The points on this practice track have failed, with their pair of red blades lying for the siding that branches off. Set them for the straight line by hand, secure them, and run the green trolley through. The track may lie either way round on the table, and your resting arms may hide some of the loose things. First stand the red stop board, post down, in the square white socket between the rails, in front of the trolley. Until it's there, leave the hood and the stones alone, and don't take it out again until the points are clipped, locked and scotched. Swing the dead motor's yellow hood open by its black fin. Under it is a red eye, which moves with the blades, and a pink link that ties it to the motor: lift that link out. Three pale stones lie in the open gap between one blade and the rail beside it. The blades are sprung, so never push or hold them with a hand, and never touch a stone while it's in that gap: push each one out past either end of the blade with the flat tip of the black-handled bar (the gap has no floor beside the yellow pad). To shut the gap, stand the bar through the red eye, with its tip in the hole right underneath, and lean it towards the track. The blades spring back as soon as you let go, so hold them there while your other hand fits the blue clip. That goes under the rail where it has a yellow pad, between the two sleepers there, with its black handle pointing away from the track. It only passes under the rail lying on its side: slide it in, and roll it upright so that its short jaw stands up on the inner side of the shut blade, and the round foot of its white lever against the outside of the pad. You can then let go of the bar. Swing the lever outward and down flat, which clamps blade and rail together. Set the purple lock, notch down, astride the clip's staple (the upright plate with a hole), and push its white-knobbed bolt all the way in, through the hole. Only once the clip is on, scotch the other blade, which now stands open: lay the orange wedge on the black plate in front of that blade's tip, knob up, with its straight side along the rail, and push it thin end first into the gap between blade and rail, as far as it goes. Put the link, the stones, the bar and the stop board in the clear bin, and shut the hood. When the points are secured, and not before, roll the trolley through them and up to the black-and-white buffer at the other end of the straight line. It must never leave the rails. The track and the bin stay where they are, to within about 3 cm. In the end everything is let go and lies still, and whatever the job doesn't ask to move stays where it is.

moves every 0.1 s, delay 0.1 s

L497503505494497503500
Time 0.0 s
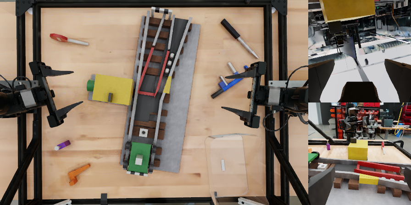C591 R548628258401507509508496600080 L446627262596507526475487596080

L493506510488494506500
L486512521476486510486
L481516528466480514486
L479518531460475513481
L480518531460473511489
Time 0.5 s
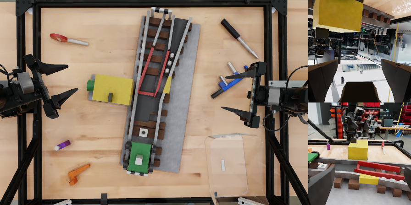C591 R548628258401507509508496600080 L439633273584538540450523583063

L481517530461471509484
L481516530461468507490
L482516528462466505489
L481516527463465504494
L482515526465464502500
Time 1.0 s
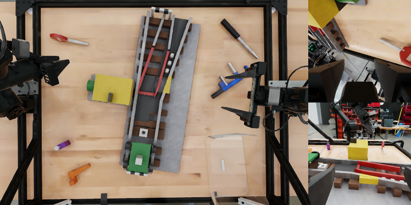C591 R548628258401507508508496600080 L429642288554574541416552516044

L483514526466463501500
L483514525467462501500
L483514525468461501500
L484514524468460500500
L484513524469459500500
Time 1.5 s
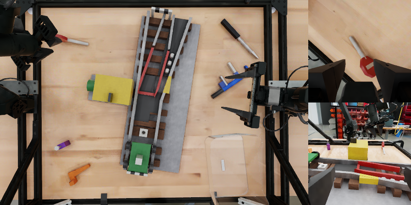C591 R548628258401507508508496600080 L420649300531593519434536434043

L485512524471460499500
L484512523471460500500
L489509517479469500500
L493505512486479500500
L497503505493491500500
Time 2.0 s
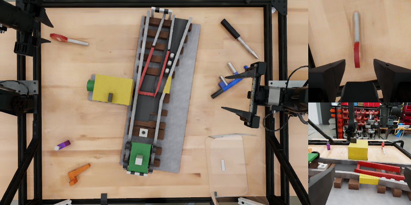C591 R548628258401507508508496600080 L413654308526596497485501401043

L498501502498497500500
hold
hold
hold
hold
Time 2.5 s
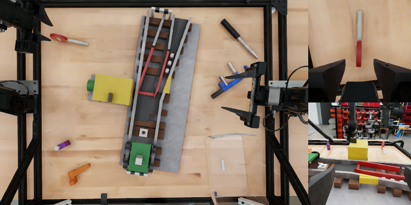C591 R548628258401507508508496600080 L413654309527596495488499401043

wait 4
L501504500
L502509500
L503519499499499499500
L504526500
L504526499
L505521500500499500500
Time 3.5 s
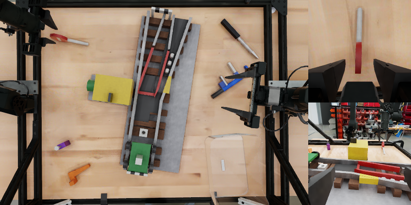C591 R548628258401507508508496600080 L414663309527596495489498401043

L504513499
L502508499
L501504500499500500460
L501502500499500500460
L501500500500500500470
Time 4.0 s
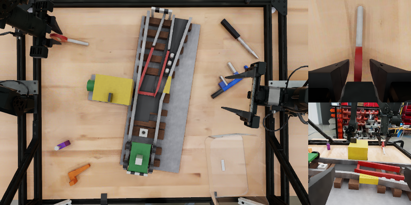C591 R548628258401507508508496600080 L415667308527596495490498401011

L500500500500500500490
L500500500500500500491
L500500500500500500491
L500500500500500500491
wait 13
L500495499
L500490499
L504476497502504500491
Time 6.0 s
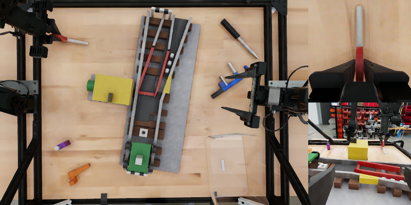C591 R548628258401507508508496600080 L415665308527596495490498401010

L506466494504508500491
L515458483509518499491
L522456473513527499491
L528456466517534499491
L529458465518536500491
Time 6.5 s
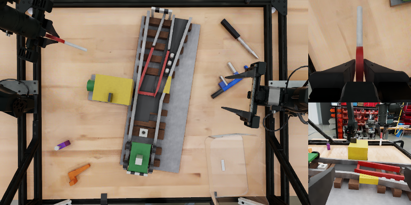C591 R548628258401507508508496600080 L423646299528596502457514411010

L531460463519538499491
L531462462519538498491
L532466460520539497491
L533469461520539497491
L534473460521539497491
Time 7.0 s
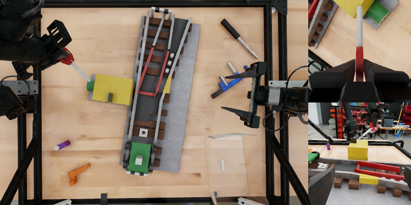C591 R548628258401507508508496600080 L440628281535593513414538466010

L534476459522539496491
L536481457524540494491
L538485455524542493491
L540492454525542492491
L541497454526541491491
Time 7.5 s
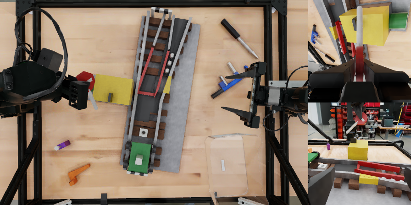C591 R548628258401507508508496600080 L459620260555582516423543547010

L541504453525539489491
L540509454525538489491
L539515455524536487491
L539518456523535486491
L536525459521531486491
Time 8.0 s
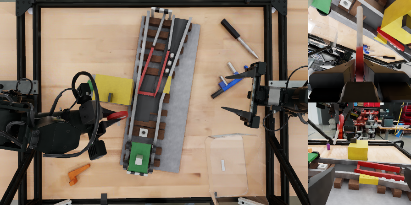C591 R548628258401507508508496600080 L480625238577564503479521595010

L534528461519528486491
L524523472513519489491
L515517482509513493491
L507508492504506497491
L502502498
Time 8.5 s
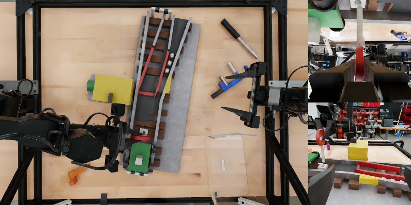C591 R548628258401507508508496600080 L491635225585552489513501599010

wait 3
L501501498
L501502497
L501504498
L501503498
L501504499
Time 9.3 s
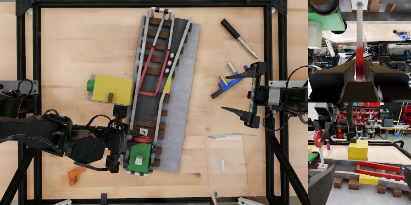C591 R548628258401507508508496600080 L492636225585552489513501599010

L501505500
L501505500
L500505500
L500504499
L500505499
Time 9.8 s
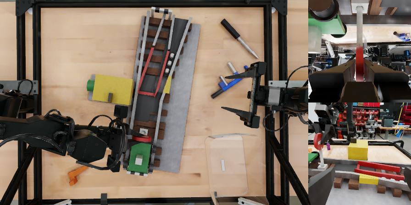C591 R548628258401507508508496600080 L492639225585552489513501599010

L500504500
hold
hold
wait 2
L500504500
L500506499
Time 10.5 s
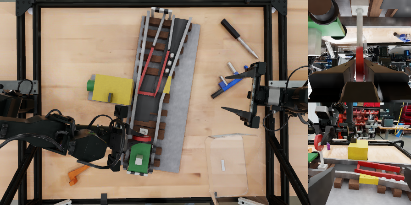C591 R548628258401507508508496600080 L492640225585552489513501599010

L501510500
L500513500
L500510501
L500505500
L500502500
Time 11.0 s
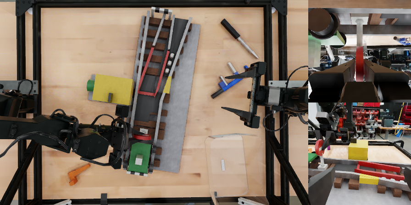C591 R548628258401507508508496600080 L492644225585552489513501599010

hold
L501500500500500500522
L501499500500500500522
L500499500500500500518
hold
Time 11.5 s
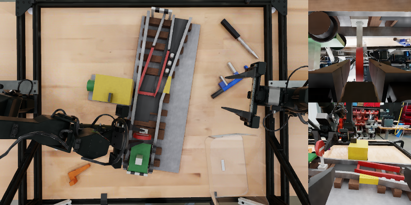C591 R548628258401507508508496600080 L492645225585552489513501599030

hold
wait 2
L496496501
L491494501
L482489503
L475485505499499501500
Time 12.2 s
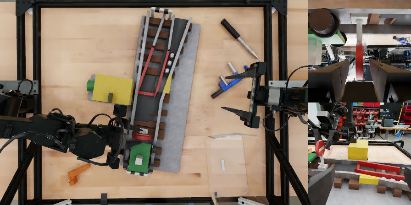C591 R548628258401507508508496600080 L488642225585552488513501599030

L475486511493490507500
L478490517488481512500
L480495524483472518500
L483496528480467521500
L483498530478464523500
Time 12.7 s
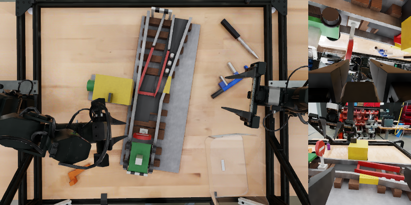C591 R548628258401507508508496600080 L477637234572569504475521595030

L483497529477463523500
L482497529477462523500
L482497529476463524500
L482496529477463523500
L482497528477464523500
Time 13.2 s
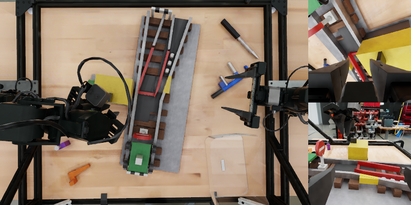C591 R548628258401507508508496600080 L468635249534594507415528545030

L487498520483473518500
L491498514488481512500
L496499506495492506500
L499501503499497502500
hold
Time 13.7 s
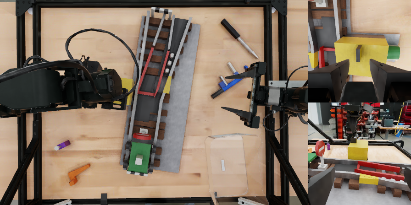C591 R548628258401507508508496600080 L463634255516599497402516513030

hold
hold
hold
L500504499500500502500
L502506500500500503500
L503514500501500506500
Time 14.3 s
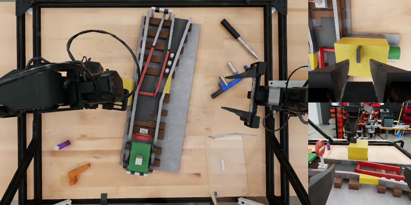C591 R548628258401507508508496600080 L464635255514599497402514513030

L504519500502500509500
L503519500501500507500
L503515500501500504500
L501510500
L500507501
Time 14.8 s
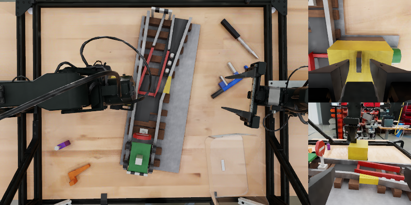C591 R548628258401507508508496600080 L465643255504600499401504514030

L499503501499500500476
L500502500500500500476
L500500499500500500486
hold
hold
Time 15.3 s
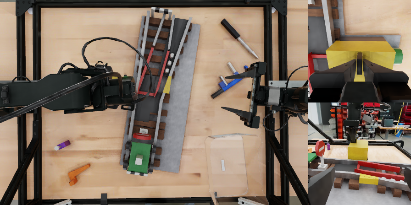C591 R548628258401507508508496600080 L465644255504600499401505514009

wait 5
L501496505498500501500
L502493509497500501500
L503488520495500501500
L504484529493500501500
L506486536492500501500
L506491538492500501500
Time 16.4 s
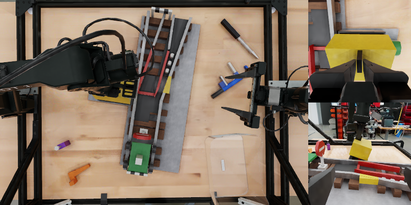C591 R548628258401507508508496600080 L467638265502599487401504513009

L506499538492500502500
L506504538492501502500
L506510537492500501500
L507516535491500501500
L505522531491500502500
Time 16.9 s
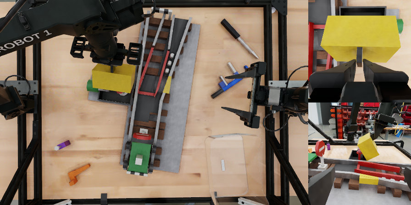C591 R548628258401507508508496600080 L470640284501596473401505512009

L505526528491501502500
L504526521493501502500
L502524515493501502500
L502517509496500501500
L501512505497500501500
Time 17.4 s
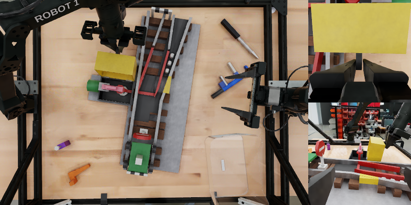C591 R548628258401507508508496600080 L471651294500592462401505512009

L500506501
L500504500
L500502499
L500502499
hold
L500502499
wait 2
L499502499
hold
R497497500500500499500 L500501500500500500520
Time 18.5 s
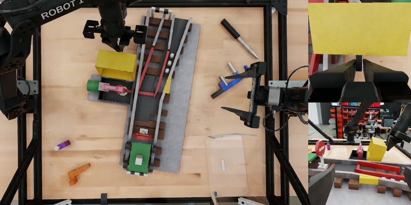C591 R548628258401507508508496600080 L471652295499592461401504512009

R493494501499500498500 L500500500500500500520
R486486501499500495491 L501500500500500500514
R480482502498500493491
R473479503497501491485 L500495502500499498500
R468480503497501489490 L499488505500498496500
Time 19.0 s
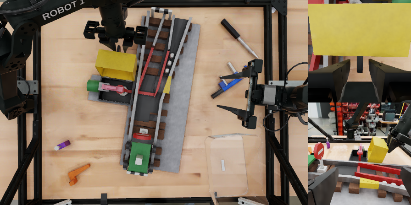C591 R540622258402517508508497600068 L471652294499592461401504512027

R463480503497501487483 L496478505501500492500
R459484503497501486488 L495471502503503488500
R456487504496501485480 L491470493510511485500
R454490505496501484486 L487472484515517484500
R453497504496502483482 L485476476519522483500
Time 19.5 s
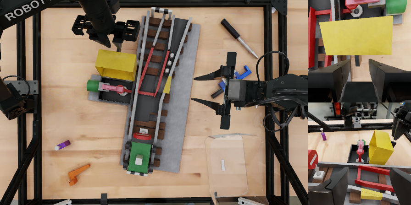C591 R519616260410543509510499600039 L468639292514594470406522526027

R453500504497502483489 L484477476520523482500
R453508504497502483493 L484480474521523482500
R453512504497501483500 L484481474521522482500
R453518503497501484500 L483484473521522481500
R455522503497502484500 L484485473521522481500
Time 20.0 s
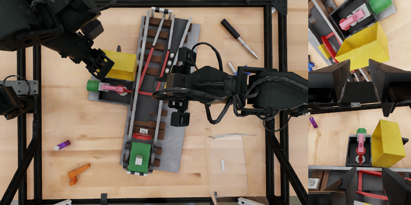C591 R495621261428569508512500599028 L461629279537593494434530569027

R457527503498502485500 L484488473521520480500
R458529503498502485500 L484490473520519480500
R461532502498501487500 L484493473520518480500
R465533502499501488500 L484494472520517480500
R474525502499501491500 L484498473519516480500
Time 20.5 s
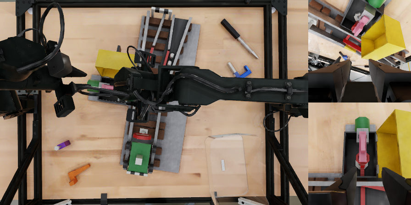C591 R475637262447584508515500599028 L453624264567574506472517595027

R483518500499501494500 L484501474518515480500
R492507501 L489502481513510485500
R498503500 L493502487509506490500
L496501495504502495500
hold
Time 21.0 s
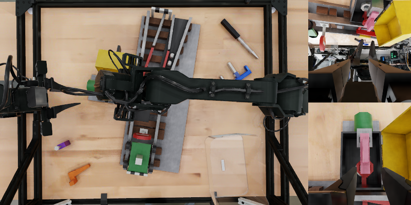C591 R471642262452587508516499599028 L449625255582556508490500600027

hold
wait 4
R498504500
R496506500
R492512501
R489517501500500501500
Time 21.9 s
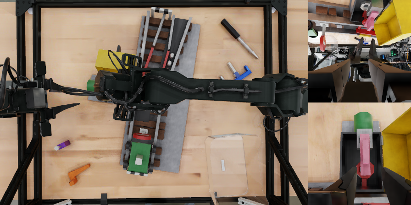C591 R470644262452587508516499599028 L448624255583556508490500600027

R489514501
R492513501
R495508501
R496505501
R498502501500500500472
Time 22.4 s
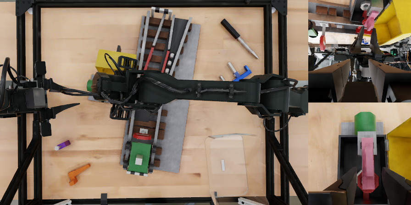C591 R467650262451587508516499599028 L448624255583556508490500600027

R499500500500499500472
R500501499500499500484
R500500500500500500493
R500500500500500500493
R500500500500500500493
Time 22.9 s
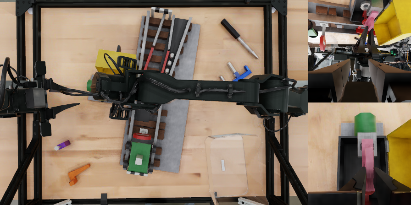C591 R466650262451587508516499599008 L448624255583556508490500600027

hold
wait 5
R500497500
R501495500 L500499500
R501487499
R501480499
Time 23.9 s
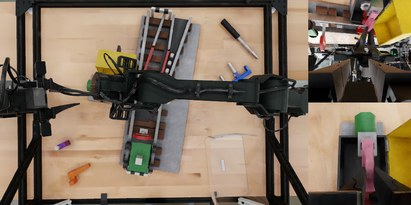C591 R467648262451587508515499599008 L448624255583556508490500600027

R512479490500498499493 L501503495497501505500
R523480482500496497493 L501506490495503510500
R537485473501494495492 L499514480490505520507
R546489467501492494492 L497521472487506529507
R549490464501491494492 L491526467485505536510
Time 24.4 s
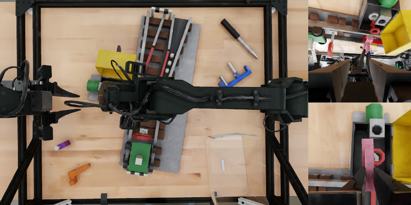C591 R480640253457590505508498600008 L448629248567574496495511599033

R549491463501491494492 L487528465486504538506
R549492463501492494492 L482528466488501540508
R550492464501492494492 L478529467489500541506
R549493464500492494492 L475528469492498541500
R550494463500491494492 L474528470494497541500
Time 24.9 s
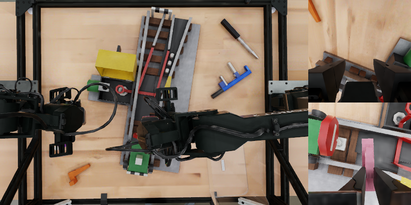C591 R506635235466594501492496600008 L439644231504597475483525595044

R550494463501492494492 L474527473497495541500
R549494463501492494492 L474526475499494540500
R550496464501492493492 L475525477502493538500
R550496462500491494492 L476525479504494536500
R550497463500491494492 L483518485504495526500
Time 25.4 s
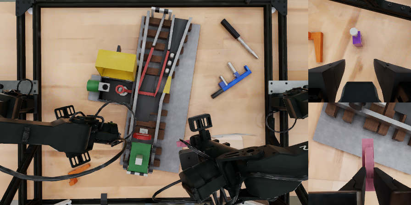C591 R532633217478597499477496597008 L427657219445579471461506592044

R549497464500492494492 L489512490503497517500
R550498463501492494492 L496506495501499508500
R550499462501492494492 L499502498
R544505466500492494493
R539510471500493495493
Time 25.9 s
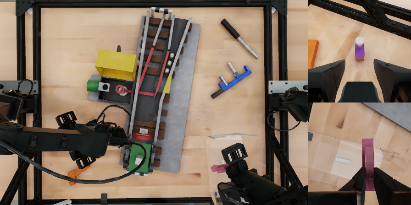C591 R556633199488599498463497593008 L424661216435570471458498591044

R523525482500496497492
R509538492
R500545499
R499546499
R499541499
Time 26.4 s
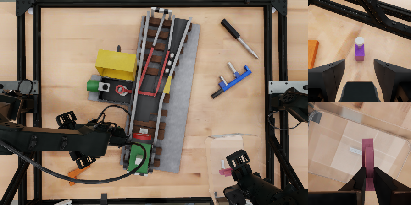C591 R563651195491600498460498591008 L424661216435570471458498591044

R500535499
R499522500
R499513500
R498504498
R500503500
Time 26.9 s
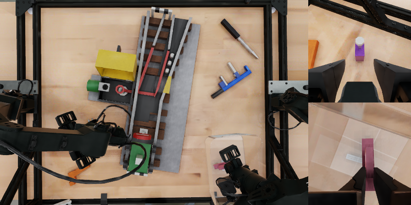C591 R563660195490600498460498591008 L424661216435570471458498591044

R501502500
R501503501
R500502501
R500503500
R500502499
R500502500
R500501501500500500518 L498503499
R500500500500500500518 L496506498
R500500500500500500514 L492513497500501500500
R499498499 L488518495
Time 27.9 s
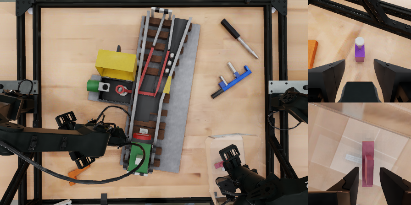C591 R563661195491600498460498591024 L423663215435570471459499591044

R499491499 L488518495
R499484499 L490514496500501500500
R499467500 L493509498
R501455501500501500500 L495505499
R498457514501507499505 L498502499500500500464
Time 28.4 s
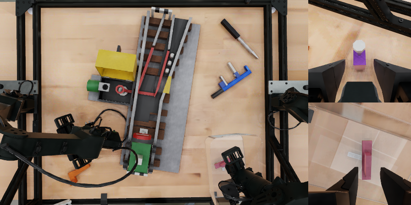C591 R563650195490600498460498592025 L418669214435570472460499592044

R498466529503513497505 L499501499500500500464
R494479546504518495508 L499500500501500500476
R492488555504519494506 L500500500500499500491
R493495560503519494508 L500500500500500500491
R494497560502518495505 L499500501500500500491
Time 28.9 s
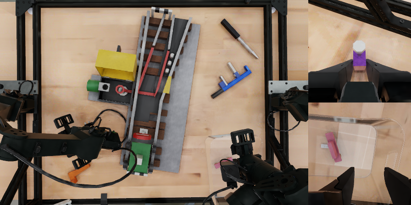C591 R560640218500600506488494599036 L418669213435570472459499591018

R496499561502517495507
R497500561501516494505
R500502560500515494507
R501503559500515495500
R503506560500515495500
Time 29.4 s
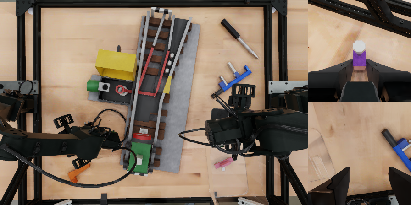C591 R558640248512599506515492599046 L418669214435570472460499591018

R503507559499514495500
R505508560498514495500
R506508559498514495500
R507510559498514496500
R508511558497514496500
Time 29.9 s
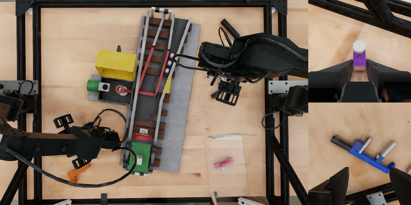C591 R560645277522598498539493592046 L418669214435570472459498591018

R510513558496514496500
R511513558496514496500
R513515557496515497500
R514517556496515498500
R514520554495515498500
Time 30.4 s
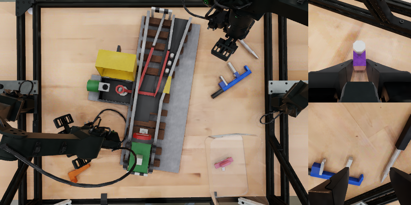C591 R565653306525596485561496579046 L418669214435570472459498591018

R513522551495515498500
R509517538496512498500
R505512525497508499500
R501505512499504500500
R500501505
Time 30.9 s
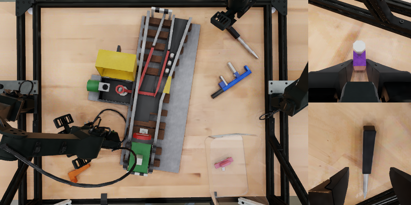C591 R569661323524593474574499567046 L418669214435570472459498591018

hold
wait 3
R500504500 L500496500
R501508498 L500492500
R503516497 L501488503506496495490
R503522496 L502487507512492490490
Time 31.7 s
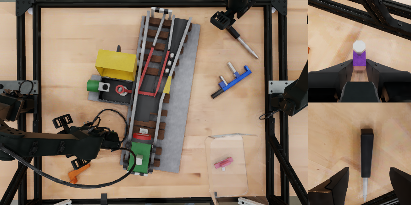C591 R569664322524593474574499567046 L418666214437572472459499591018

R503521496 L503493512522486483490
R503517496 L504499517528481478490
R502510497 L504501519531479475490
R502507498 L505501520532479474490
R501503499500500500460 L503501521532479475490
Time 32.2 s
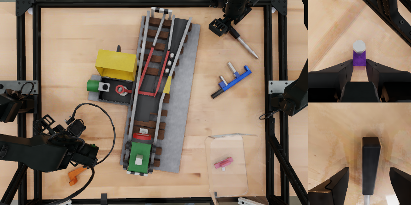C591 R570671320524594475574499567046 L419664222472596501430479568018

R501501499500500500460 L503501521532479475490
R499500500500500500473 L504500521532479475490
R500500500500500500491 L504499520531480475490
R500499501500500500490 L502499520530481476490
R500499500500500500490 L503499518529482476490
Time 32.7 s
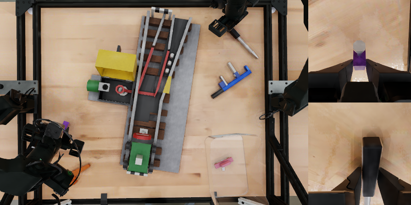C591 R570672320524594475574499567017 L420664232503586551405487528018

R499500500 L503499514522487483490
L502499510514492488490
L501499504506497495490
hold
hold
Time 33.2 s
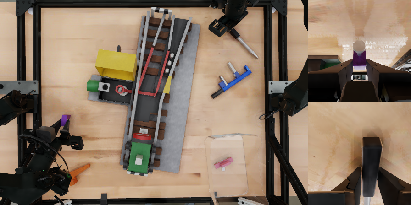C591 R570672320524594475574499567017 L421663237510570570401500513018

hold
hold
R500495500 L500502500
R500489500 L500504500
R497476499502499502490 L500509500
R493467496505498504490 L500512500
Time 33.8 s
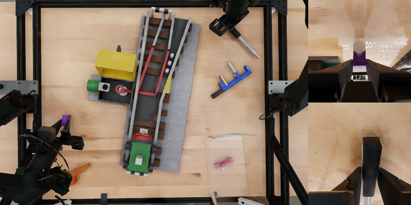C591 R570667320524594475574499567017 L421665236510570570401500513018

R481458491512496509490 L500512501
R473454486516495514490 L500510501
R467451482519493518490 L500506500
R465453482520492520490 L500504500
R462455480521491522490
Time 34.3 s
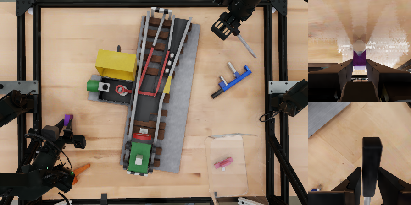C591 R557645313500600502567498574017 L421669236510570570401500514018

R459456480521490524490
R457459478520489527490 L499501501500499500520
R455461478520488529490 L499501501500499500520
R455468477519488530490 L498500501500500500516
R455472476518488530490
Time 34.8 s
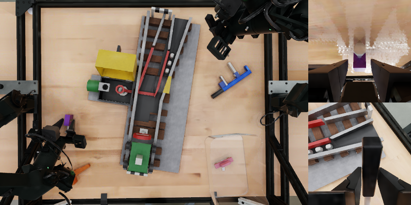C591 R535625302452582530552499585017 L421669237509571570401500513036

R459480478515488528490 L499496497
R463485480513488527490 L500493494
R467491482511489524490 L498485488
R470495484509490522490 L497479482
R479498487506493516490 L497482484
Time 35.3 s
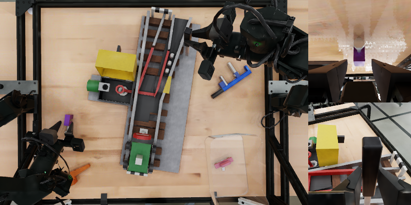C591 R517619292416545530534501594017 L420664232510570570401500514037

R486500492504496510490 L498488490
R494501497502498504490 L499495496
L500498498
hold
hold
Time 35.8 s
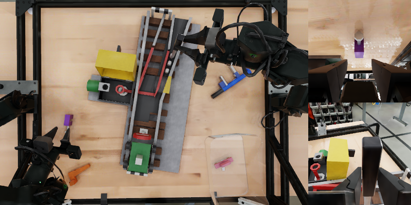C591 R513619290411536528531501595017 L420661230510570571401500514037

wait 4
R499501499
R497501498499501500490
R498502500
R499502501
R500503501
R499504500
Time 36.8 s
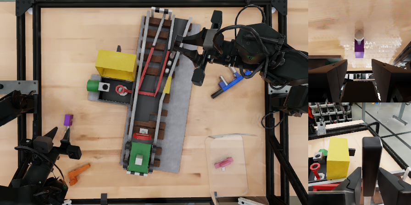C591 R513621290411536529531501595017 L420661230510570570401500514037

R499504500
R500504499
R500505499
R500504500
R500503501
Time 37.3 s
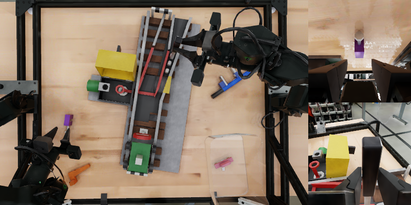C591 R513623290411536529531501595017 L420661230510570570401500514037

R500504500
R500503500
hold
hold
hold
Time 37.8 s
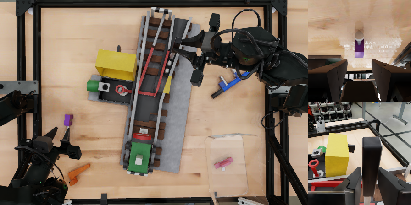C591 R513624290411536529531501595017 L420661230510570570401500514037

hold
R500501500
R500502503
R502504505
R504502512
R506502517
R506500521
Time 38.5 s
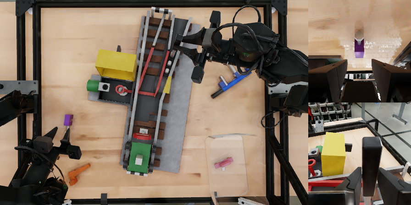C591 R514625294411536529532502595017 L420661230510570570401500514037

R507499523
R507499525501500500490
R507499525
R506500524
R507500525501500499490
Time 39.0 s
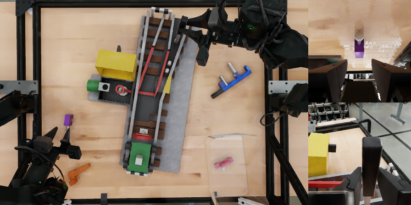C591 R517625306411536529532502595017 L420661230510570570401500514037

R506499524
R506499524
R505499517
R503497510
R499489497
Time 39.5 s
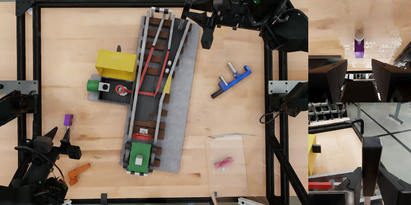C591 R520625316412537529532502595017 L420661230510570570401500514037

R496484485
R492484470
R489486462
R486493455499500501490
R485498452
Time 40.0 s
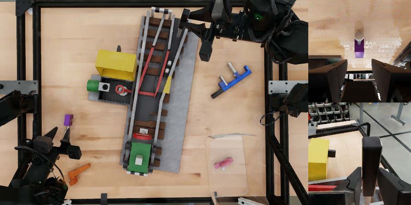C591 R516618301411537528531501595017 L420661230510570570401500514037

R485499451
R485499452499501501490
R487502458
R488504464
R492509477
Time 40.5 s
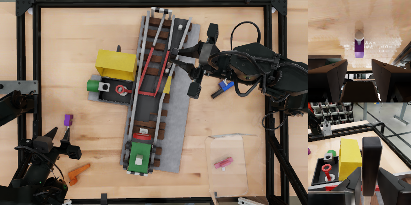C591 R509619278411536529531501595017 L420661230510570570401500514037

R494513485
R498514496
R500512500
R503507508
R504504512
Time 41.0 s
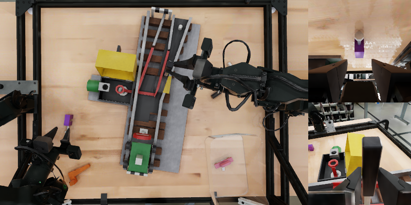C591 R508625276411536529532501595017 L420661230510570570401500514037

R505501517
R507500520
R508499522
R509500524
R509500524
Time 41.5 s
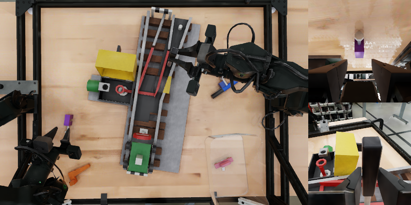C591 R512625286411536529532502595017 L420661230510570570401500514037

R509500524501499500490
R508500524
R507499524
R507499523
R506500522
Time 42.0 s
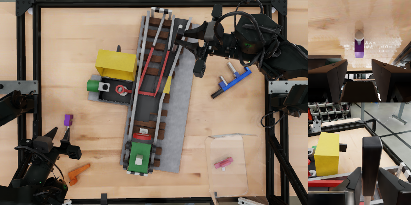C591 R515625298411536528531502595017 L420661230510570570401500514037

R505500517
R503500511500500499490
R501499505
R501501502
hold
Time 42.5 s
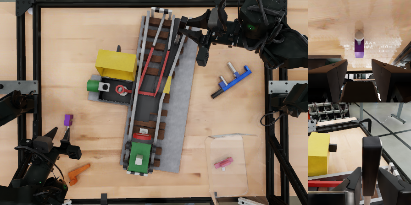C591 R517625304411537529531502595017 L420661230510570570401500514037

hold
R500496499
R500490499
R499479495
R498470491501499501490
R490464478501497501490
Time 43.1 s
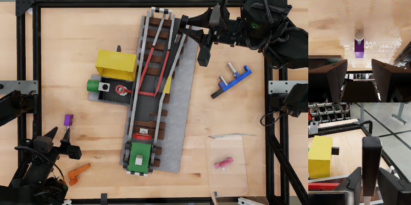C591 R516618301411537528530501595017 L420661230510570570401500514037

R482465468500496500490
R469473460499495500490
R462481460499496500490
R455491461500496501490
R452498464500496501490
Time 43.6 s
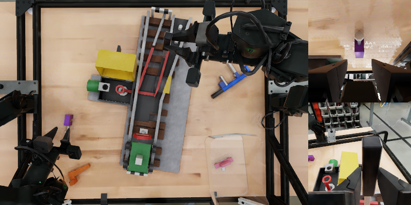C591 R501607283409537521523501597017 L420661230510570570401500514037

R449504466500496501490
R448508467500497500490
R448511469500498500490
R450513470500497501490
R462510478
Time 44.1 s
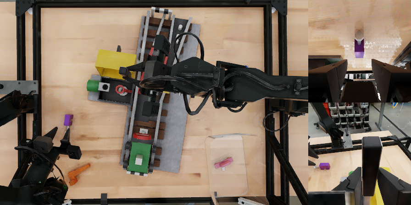C591 R476612265408536515517500599017 L420661230510570570401500514037

R474507486
R488502494
R496501498
hold
hold
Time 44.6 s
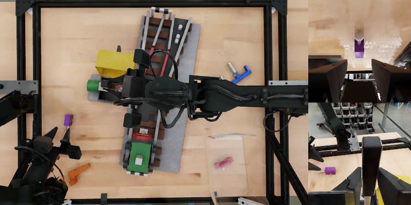C591 R469614262408536515516500599017 L420661230510570570401500514037

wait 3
R500501500
R500504501
R501505501
R501505502
R500504501
R500505500
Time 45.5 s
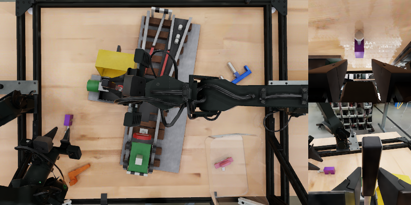C591 R469616262408535515516500599017 L420661230510570570401500514037

R500505500
R500505499
R500505500
R500504500
hold
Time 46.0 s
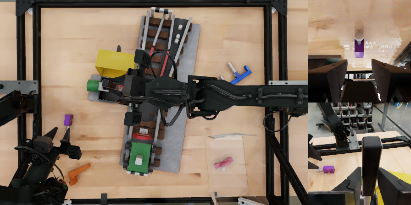C591 R469618262408535515516500599017 L420661230510570570401500514037

hold
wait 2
R500504500
R500507499 L501500500
R499515500
R499519500
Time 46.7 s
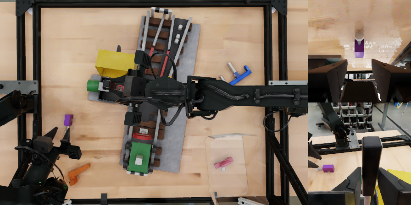C591 R469621262408535515516500599017 L420661230510571570401500513037

R500522499 L504497502496497497500
R500522500 L507494505492494494500
R500520500499500499490 L515488512484489489506
R500515500 L522483516478485485506
R500510500 L527479519474481482508
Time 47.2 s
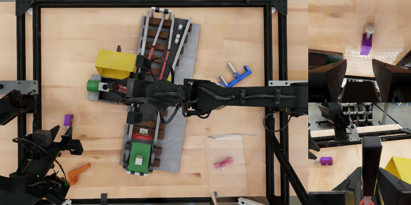C591 R469631262408536515516501599017 L425657234512582556401516497042

R500505500 L528478520473481481505
R500503500 L529478521473481480507
L528478521473481481505
R500500500500500501522 L527478520474481481506
R500499500500500501522 L527478520474481481500
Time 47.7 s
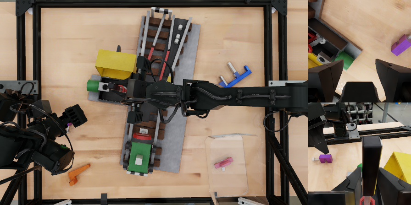C591 R469632262408536515516501599021 L439646244529593522419536453051

R500501500500500500517 L527478520474482481500
L527477521474482481500
R505497499 L529475522472481479500
R509495498 L531474523470479478500
R520492497499500499500 L533472525467477477500
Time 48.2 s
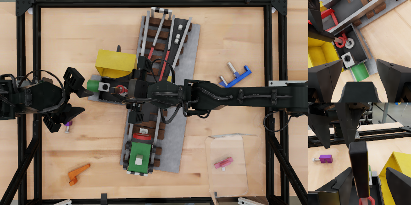C591 R471631262408535515516501599038 L453635254559581495455527415053

R528490496 L533470526466477476500
R538499500495504492500 L525477521474482481500
R544509504491507486500 L517485514482488487500
R551520509486510479500 L508494506492495494500
R555526510483512475500 L503498502498498499500
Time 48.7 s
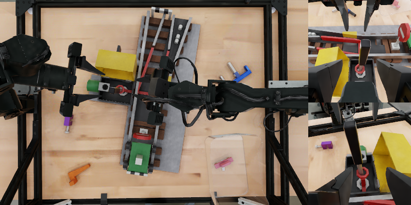C591 R490631263417553517525508596038 L465626263582556488487498401053

R557528511482513474495
R557527510482513474495
R557527510483513473495
R557526509483512473500
R558527510482512474500
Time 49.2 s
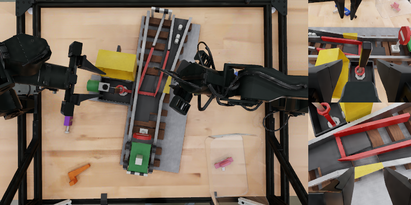C591 R519644269455589512554516583032 L465626263581557488486499401053

R558526509482513474500
R557525509482513474500
R557525509482513473500
R557525510483513474500
R555523508483512475500
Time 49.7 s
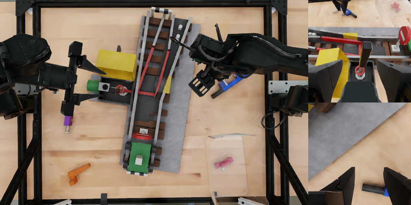C591 R548656274500599488577507563032 L465626263581557488486499401053

R542518506487509481500
R529512504491506486500
R513506502496502494500
R504502501
hold
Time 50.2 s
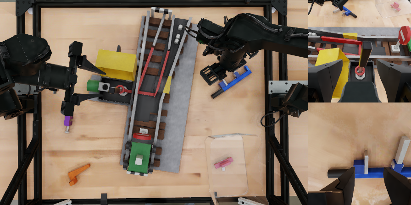C591 R561661277518595475583499555032 L465626263581557488486499401053

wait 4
R500504499 L502504498
R501508498 L505506497502500500500
R503515495 L510510492504501500500
R503521495 L514514490505500500500
R502521495 L515514491504500499500
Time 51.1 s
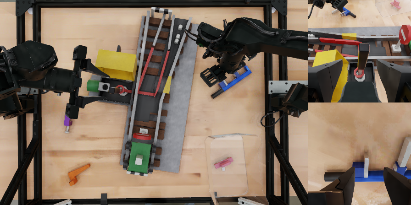C591 R562666275519595475583499556032 L468629260581558490485504401053

R502518496 L513512494503500500500
R501511498 L509507497
R501507498 L505505499
R500502499500500500468 L502501500500500499460
R500501499499500500468 L501500500500500499460
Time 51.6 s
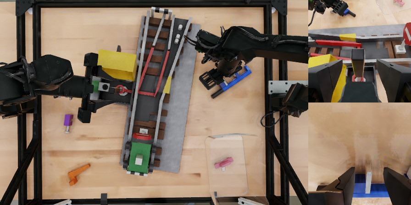C591 R562672274518595475583499556019 L473633259581558492485507401042

R500500500499500500481 L500501500500500500466
R500500500500500500494 L499500500500500500486
R499500500500500500494 L500500500500500500491
R500500500500500500494 L500500500499500500491
L500500500500500500491
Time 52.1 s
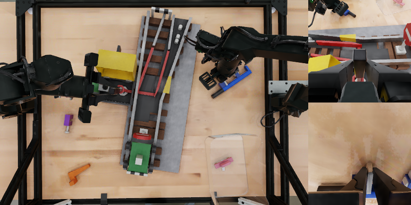C591 R562672274518595475583499556006 L473633259581558492485507401017

hold
hold
hold
hold
R500495500 L502500501499500502490
R500490500 L505500502498500503490
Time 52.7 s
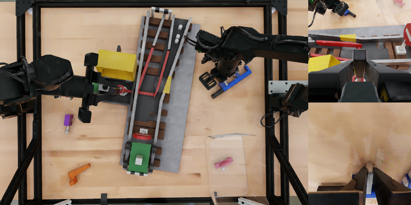C591 R562671274518595475583499556006 L473633259581558492485506401017

R497483499500493501494 L510501500500499507490
R496479496501486502494 L512503498501499510490
R491486492502470505494 L513504493505499511490
R488495489503458507494 L513505490507500511490
R486499487503449507494 L513507488508500510490
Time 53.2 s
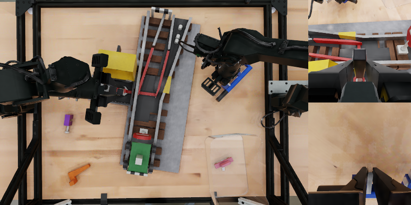C591 R560665270521596482557503582006 L478634257571570496486509401017

R485500487503448506494 L513508489508499510490
R485500488503449505494 L510509491507499509490
R484500487502448504494 L508507493506499508490
R484500487503448502494 L506507494505500507490
R484500487503448502494 L506507495504500507490
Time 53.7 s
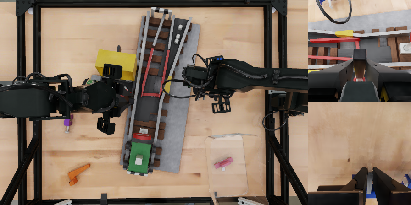C591 R553665263519598503470503595006 L484636253561579505484518403017

R483501487504448501494 L504506497503499505490
R483501486505448500494 L502505497502500503490
R483500486505449498494 L501504499
R483500486505451498494 L500504500
R484502491504464498494 L499503500
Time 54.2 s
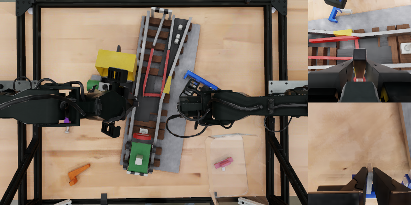C591 R545666257508598521407500537006 L485637252558581507484520403017

R486505495504476499494 L499503500
R490505499502490499494 L499504500
R493504500501497500494 L499503500
R497501501 L499504500
L499504500
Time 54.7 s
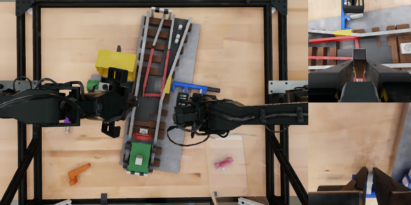C591 R541668256505597525401500516006 L485637252558581507484520403017

L499504500
L499504500
L500503500
L499504500
L499503500
L499504500
L500502500
L501501499
L502502499501500502490
L502504498502500503490
L503506497502499504490
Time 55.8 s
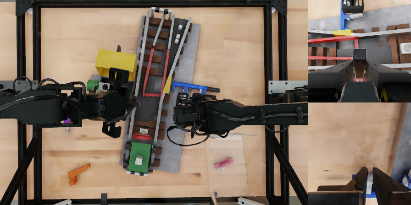C591 R541668256504597525401500516006 L485637252556582508483521404017

L503505497502499504490
L502506498502500503490
L502506498
L501504499
L501503498
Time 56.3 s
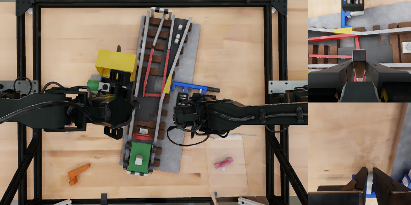C591 R541668256504597525401500516006 L486637252554584511484523404017

L501503499
L501504499
L501503498
L501503498
L501504498
L501503499
L501503498
R498501500499499500494 L501503498
R496501500498499501494 L502504499
R495500500 L501503499
R494500500 L501503499
R495500501 L501504498
R494499501 L502503499
R495499501 L501503498
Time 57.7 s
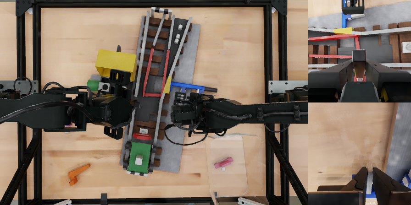C591 R538668256503597523401500516006 L486637252554584511484523404017

R494499500 L501503499
R494499501 L501503499
R495500501 L501504498
R497500500 L501503498
L501503499
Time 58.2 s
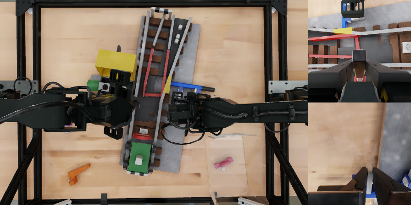C591 R536668256503597523401500516006 L486637252554584511484523404017

L501503499
L502503498
L501504499
L501503499
L501503498
L501503498
L501504498
L501503499
L501503498
L501503498
L501504499
R498500501 L501504499
R496501501 L502504498
R491500502 L501504498
R488499502 L501503499
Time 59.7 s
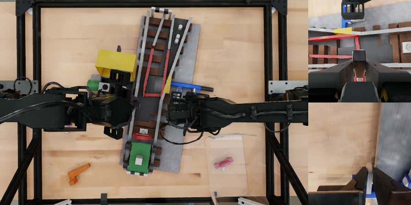C591 R535668256503597523401500516006 L486637252554584511484523404017

R487498502 L501503499
R488499502 L501503498
R491499502499500500494 L501504498
R494499501497500500494 L501503499
R498497500490499502494 L501502499
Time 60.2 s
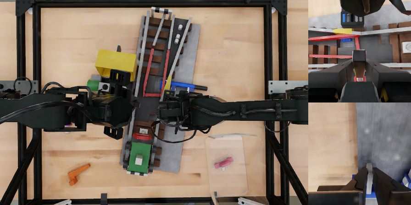C591 R529668257503598522401500516006 L486637252554584511484523404017

R499494500483499503494 L501504499
R500492501478499504494 L501504499
R501492501476499504494 L501503499
R502492502475499504494 L501503498
R502492502475499504494 L501504498
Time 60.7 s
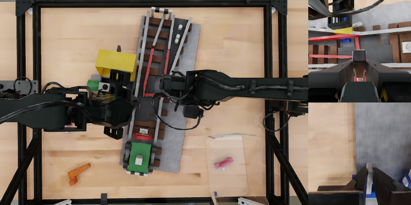C591 R529664258498599485401500516006 L486637252554584511484523404017

R502493503475499504494 L501503498
R501493504476499504494 L501503499
R502493504475498504494 L501504499
R502493504475499504494 L502503499
R502495504474499504494 L501504498
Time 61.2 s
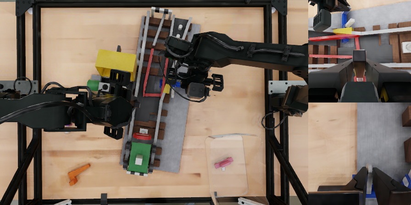C591 R530661260493583444401501515006 L486637252554584511484523404017

R502495505475499504494 L501503498
R501496506475499504494 L501503499
R502496506475499504494 L501503498
R501497505481500503494 L501503498
R501498503488500502494 L501504499
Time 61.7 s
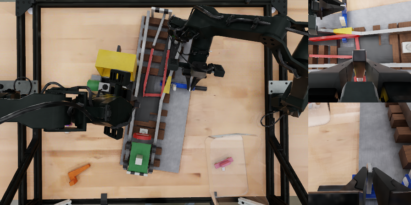C591 R530659263488552416401501514006 L486637252554584511484523404017

R501500501495500500494 L502504499
L501503499
L501503498
L501503499
L501504499
L501504499
L501503498
L501503499
L501504499
L501503498
L501503499
R500500500500500500517 L501502500
R500500500500500500517 L500500500
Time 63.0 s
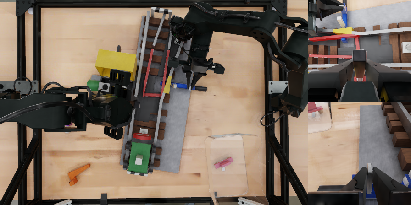C591 R531659263488548413401501514008 L486637252554584511484523404017

R500500500500500500514
L501502499
L501502498
L501502499
L501501499500500500490
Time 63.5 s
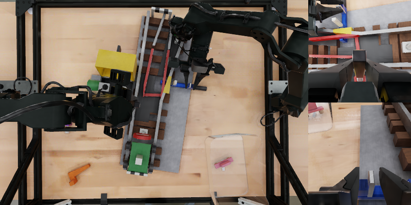C591 R531659263489548413401502514022 L486637252553584511484523404017

L500502499
L499501501498500498490
L498498502496501496490
L497499502496501497490
L497499501498501498490
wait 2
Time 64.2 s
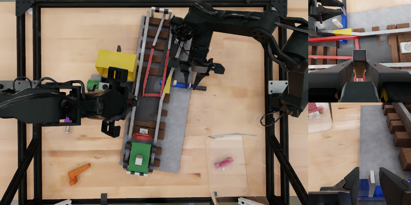C591 R531659263489549413401502514022 L485637252557582507484519403017

R500495504501500500500 L500501500500500500526
R500491508 L500501500499500500526
R493477510515500498490 L500501499500500501520
R485466511527501496490
R474466508540502494481 L498496500
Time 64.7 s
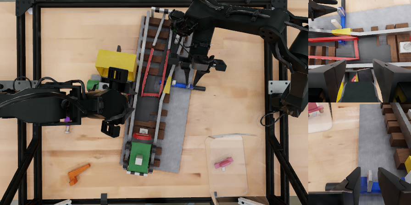C591 R528651267490564424401502514013 L485637252557582506483519403041

R469472507547502493487 L495491501
R468486506549503492500 L489482499
R468498507547503493500 L484476498
R476513505535502495500 L477483500502508505500
R483522505524501497500 L472496502505516510500
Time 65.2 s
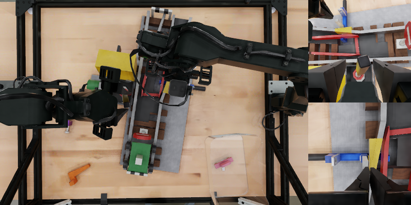C591 R513647269499600491401500516000 L478630252555583506481519404041

R496521502511500498500 L463515503507528516500
R506517500504500499500 L457528503508536519500
R514509498 L451534500504540519506
R517505497 L449533497501540517506
R518506497 L449531494496538514505
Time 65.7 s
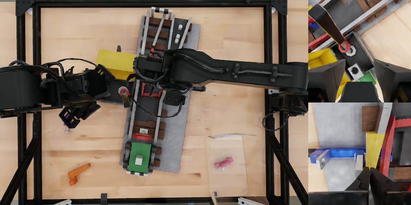C591 R516654269499600501401499516000 L456641252526596486425511434046

R519508497 L449529491492538512500
R516512497 L448529487488537508500
R514514497 L449528484485536505500
R510515498 L451526481481533501500
R507514499 L454524479479531498500
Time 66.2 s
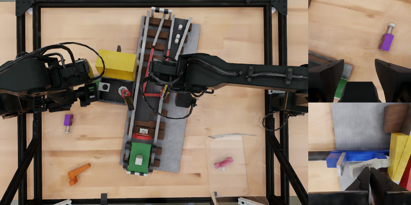C591 R523659268499600501401499516000 L431655246497590457401493492048

R503511499 L467518483483522497500
R503509500 L479512489489513497500
R501505500 L491505495495505498500
R501503500 L497502498
R501503500
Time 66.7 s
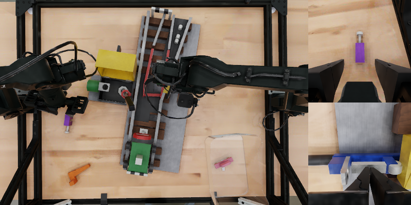C591 R524661268499600501401499516000 L422661241491582443401500515048

R501503500
R501503500
R501503500
R501503499
R501503499
R501503500
R501503500
R501497500
R500491500
R500482499500501501500
R499474499499501503500
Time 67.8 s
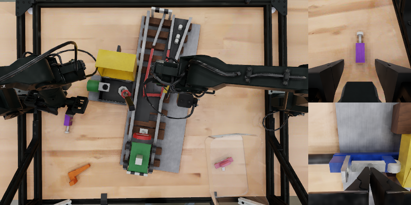C591 R524658268500600501401500516000 L422661240491582443401499515048

R492478497495507511514
R484483494492513519511
R474488491487517526524
R468489490484518530516
R466485491481516532525
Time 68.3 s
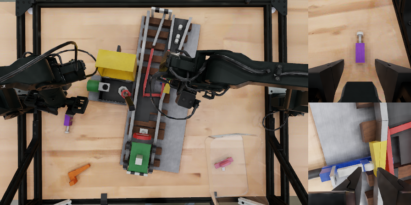C591 R515650264465593488412473540026 L422661240491582443401499515048

R467482491481513531516
R469477491481509528517
R471476490480507527509
R475475490480503525505
R478475490481501523500
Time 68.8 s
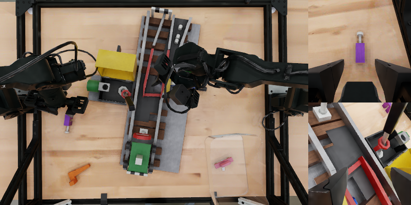C591 R499640259424558471440456567049 L422661240491582443401499515048

R482476490483498521500
R485480489484496520500
R487482487485494518500
R489484489486493517500
R493490492490494512500
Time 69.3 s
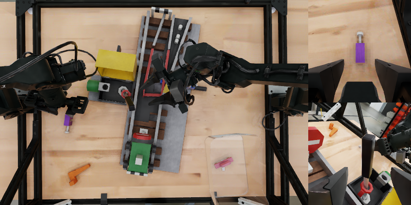C591 R491630253413520454450459576049 L422661240491582443401499515048

R495494495494495508500
R497497498498498504500
hold
hold
hold
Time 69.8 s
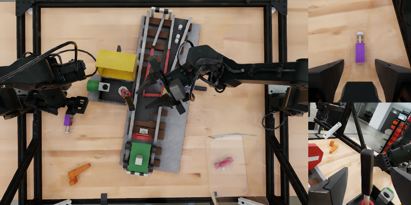C591 R490629252414511450450460577049 L422661240491582443401499515048

hold
R497501498499504502500
R494502496497507503500
R487505493494515506500
R482505492492521508500
R482503492494517507500
R484502496496511504500
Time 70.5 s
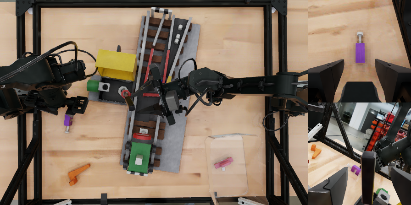C591 R483631248404499472475462589049 L422661240491582443401499515048

R489501498498504502500
R494500498
R497499500500500500460
R499499499500500500460
R500500500500500500470
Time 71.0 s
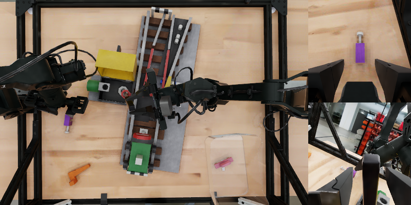C591 R480632248403498476478463590018 L422661240491582443401499515048

R500499499500500500489
R500499499500500500489
R500499499500499500489
hold
hold
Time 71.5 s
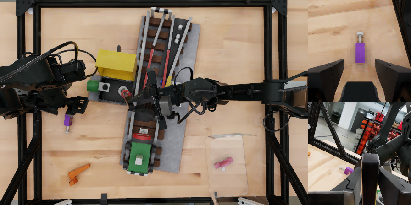C591 R480631248403498476478463590018 L422661240491582443401499515048

hold
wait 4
R502495498 L500503498
R504490496 L499507496
R508481493 L498514492
R509473490 L498519488
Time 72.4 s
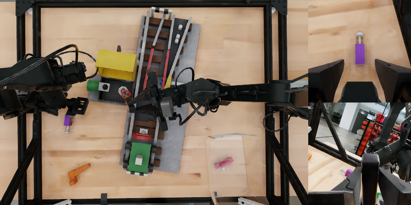C591 R481627246403497475478463590018 L422663239491582443401499515048

R511469489 L498518488
R511468490 L498515490
R516472486501499497490 L499510494
R521475482503498494490 L499506496
R528484477507496488490 L500503498500499501460
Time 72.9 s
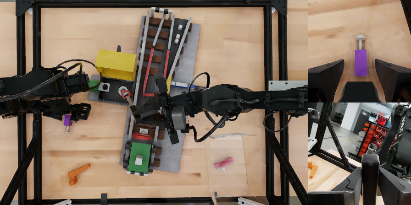C591 R488612238404502473474462589018 L422670235491582443401500515048

R533490473509494485490 L499501499500499501460
R535495470510494483490 L500500500500500500472
R536495469510494483490 L500500500500500500491
R538498468511493481490 L500500500500500500491
R540499467511492481490 L500500500500500500491
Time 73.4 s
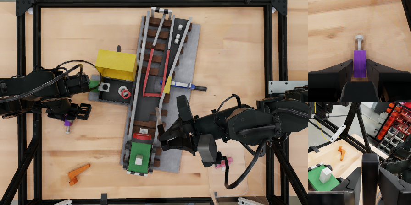C591 R507607223413534464452458577018 L421670235491582443401499514018

R542502465511492480490
R545505463512492479490
R546508461512491478490
R547510460512491478490
R547515460513491478490
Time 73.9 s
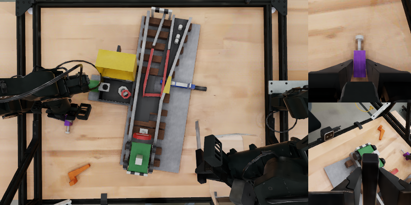C591 R531609204438569463427465558018 L421670235491582443401499514018

R546517460513491478490
R545520462512491478490
R545522462512491479490
R545526462512491479490
R544526462512491480490
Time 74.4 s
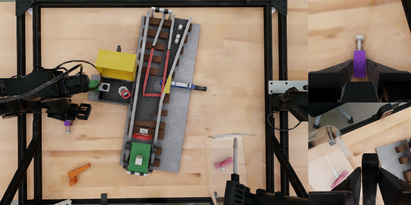C591 R555619185473593474409484538018 L421670235491582443401499514018

R539531467511492481490
R535534470510493483490
R521541482506496490490
R508545491503498496490
R500549497
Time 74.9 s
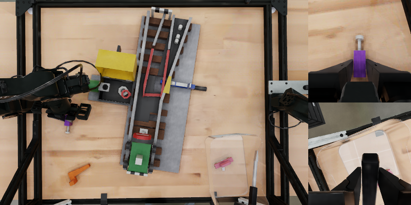C591 R569637173497599486404501528018 L421670235491582443401499514018

R499550499
R499544500
R498539501
R498525501
R499515501
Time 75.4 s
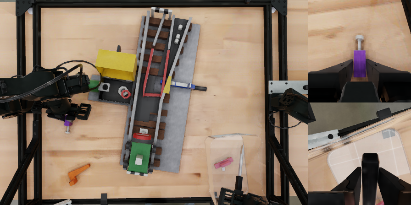C591 R569657173497599486404501528018 L421670235491582443401499514018

R499506501
R499503501
R499501502
R499501502
R499501501
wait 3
R500501500500500500518 L500494500
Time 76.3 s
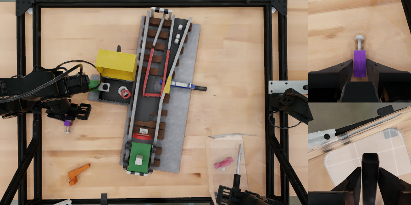C591 R569658173497599486404501528018 L421670235491582443401498514018

R501500499500500500518 L500489500
R501501500500500500515 L507477502501498500490
L513469503502496500490
R500493501 L529463507505490501490
R500485500 L542462511507486501490
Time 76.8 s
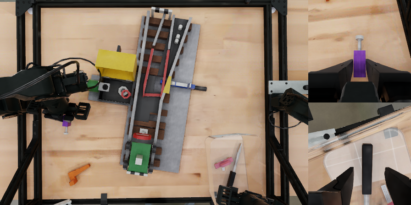C591 R569658173497599486404501528035 L426659236492583445400496508018

R498470502499501501500 L551464514508482501490
R497460505499502501500 L553467515508481501490
R489463519496508502494 L555471515507479501490
R481472532493513504494 L558473515507478500490
R476483543491518506489 L559477515506477499490
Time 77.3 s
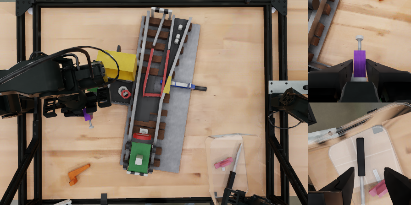C591 R565642180492598482407500537030 L453643244507590457404495474018

R475487549491520507492 L560479516505476498490
R478492553491522508487 L561485516503475497490
R481493556490523509491 L562488516503475497490
R487496557490523510489 L563494516501474496490
R490499558491524510493 L563497516500474495490
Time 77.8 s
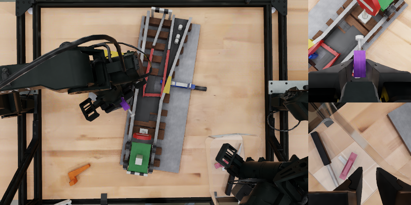C591 R554637206470591473428497570012 L483637252526592470423501436018

R495503557491524511488 L562502517498474494490
R499506558492525512493 L562506517498474494490
R503510558493526514500 L561511516496474494490
R505513558493527515500 L561512516495474492490
R507517556494527515500 L558519516494476492490
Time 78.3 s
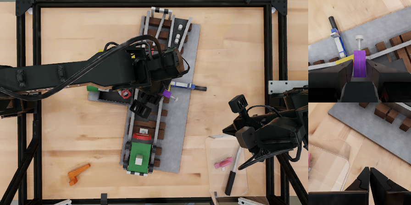C591 R553641235440578482467497594000 L513642260546587483460503409018

R509519554495527516500 L556522516494477492490
R511523550496527516500 L541519511494483494490
R511525548497526516500 L528512508496489495490
R508519535499519511500 L513506503498495497490
R505512523500513508500 L505500502
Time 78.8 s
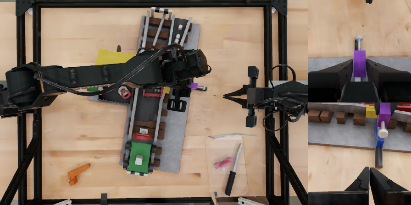C591 R557651259420559508511500599000 L531651265557582490485499401018

R502505509500506504500
R501502504
L500498501
hold
L500498501
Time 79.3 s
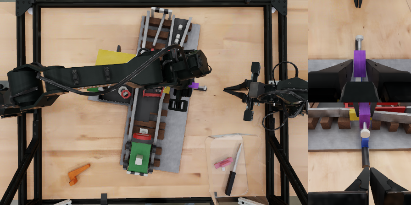C591 R557652262418556513516501599000 L531651265557581490485498401018

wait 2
L501501501
L501503501
L501504501
L500505501
L500506501
L500506501
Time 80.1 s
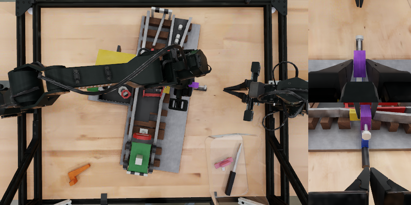C591 R557652262418556513516501599000 L532653265557581490485499401018

L499505500
L499505500
L500505501
L501504500
L500504500
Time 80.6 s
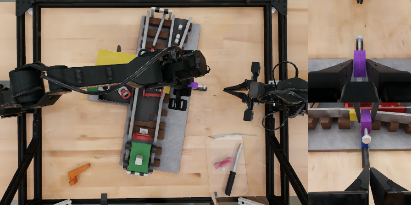C591 R557652262418556513516501599000 L532655265557581490485499401018

L499502501
hold
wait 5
R498502500500500499500 L500502500
R496504501500500498500 L501504499
R491508502499500495500 L501505500
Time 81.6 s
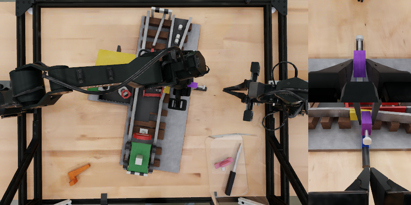C591 R556652261418556512515501599000 L531656266557581490485499401018

R487510502499500493500 L501508500500500499490
R484511502498499492500 L500507501
R484513504498500492500 L500505500
R484512504499500492500 L500502500
R483510503499499493500
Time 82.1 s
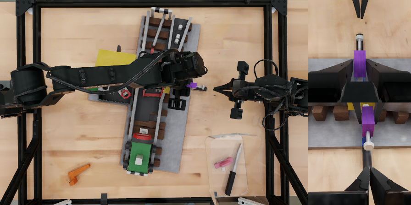C591 R549659263428569510515501599000 L532659266558581491486499401018

R486505502499500496500 L500500501499499500518
R491502501 L500501501499499500518
R496501500 L501500499500500500514
hold
L497495501
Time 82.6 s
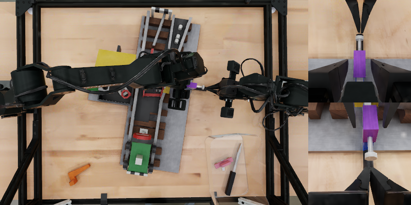C591 R545661263430571510515501599000 L532659265558581490486499401034

L494491502
L487482501500501500500
L482474500501502501500
L473472488504510502500
L466472479506517503500
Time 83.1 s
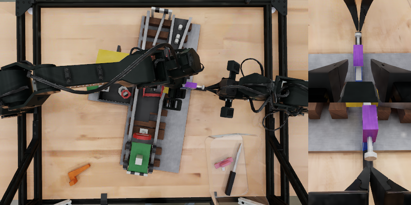C591 R545661263431571510515501599000 L524649265557582489482500402034

L460475468508524505500
L456478464510528505500
L454482461511531505500
L454485460510532505500
L453489460510532504500
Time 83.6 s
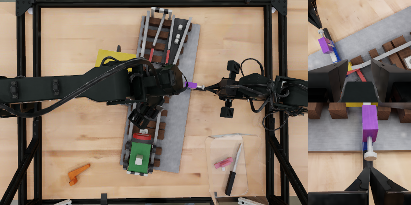C591 R545661263431571510515501599000 L504637247541588478436510424034

L452490460510532503500
L452494460510533503505
L452496460509534503505
L451501459509534503500
L451503460509534503500
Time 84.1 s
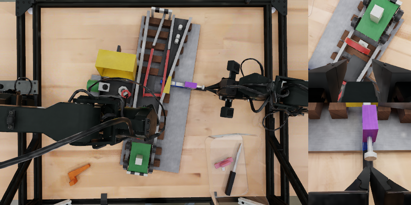C591 R545661263431571510515501599000 L480634226521594472404514475038

L452507461508534503500
L452509461507534502500
L452513461507534502500
L453515462507534502500
L454519462506534502500
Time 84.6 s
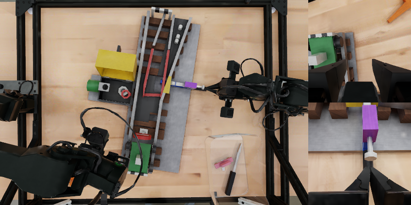C591 R545661263431571510515501599000 L457638206501597477407510535038

L455521463505533502500
L456524464505532502500
L457526464505532502500
L458529466505531502500
L459530467504530502500
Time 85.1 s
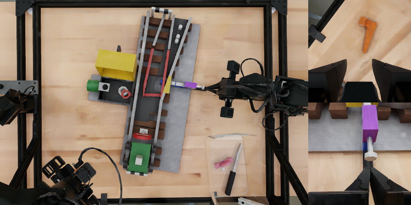C591 R545661263431571510515501599000 L436650187487598488440502580038

L470525477503521502500
L481517484502514502500
L492508493501506501500
L498503498
hold
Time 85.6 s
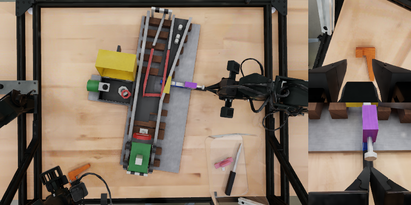C591 R545661263431571510515501599000 L427658180483598494460499592038

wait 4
R499499501
R498499503
R496498502500500501500
R495498501
R495499501
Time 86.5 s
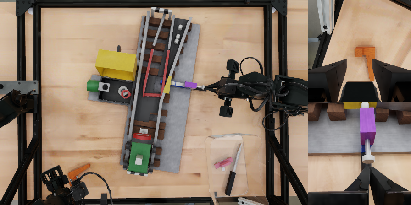C591 R544660264430571510516501599000 L427658180483598494460499592038

R495500501
R496500501
R495500501
R495500502
R495499501
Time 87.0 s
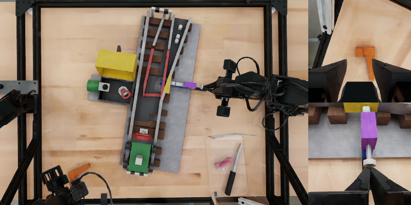C591 R542660264430571510516501599000 L427658180483598494460498592038

R495499500
R495499501
R494499501
R495499501
R495499502
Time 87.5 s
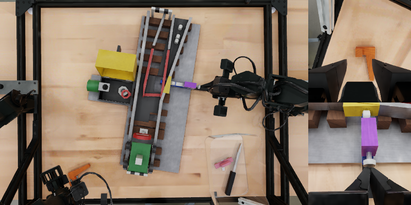C591 R539660264430571510515501599000 L427658180483598494460498592038

R495500501
R494499501
R495500501
R495499501
R495499501
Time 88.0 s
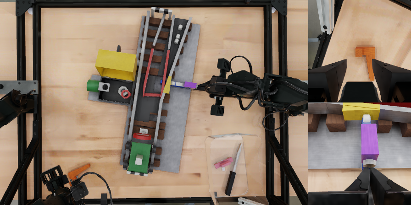C591 R537661265431572510515502599000 L427658180483598494460498592038

R500500500
R500500500
hold
hold
hold
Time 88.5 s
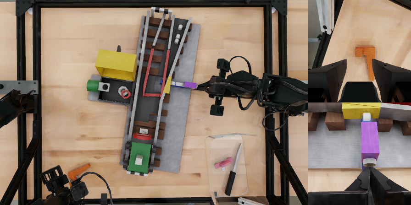C591 R537661265431571510516501599000 L427658180483598494460498592038

R502495500500500500500 L500504499
R505492500 L499508499
R507486505500501497514 L497517499500501500500
R509484509500501495506 L496523498501502500500
R502483526501503489511 L496522498
R493486539501504485506 L497519499
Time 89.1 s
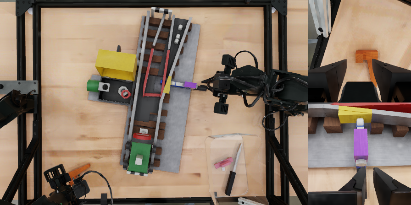C591 R539654269436576512518500598007 L426665179483598495462498592038

R487488548500504483518 L498511500
R486493548498504482513 L499507500
R486495547497504483514 L499504500500501500467
R487498545497504484507 L499502501500500500467
R488500543496504485500 L500501501500500500479
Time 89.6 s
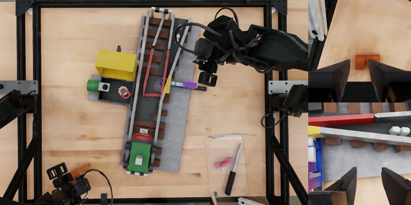C591 R531650293461591513525496597031 L425669179483598495462498592014

R488501541495503485500 L500501500500500500493
R489502539495503486500 L500501501500500500493
R490503536495503488500 L499500500500500500493
R491504533495503490500
R492505531495502490500
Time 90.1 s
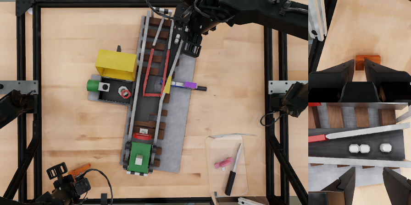C591 R525652312483598507529498596031 L425669179483598494462499592013

R494505522496501492500
R496503514497501495500
R499503506
R501502502
R500501499
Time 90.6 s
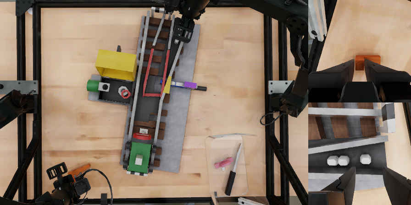C591 R523653319491600503531500595031 L425669179483598494462499592013

hold
hold
R501502499
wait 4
R499503501 L501495500
R498506500 L500491500
R498514500 L500477502500499500490
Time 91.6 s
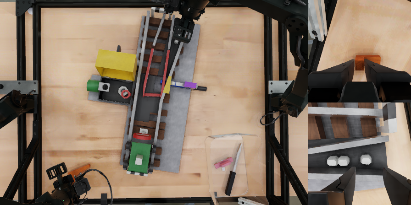C591 R523654319491600503530500595031 L425667179483598494462499592013

R499520500 L499466506500497500490
R499520500500499501500 L501455515500493500490
R499517500 L502450522500489500490
R499511500 L508448529500486500490
R500507500 L512450532500484500490
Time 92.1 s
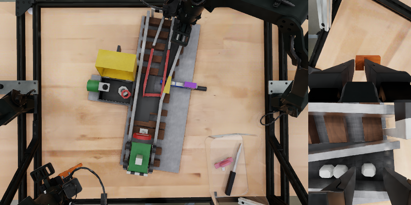C591 R522662318490599503530500595031 L426646187484598493449498586013

R500502500500500500475 L521456535500483500490
R501501501500500500475 L527460536499482500490
R501501500500500499486 L535469538500481499490
R500500500500500500491 L539477538500480499490
R500500500500500500491 L544489538500481500490
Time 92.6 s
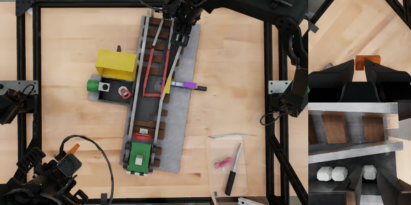C591 R522663318490599503530500596016 L440628206488598487424499566014

R500501500500500500491 L548497537500481500490
L549507534500483500490
L550512532500484500490
L551520529500485500490
L550523527500485499490
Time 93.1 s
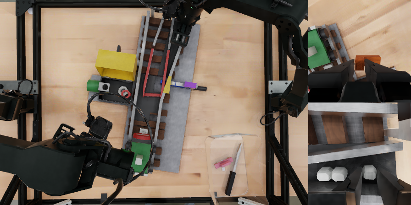C591 R522663318490599503530500596016 L464632223491598484408498540014

L548527525499486499490
L548530524500487500490
L546533519500488500490
L545535516500489500490
L533527511499492500490
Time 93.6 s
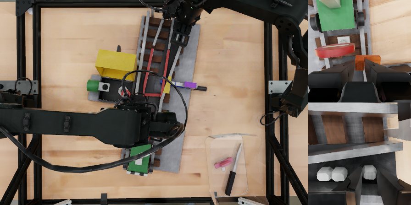C591 R522663318490599503530500596016 L487648234495598483402498519014

L523518508500495499490
L511508503
L503502501
hold
hold
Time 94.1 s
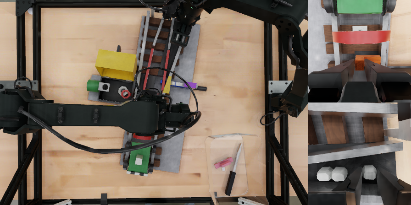C591 R522663318490599503530500596016 L492653236496598483401499515014

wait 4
R500494500 L500503500
R500488500 L500506500
R504480493500495500490 L500511501
R508473486500490500490 L500515500
R519476469501478500490 L500514503
R527482455502468501490 L500512507
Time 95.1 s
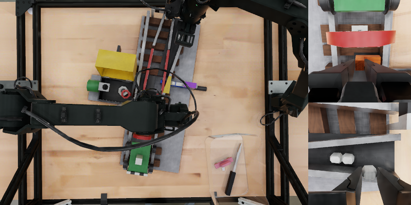C591 R526654313490599502516500599016 L492658236496598482401499515014

R529485446502461502490 L501506512
R529486445502460502490 L502502516
R527487443503459502490 L502501517
R526487443503458502490 L501501516
R524488442503458503490 L502501516
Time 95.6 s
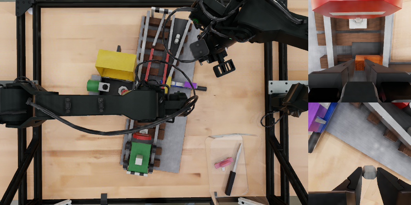C591 R541646285487599496448497585016 L492660243496598482401499514014

R523489441502457503490 L503500516
R521490440502457503490 L502501513
R520490440502456504490 L502500511
R518491438502456505490 L501500508
R516491438502455505490 L502500508
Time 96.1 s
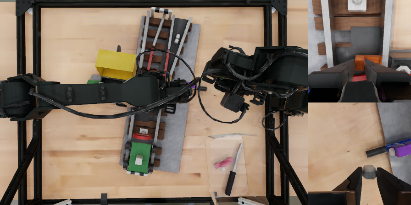C591 R552640256487598487404490526016 L493660249497598482401499515014

R514493436502455505490 L501501506
R513493436501455505490 L501501504
R511495436501454506490 L500501503
R509494435500454507490 L500501502
R507496435500454507490 L501501502
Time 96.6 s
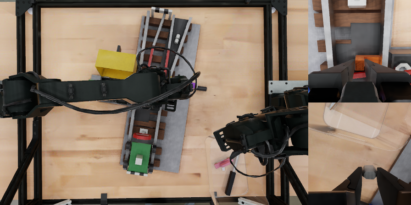C591 R559637225491597479416481449016 L493660250496598481401499515014

R506497434500454507490 L500501502
R503498434499454508490
R501499434499453508490
R498504438499456508490
R497507442498459507490 L500501502
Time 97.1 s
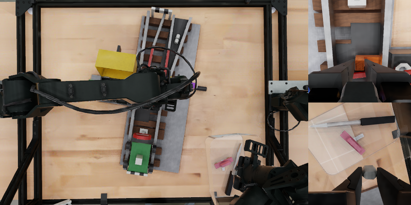C591 R561638193499596473480473406016 L493660250496598481401499515014

R497522462498474505490
R497535480499487503490
R498546494500496501490
R499548498
R500544500
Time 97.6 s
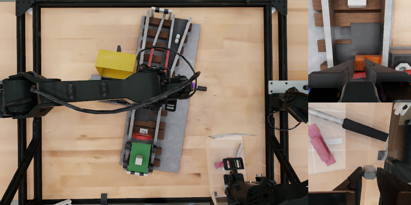C591 R560656182502596471506471404016 L493660250496598481401499515014

R499538499
R500525499
R500514500
R500505500
hold
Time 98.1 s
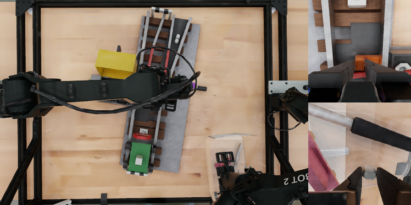C591 R560668183502596471506471404016 L493660250496598481401499515014

hold
hold
hold
R500499500500500500518 L500500500500500500514
R499499500500500500518 L501500500500500500512
R499500500500500500514 L500500500500500500509
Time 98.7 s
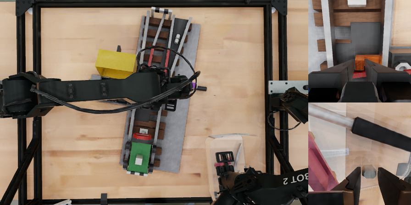C591 R560667183502596471506471404032 L493660251496598482401499515024

hold
R500493500 L499496499
R501486500 L500490499
R501469499 L499479502
R502458499 L498470503
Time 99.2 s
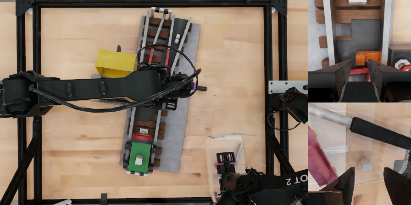C591 R559662182502596471506471405033 L493656252496598482401499515024

R498452501500500501500 L485469507
R496454504500501502500 L471472508498500500500
R481463513499502511500 L457478513496500500500
R470473522500502518500 L450480516495500500500
R458482530501504523505 L450481522495500499507
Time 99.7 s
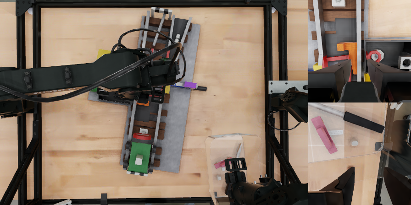C591 R553642187490595470508471405033 L478643258497598479401500514024

R453486533502506526505 L452482527495499499507
R451489535504507527505 L459484535494499498508
R452490536505508526500 L466488541493499497500
R451493537506509526500 L485495548493499495500
R451493536507510526500 L500501551493498495500
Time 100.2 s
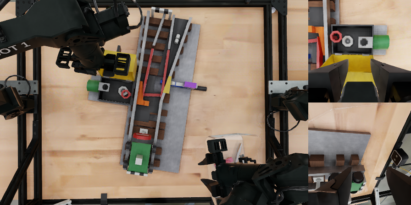C591 R529637203447582478509480402039 L459635277502595469401506512033

R451495536508512525500 L519508548494498494500
R452497537508514523500 L529511543495499494500
R454500537509515521500 L527511528496499496500
R455501535509515520500 L520507518498499498500
R467501526507511515500 L510504507
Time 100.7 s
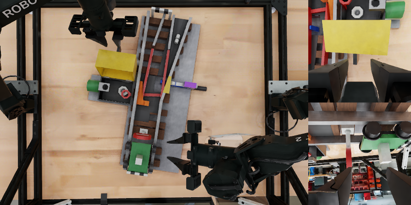C591 R504636220416555504492494400039 L469640296511592463402515509033

R478502518505508510500 L504501501
R490501507502504505500 L501499498
R497502503
hold
hold
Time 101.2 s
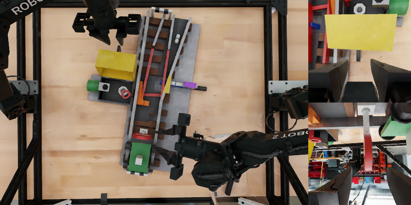C591 R499636224412546512485497401039 L470641296510592462401515509033

hold
R496503501 L501503499500500501500
R492505501 L501507498501501503500
R484509502500500499500 L502514496501503506500
R478513504 L503518494501504508500
R479514504 L502517494501502507500
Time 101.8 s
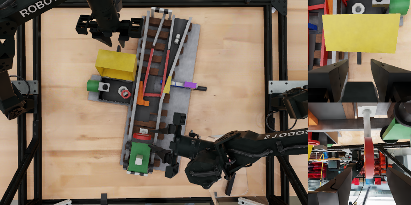C591 R493641225413548512485498401039 L471646295503593463401508513033

R481510503500500499500 L501514495501501504500
R488506502 L501509497
R493504501 L500506498
R497501500501500500461 L500503500500500500473
R499501500500500500461 L500501500500500500473
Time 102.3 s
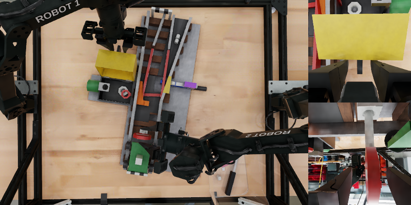C591 R488644226414549512485498401026 L471650293499593463401504513023

R499499500500500501474 L501500500500500500484
R500500501500500500490
R500501500500500500490
R499500500500500500490
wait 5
R500496500 L499495497501500499500
R500492501 L499490493503500499500
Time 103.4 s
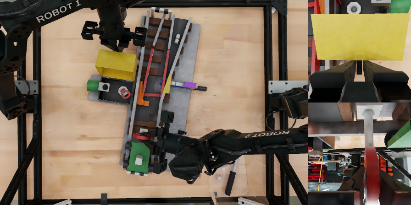C591 R488644226414549512485498401010 L471650293499593464401504513009

R500486501 L497482484506500499500
R499479500 L496474477507500498500
R508474499499499498490 L494476470508500498500
R516473498498497497490 L493480467508499499500
R532472494496493494490 L493487465508499499500
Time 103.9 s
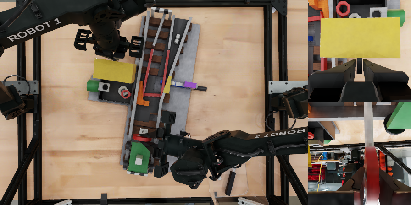C591 R490633226414551510487498401010 L469639282501597477401504514009

R544472490494491492490 L493493463508499499500
R552473487492489489490 L492499462508500499500
R553475485491489488490 L492504462508500499500
R555478482491489486490 L494511463508500499500
R555479479491488486490 L494516465508499499500
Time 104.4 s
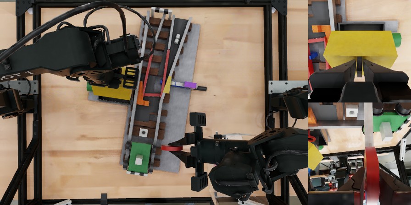C591 R514619220425565488502485401010 L466639264503600492401504514009

R555485476491488484490 L494518471507500499500
R555489473490488482490 L494519477506500500500
R553496468490489479490 L497513486504500500500
R552501464490489477490 L498509492
R547510459491489476490 L499504497
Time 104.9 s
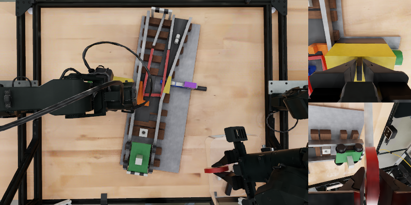C591 R541614206454581465513466407010 L465645254504600501401504514009

R543517457491489475490 L499502498
R536527456493491475490 L499501499500500500520
R530531455494492476490 L499501499500500500520
R521538460496494479490 L498502499500500500514
R514542466497495482490 L497503500
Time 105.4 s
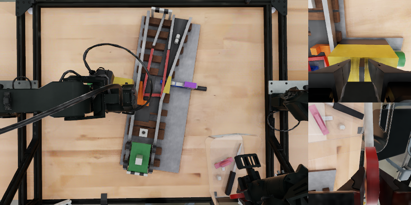C591 R559627184495587451509452413010 L466645253506600501401506515027

R507545480499498490490 L497496500500500499500
R503547492500499496490 L497490500500500497500
R501549498 L498481494500505493500
R500549500 L500474490501510490500
R501542500 L507477473507524487510
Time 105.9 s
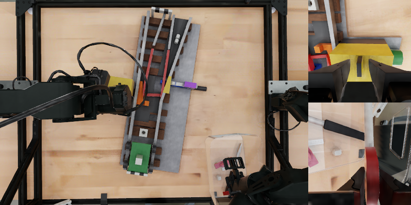C591 R560650180504587451506450413010 L465639251514599501403513521027

R500536500 L514484459512536486510
R500523501 L517492449516543486514
R501514500 L517496448517545487509
R501505500 L518500446517546486506
R501503501 L519503448517546486500
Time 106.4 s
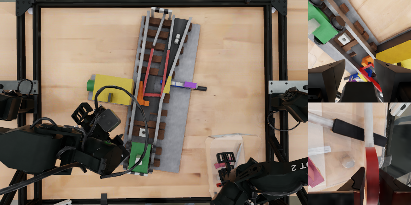C591 R560661179504587450506450413010 L474635227539592504447519583045

R501502501 L519508448517545486500
L518510448517544487500
L513510461513534490500
L509508474508523493500
L504505489504510497500
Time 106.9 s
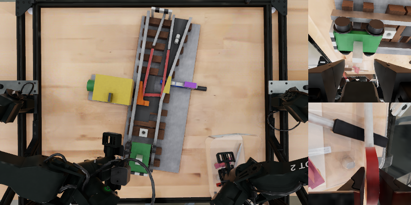C591 R560661180504587451506450413010 L483639206556583493511501599045

L501502497502503499500
hold
hold
hold
hold
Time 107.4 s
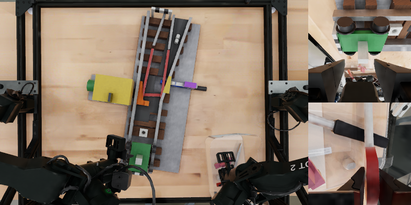C591 R561661180504587451506451413010 L483640205556583493514499599045

R500500500500500500518
R500499500500500500518
R501492500500500500515
R500484500
R499467501
R499455502500501500500
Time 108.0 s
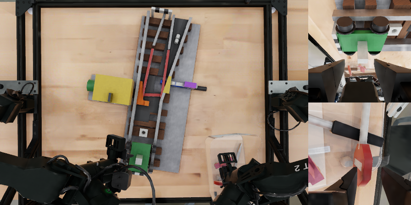C591 R560655179504587450506450413027 L483640205556583493514499599045

R495460516501512496500
R492472531503523492500
R485484548504535489507
R482491557505541487507
R481496561504544486508
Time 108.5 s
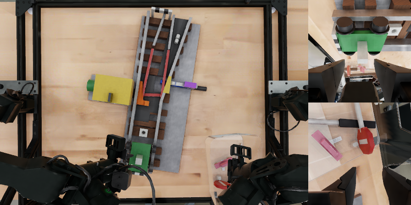C591 R555641196496590456462458418033 L483640205556583493514499599045

R482496560504544486505
R482498560503544487506
R482499561503545487500
R483500561502545488506
R482500560501545489505
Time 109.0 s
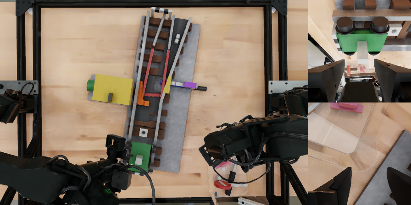C591 R546640226488594470407478469042 L483640205556583493514499599045

R483502560501545489506
R483503560501545489500
R484504560501545490500
R483505560500545491500
R483506559500545492500
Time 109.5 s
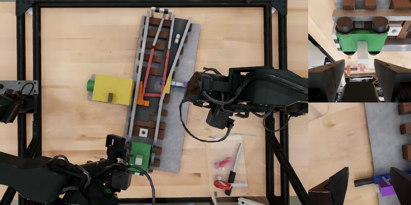C591 R537642255486598483411495545047 L483640205556583493514499599045

R483507559500545492500
R483508559500545492500
R484509559500545492500
R484511558500544493500
R483510558501544494500
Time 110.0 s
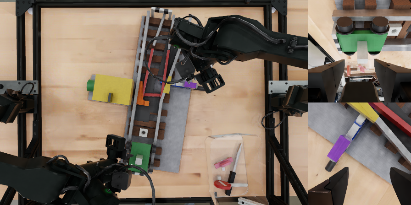C591 R528647284492600494468503595047 L483640205556583493514499599045

R483512557501543494500
R484513556501543494500
R487510543501532496500
R491507528501521498500
R496503513500509499500
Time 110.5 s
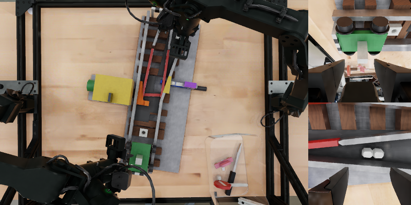C591 R520653307500600500528500596047 L483640205556583493514499599045

R498500505500503500500
hold
hold
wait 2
R500504500
R500508499
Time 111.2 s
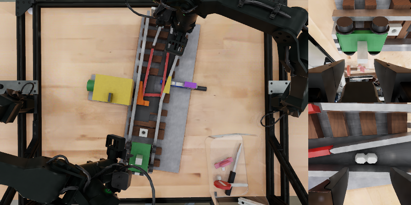C591 R520654308500600500532500595047 L483640205556583493514499599045

R500515498
R499519500
R500519500
R500516500
R500510499
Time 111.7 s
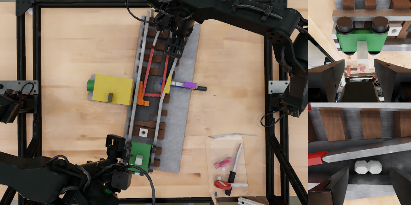C591 R520662308500600500531500595047 L483640205556583493514499599045

R500506500
R500503500500500500472
R501501500500500499472
R500500499500500499482
R500501499500500500487
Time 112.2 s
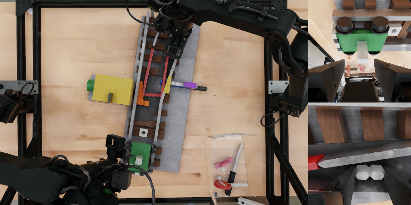C591 R520663307500600500531500595033 L483640205556583493514499599045

R500500500500500501487
R500500500500500500487
hold
hold
hold
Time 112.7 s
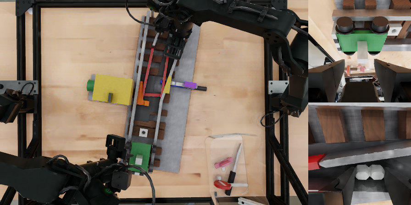C591 R519663307500600500531500595033 L483640205556583493514499599045

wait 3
R500495499
R500489500
R504481492
R507476484500499500490
R516478467499497499490
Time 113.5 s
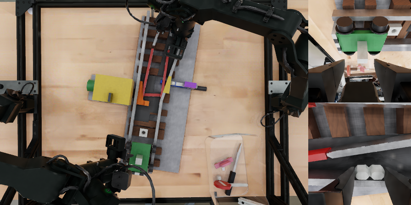C591 R521657304500600500530500595033 L483640205556583493514499599045

R523484452499495497490
R527489444499495497490
R527489443499495497490
R528489444499495497490
R528490443498495497490
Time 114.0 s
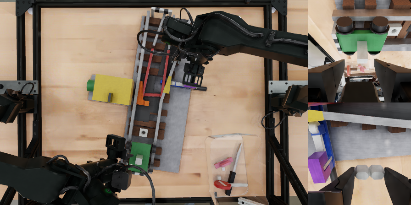C591 R534649279506600498522500598033 L483640205556583493514499599045

R528491443498495497490
R528491443499495497490
R528492443499495497490
R528492443499495498490
R528493442498495498490
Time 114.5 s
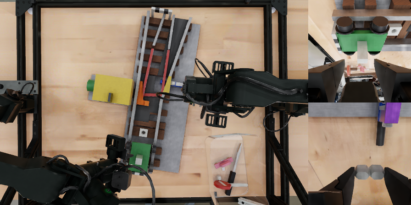C591 R549644250511599498513500599033 L483640205556583493514499599045

R528493442498496497490
R528494442499495497490 L501501500
R528494443499495497490 L502502500
R529494443498495497490 L506508501
R529495442498495497490 L510514501
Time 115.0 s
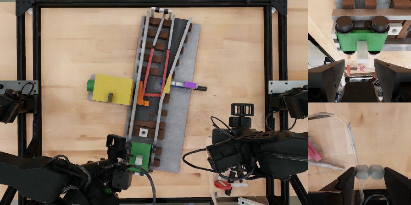C591 R564641222515599498504501600033 L484640205556582493513499599045

R528495442498495497490 L512517500
R528495442499495497490 L512519501
R526498444499495497490 L510515501
R526500445499495498490 L506510501
R517515462499497498490 L503505500500500500476
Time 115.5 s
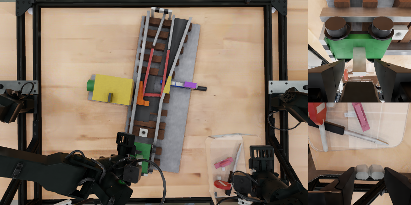C591 R578640194520598499495502600033 L489648206556583493513499599045

R510530477 L501502500500500500476
R503542491 L500501501500500500485
R501547497
R499544500
R499539500
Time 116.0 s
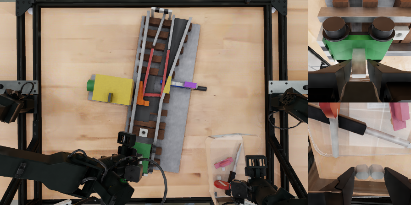C591 R581660189521598499494503600033 L489648206556582493513499599022

R499525500
R499514500
R499504499
R500502499
hold
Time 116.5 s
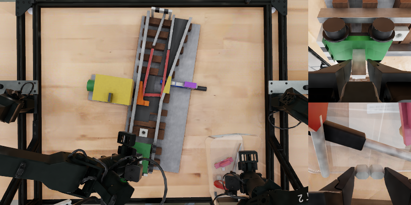C591 R581667189521598499494502600033 L489649206556582493513499599022

hold
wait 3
R500500500500500500518
R501500499500500500518 L500499499
R500500500500500500514
L500500500
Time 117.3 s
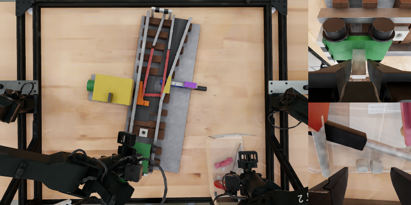C591 R581667189521598499494503600050 L489649206556582493513499599022

R500492500 L501499507
R500484500 L502501514
R500466500 L504501523
R500455501 L505501530
R498451505498501501500 L506501537
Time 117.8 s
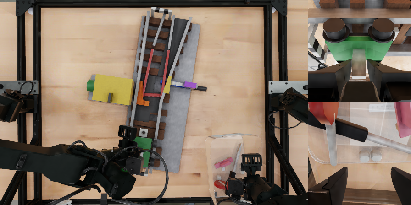C591 R581655188521598499494503600050 L490649214556582493513500599022

R497454508497501503500 L507501539
R491465521493501509500 L507500541
R486474533489502514500 L507500541
R482481542488503518506 L506500540501501500500
R481482544488503521506 L507500539
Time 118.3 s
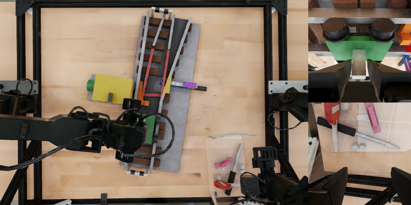C591 R575638200504599484496516599052 L494649234556582492513500599022

R479483548491504524507 L507500541
R478483551494505527500 L506500540
R477484554498507529500 L507499540
R476485556501508530500 L507500540
R476486558505509530500 L507500540501500500500
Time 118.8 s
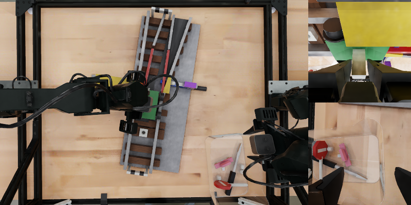C591 R563629226458587476495524597059 L497649254556582492514500599022

R476487559509510531500 L507500540
R477490559513511529500 L507499541
R478492558516513528500 L507499540
R483495543513511520500 L507499539
R488497529510508513500 L507499539
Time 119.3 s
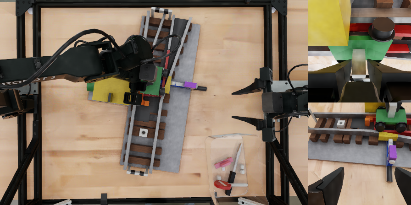C591 R551625253420559502505504600059 L500648274556582492514500599022

R495499514505503506500 L507498540
R499499505 L507499540
L507499539501500500500
L507499540
L507499540
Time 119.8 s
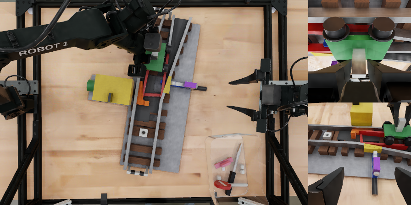C591 R550625256417555505507501600059 L503648294556582493513499599022

L507499539
L506498535
L505499531
L505499524
L504500519
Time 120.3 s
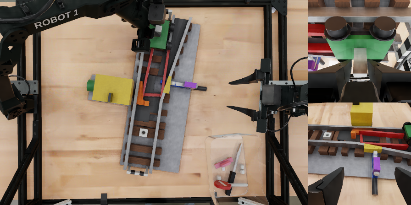C591 R550625256417555505507501600059 L505648311556582493513500599022

L503500514
L502500510
L501500507
L501500505
L500500503
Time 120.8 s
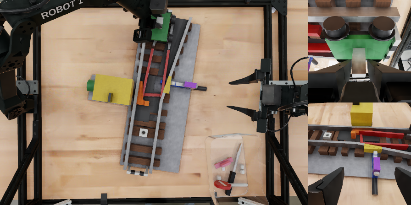C591 R550625256417555505507501600059 L506648316556582492513500599022

hold
L500500500501500500524
L500501500500500500524
L500501500500500500515
hold
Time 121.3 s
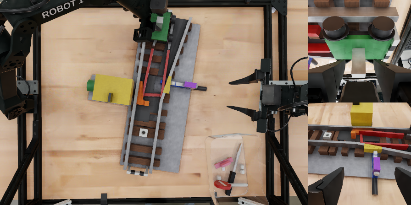C591 R550625256417555505507501600059 L506648316556582492514500599045

hold
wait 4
L497497499
L494493502
L490485502
L486478502
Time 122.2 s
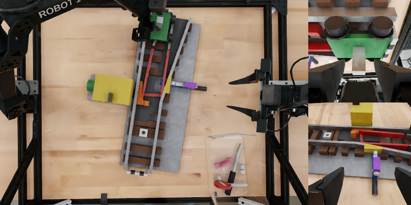C591 R550625256417555505507501600059 L504645316556582492513500599045

L485475502
L485475502
L489482502
L492487501
L496495500
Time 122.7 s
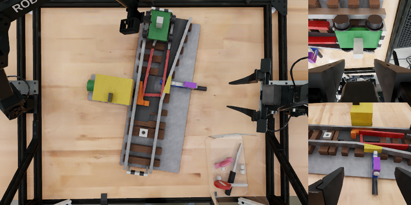C591 R550625256417555505507501600059 L498635318556582492513500599045

L499498499
hold
hold
hold
hold
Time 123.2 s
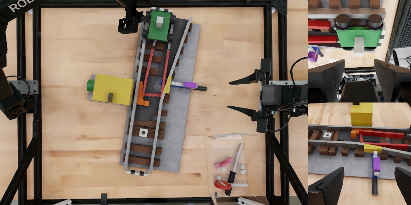C591 R550625256417555505507501600059 L498635317557582492514500599045

hold
hold
hold
hold
hold
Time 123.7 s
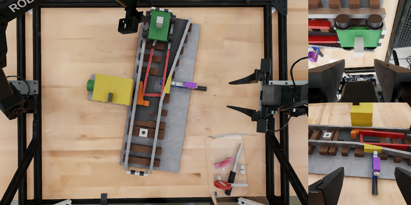C591 R550625256417555505507501600059 L498635317557582492514500599045

hold
hold
hold
hold
hold
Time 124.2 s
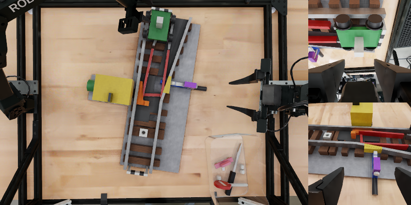C591 R550625256417555505507501600059 L498635317557582492514500599045

done
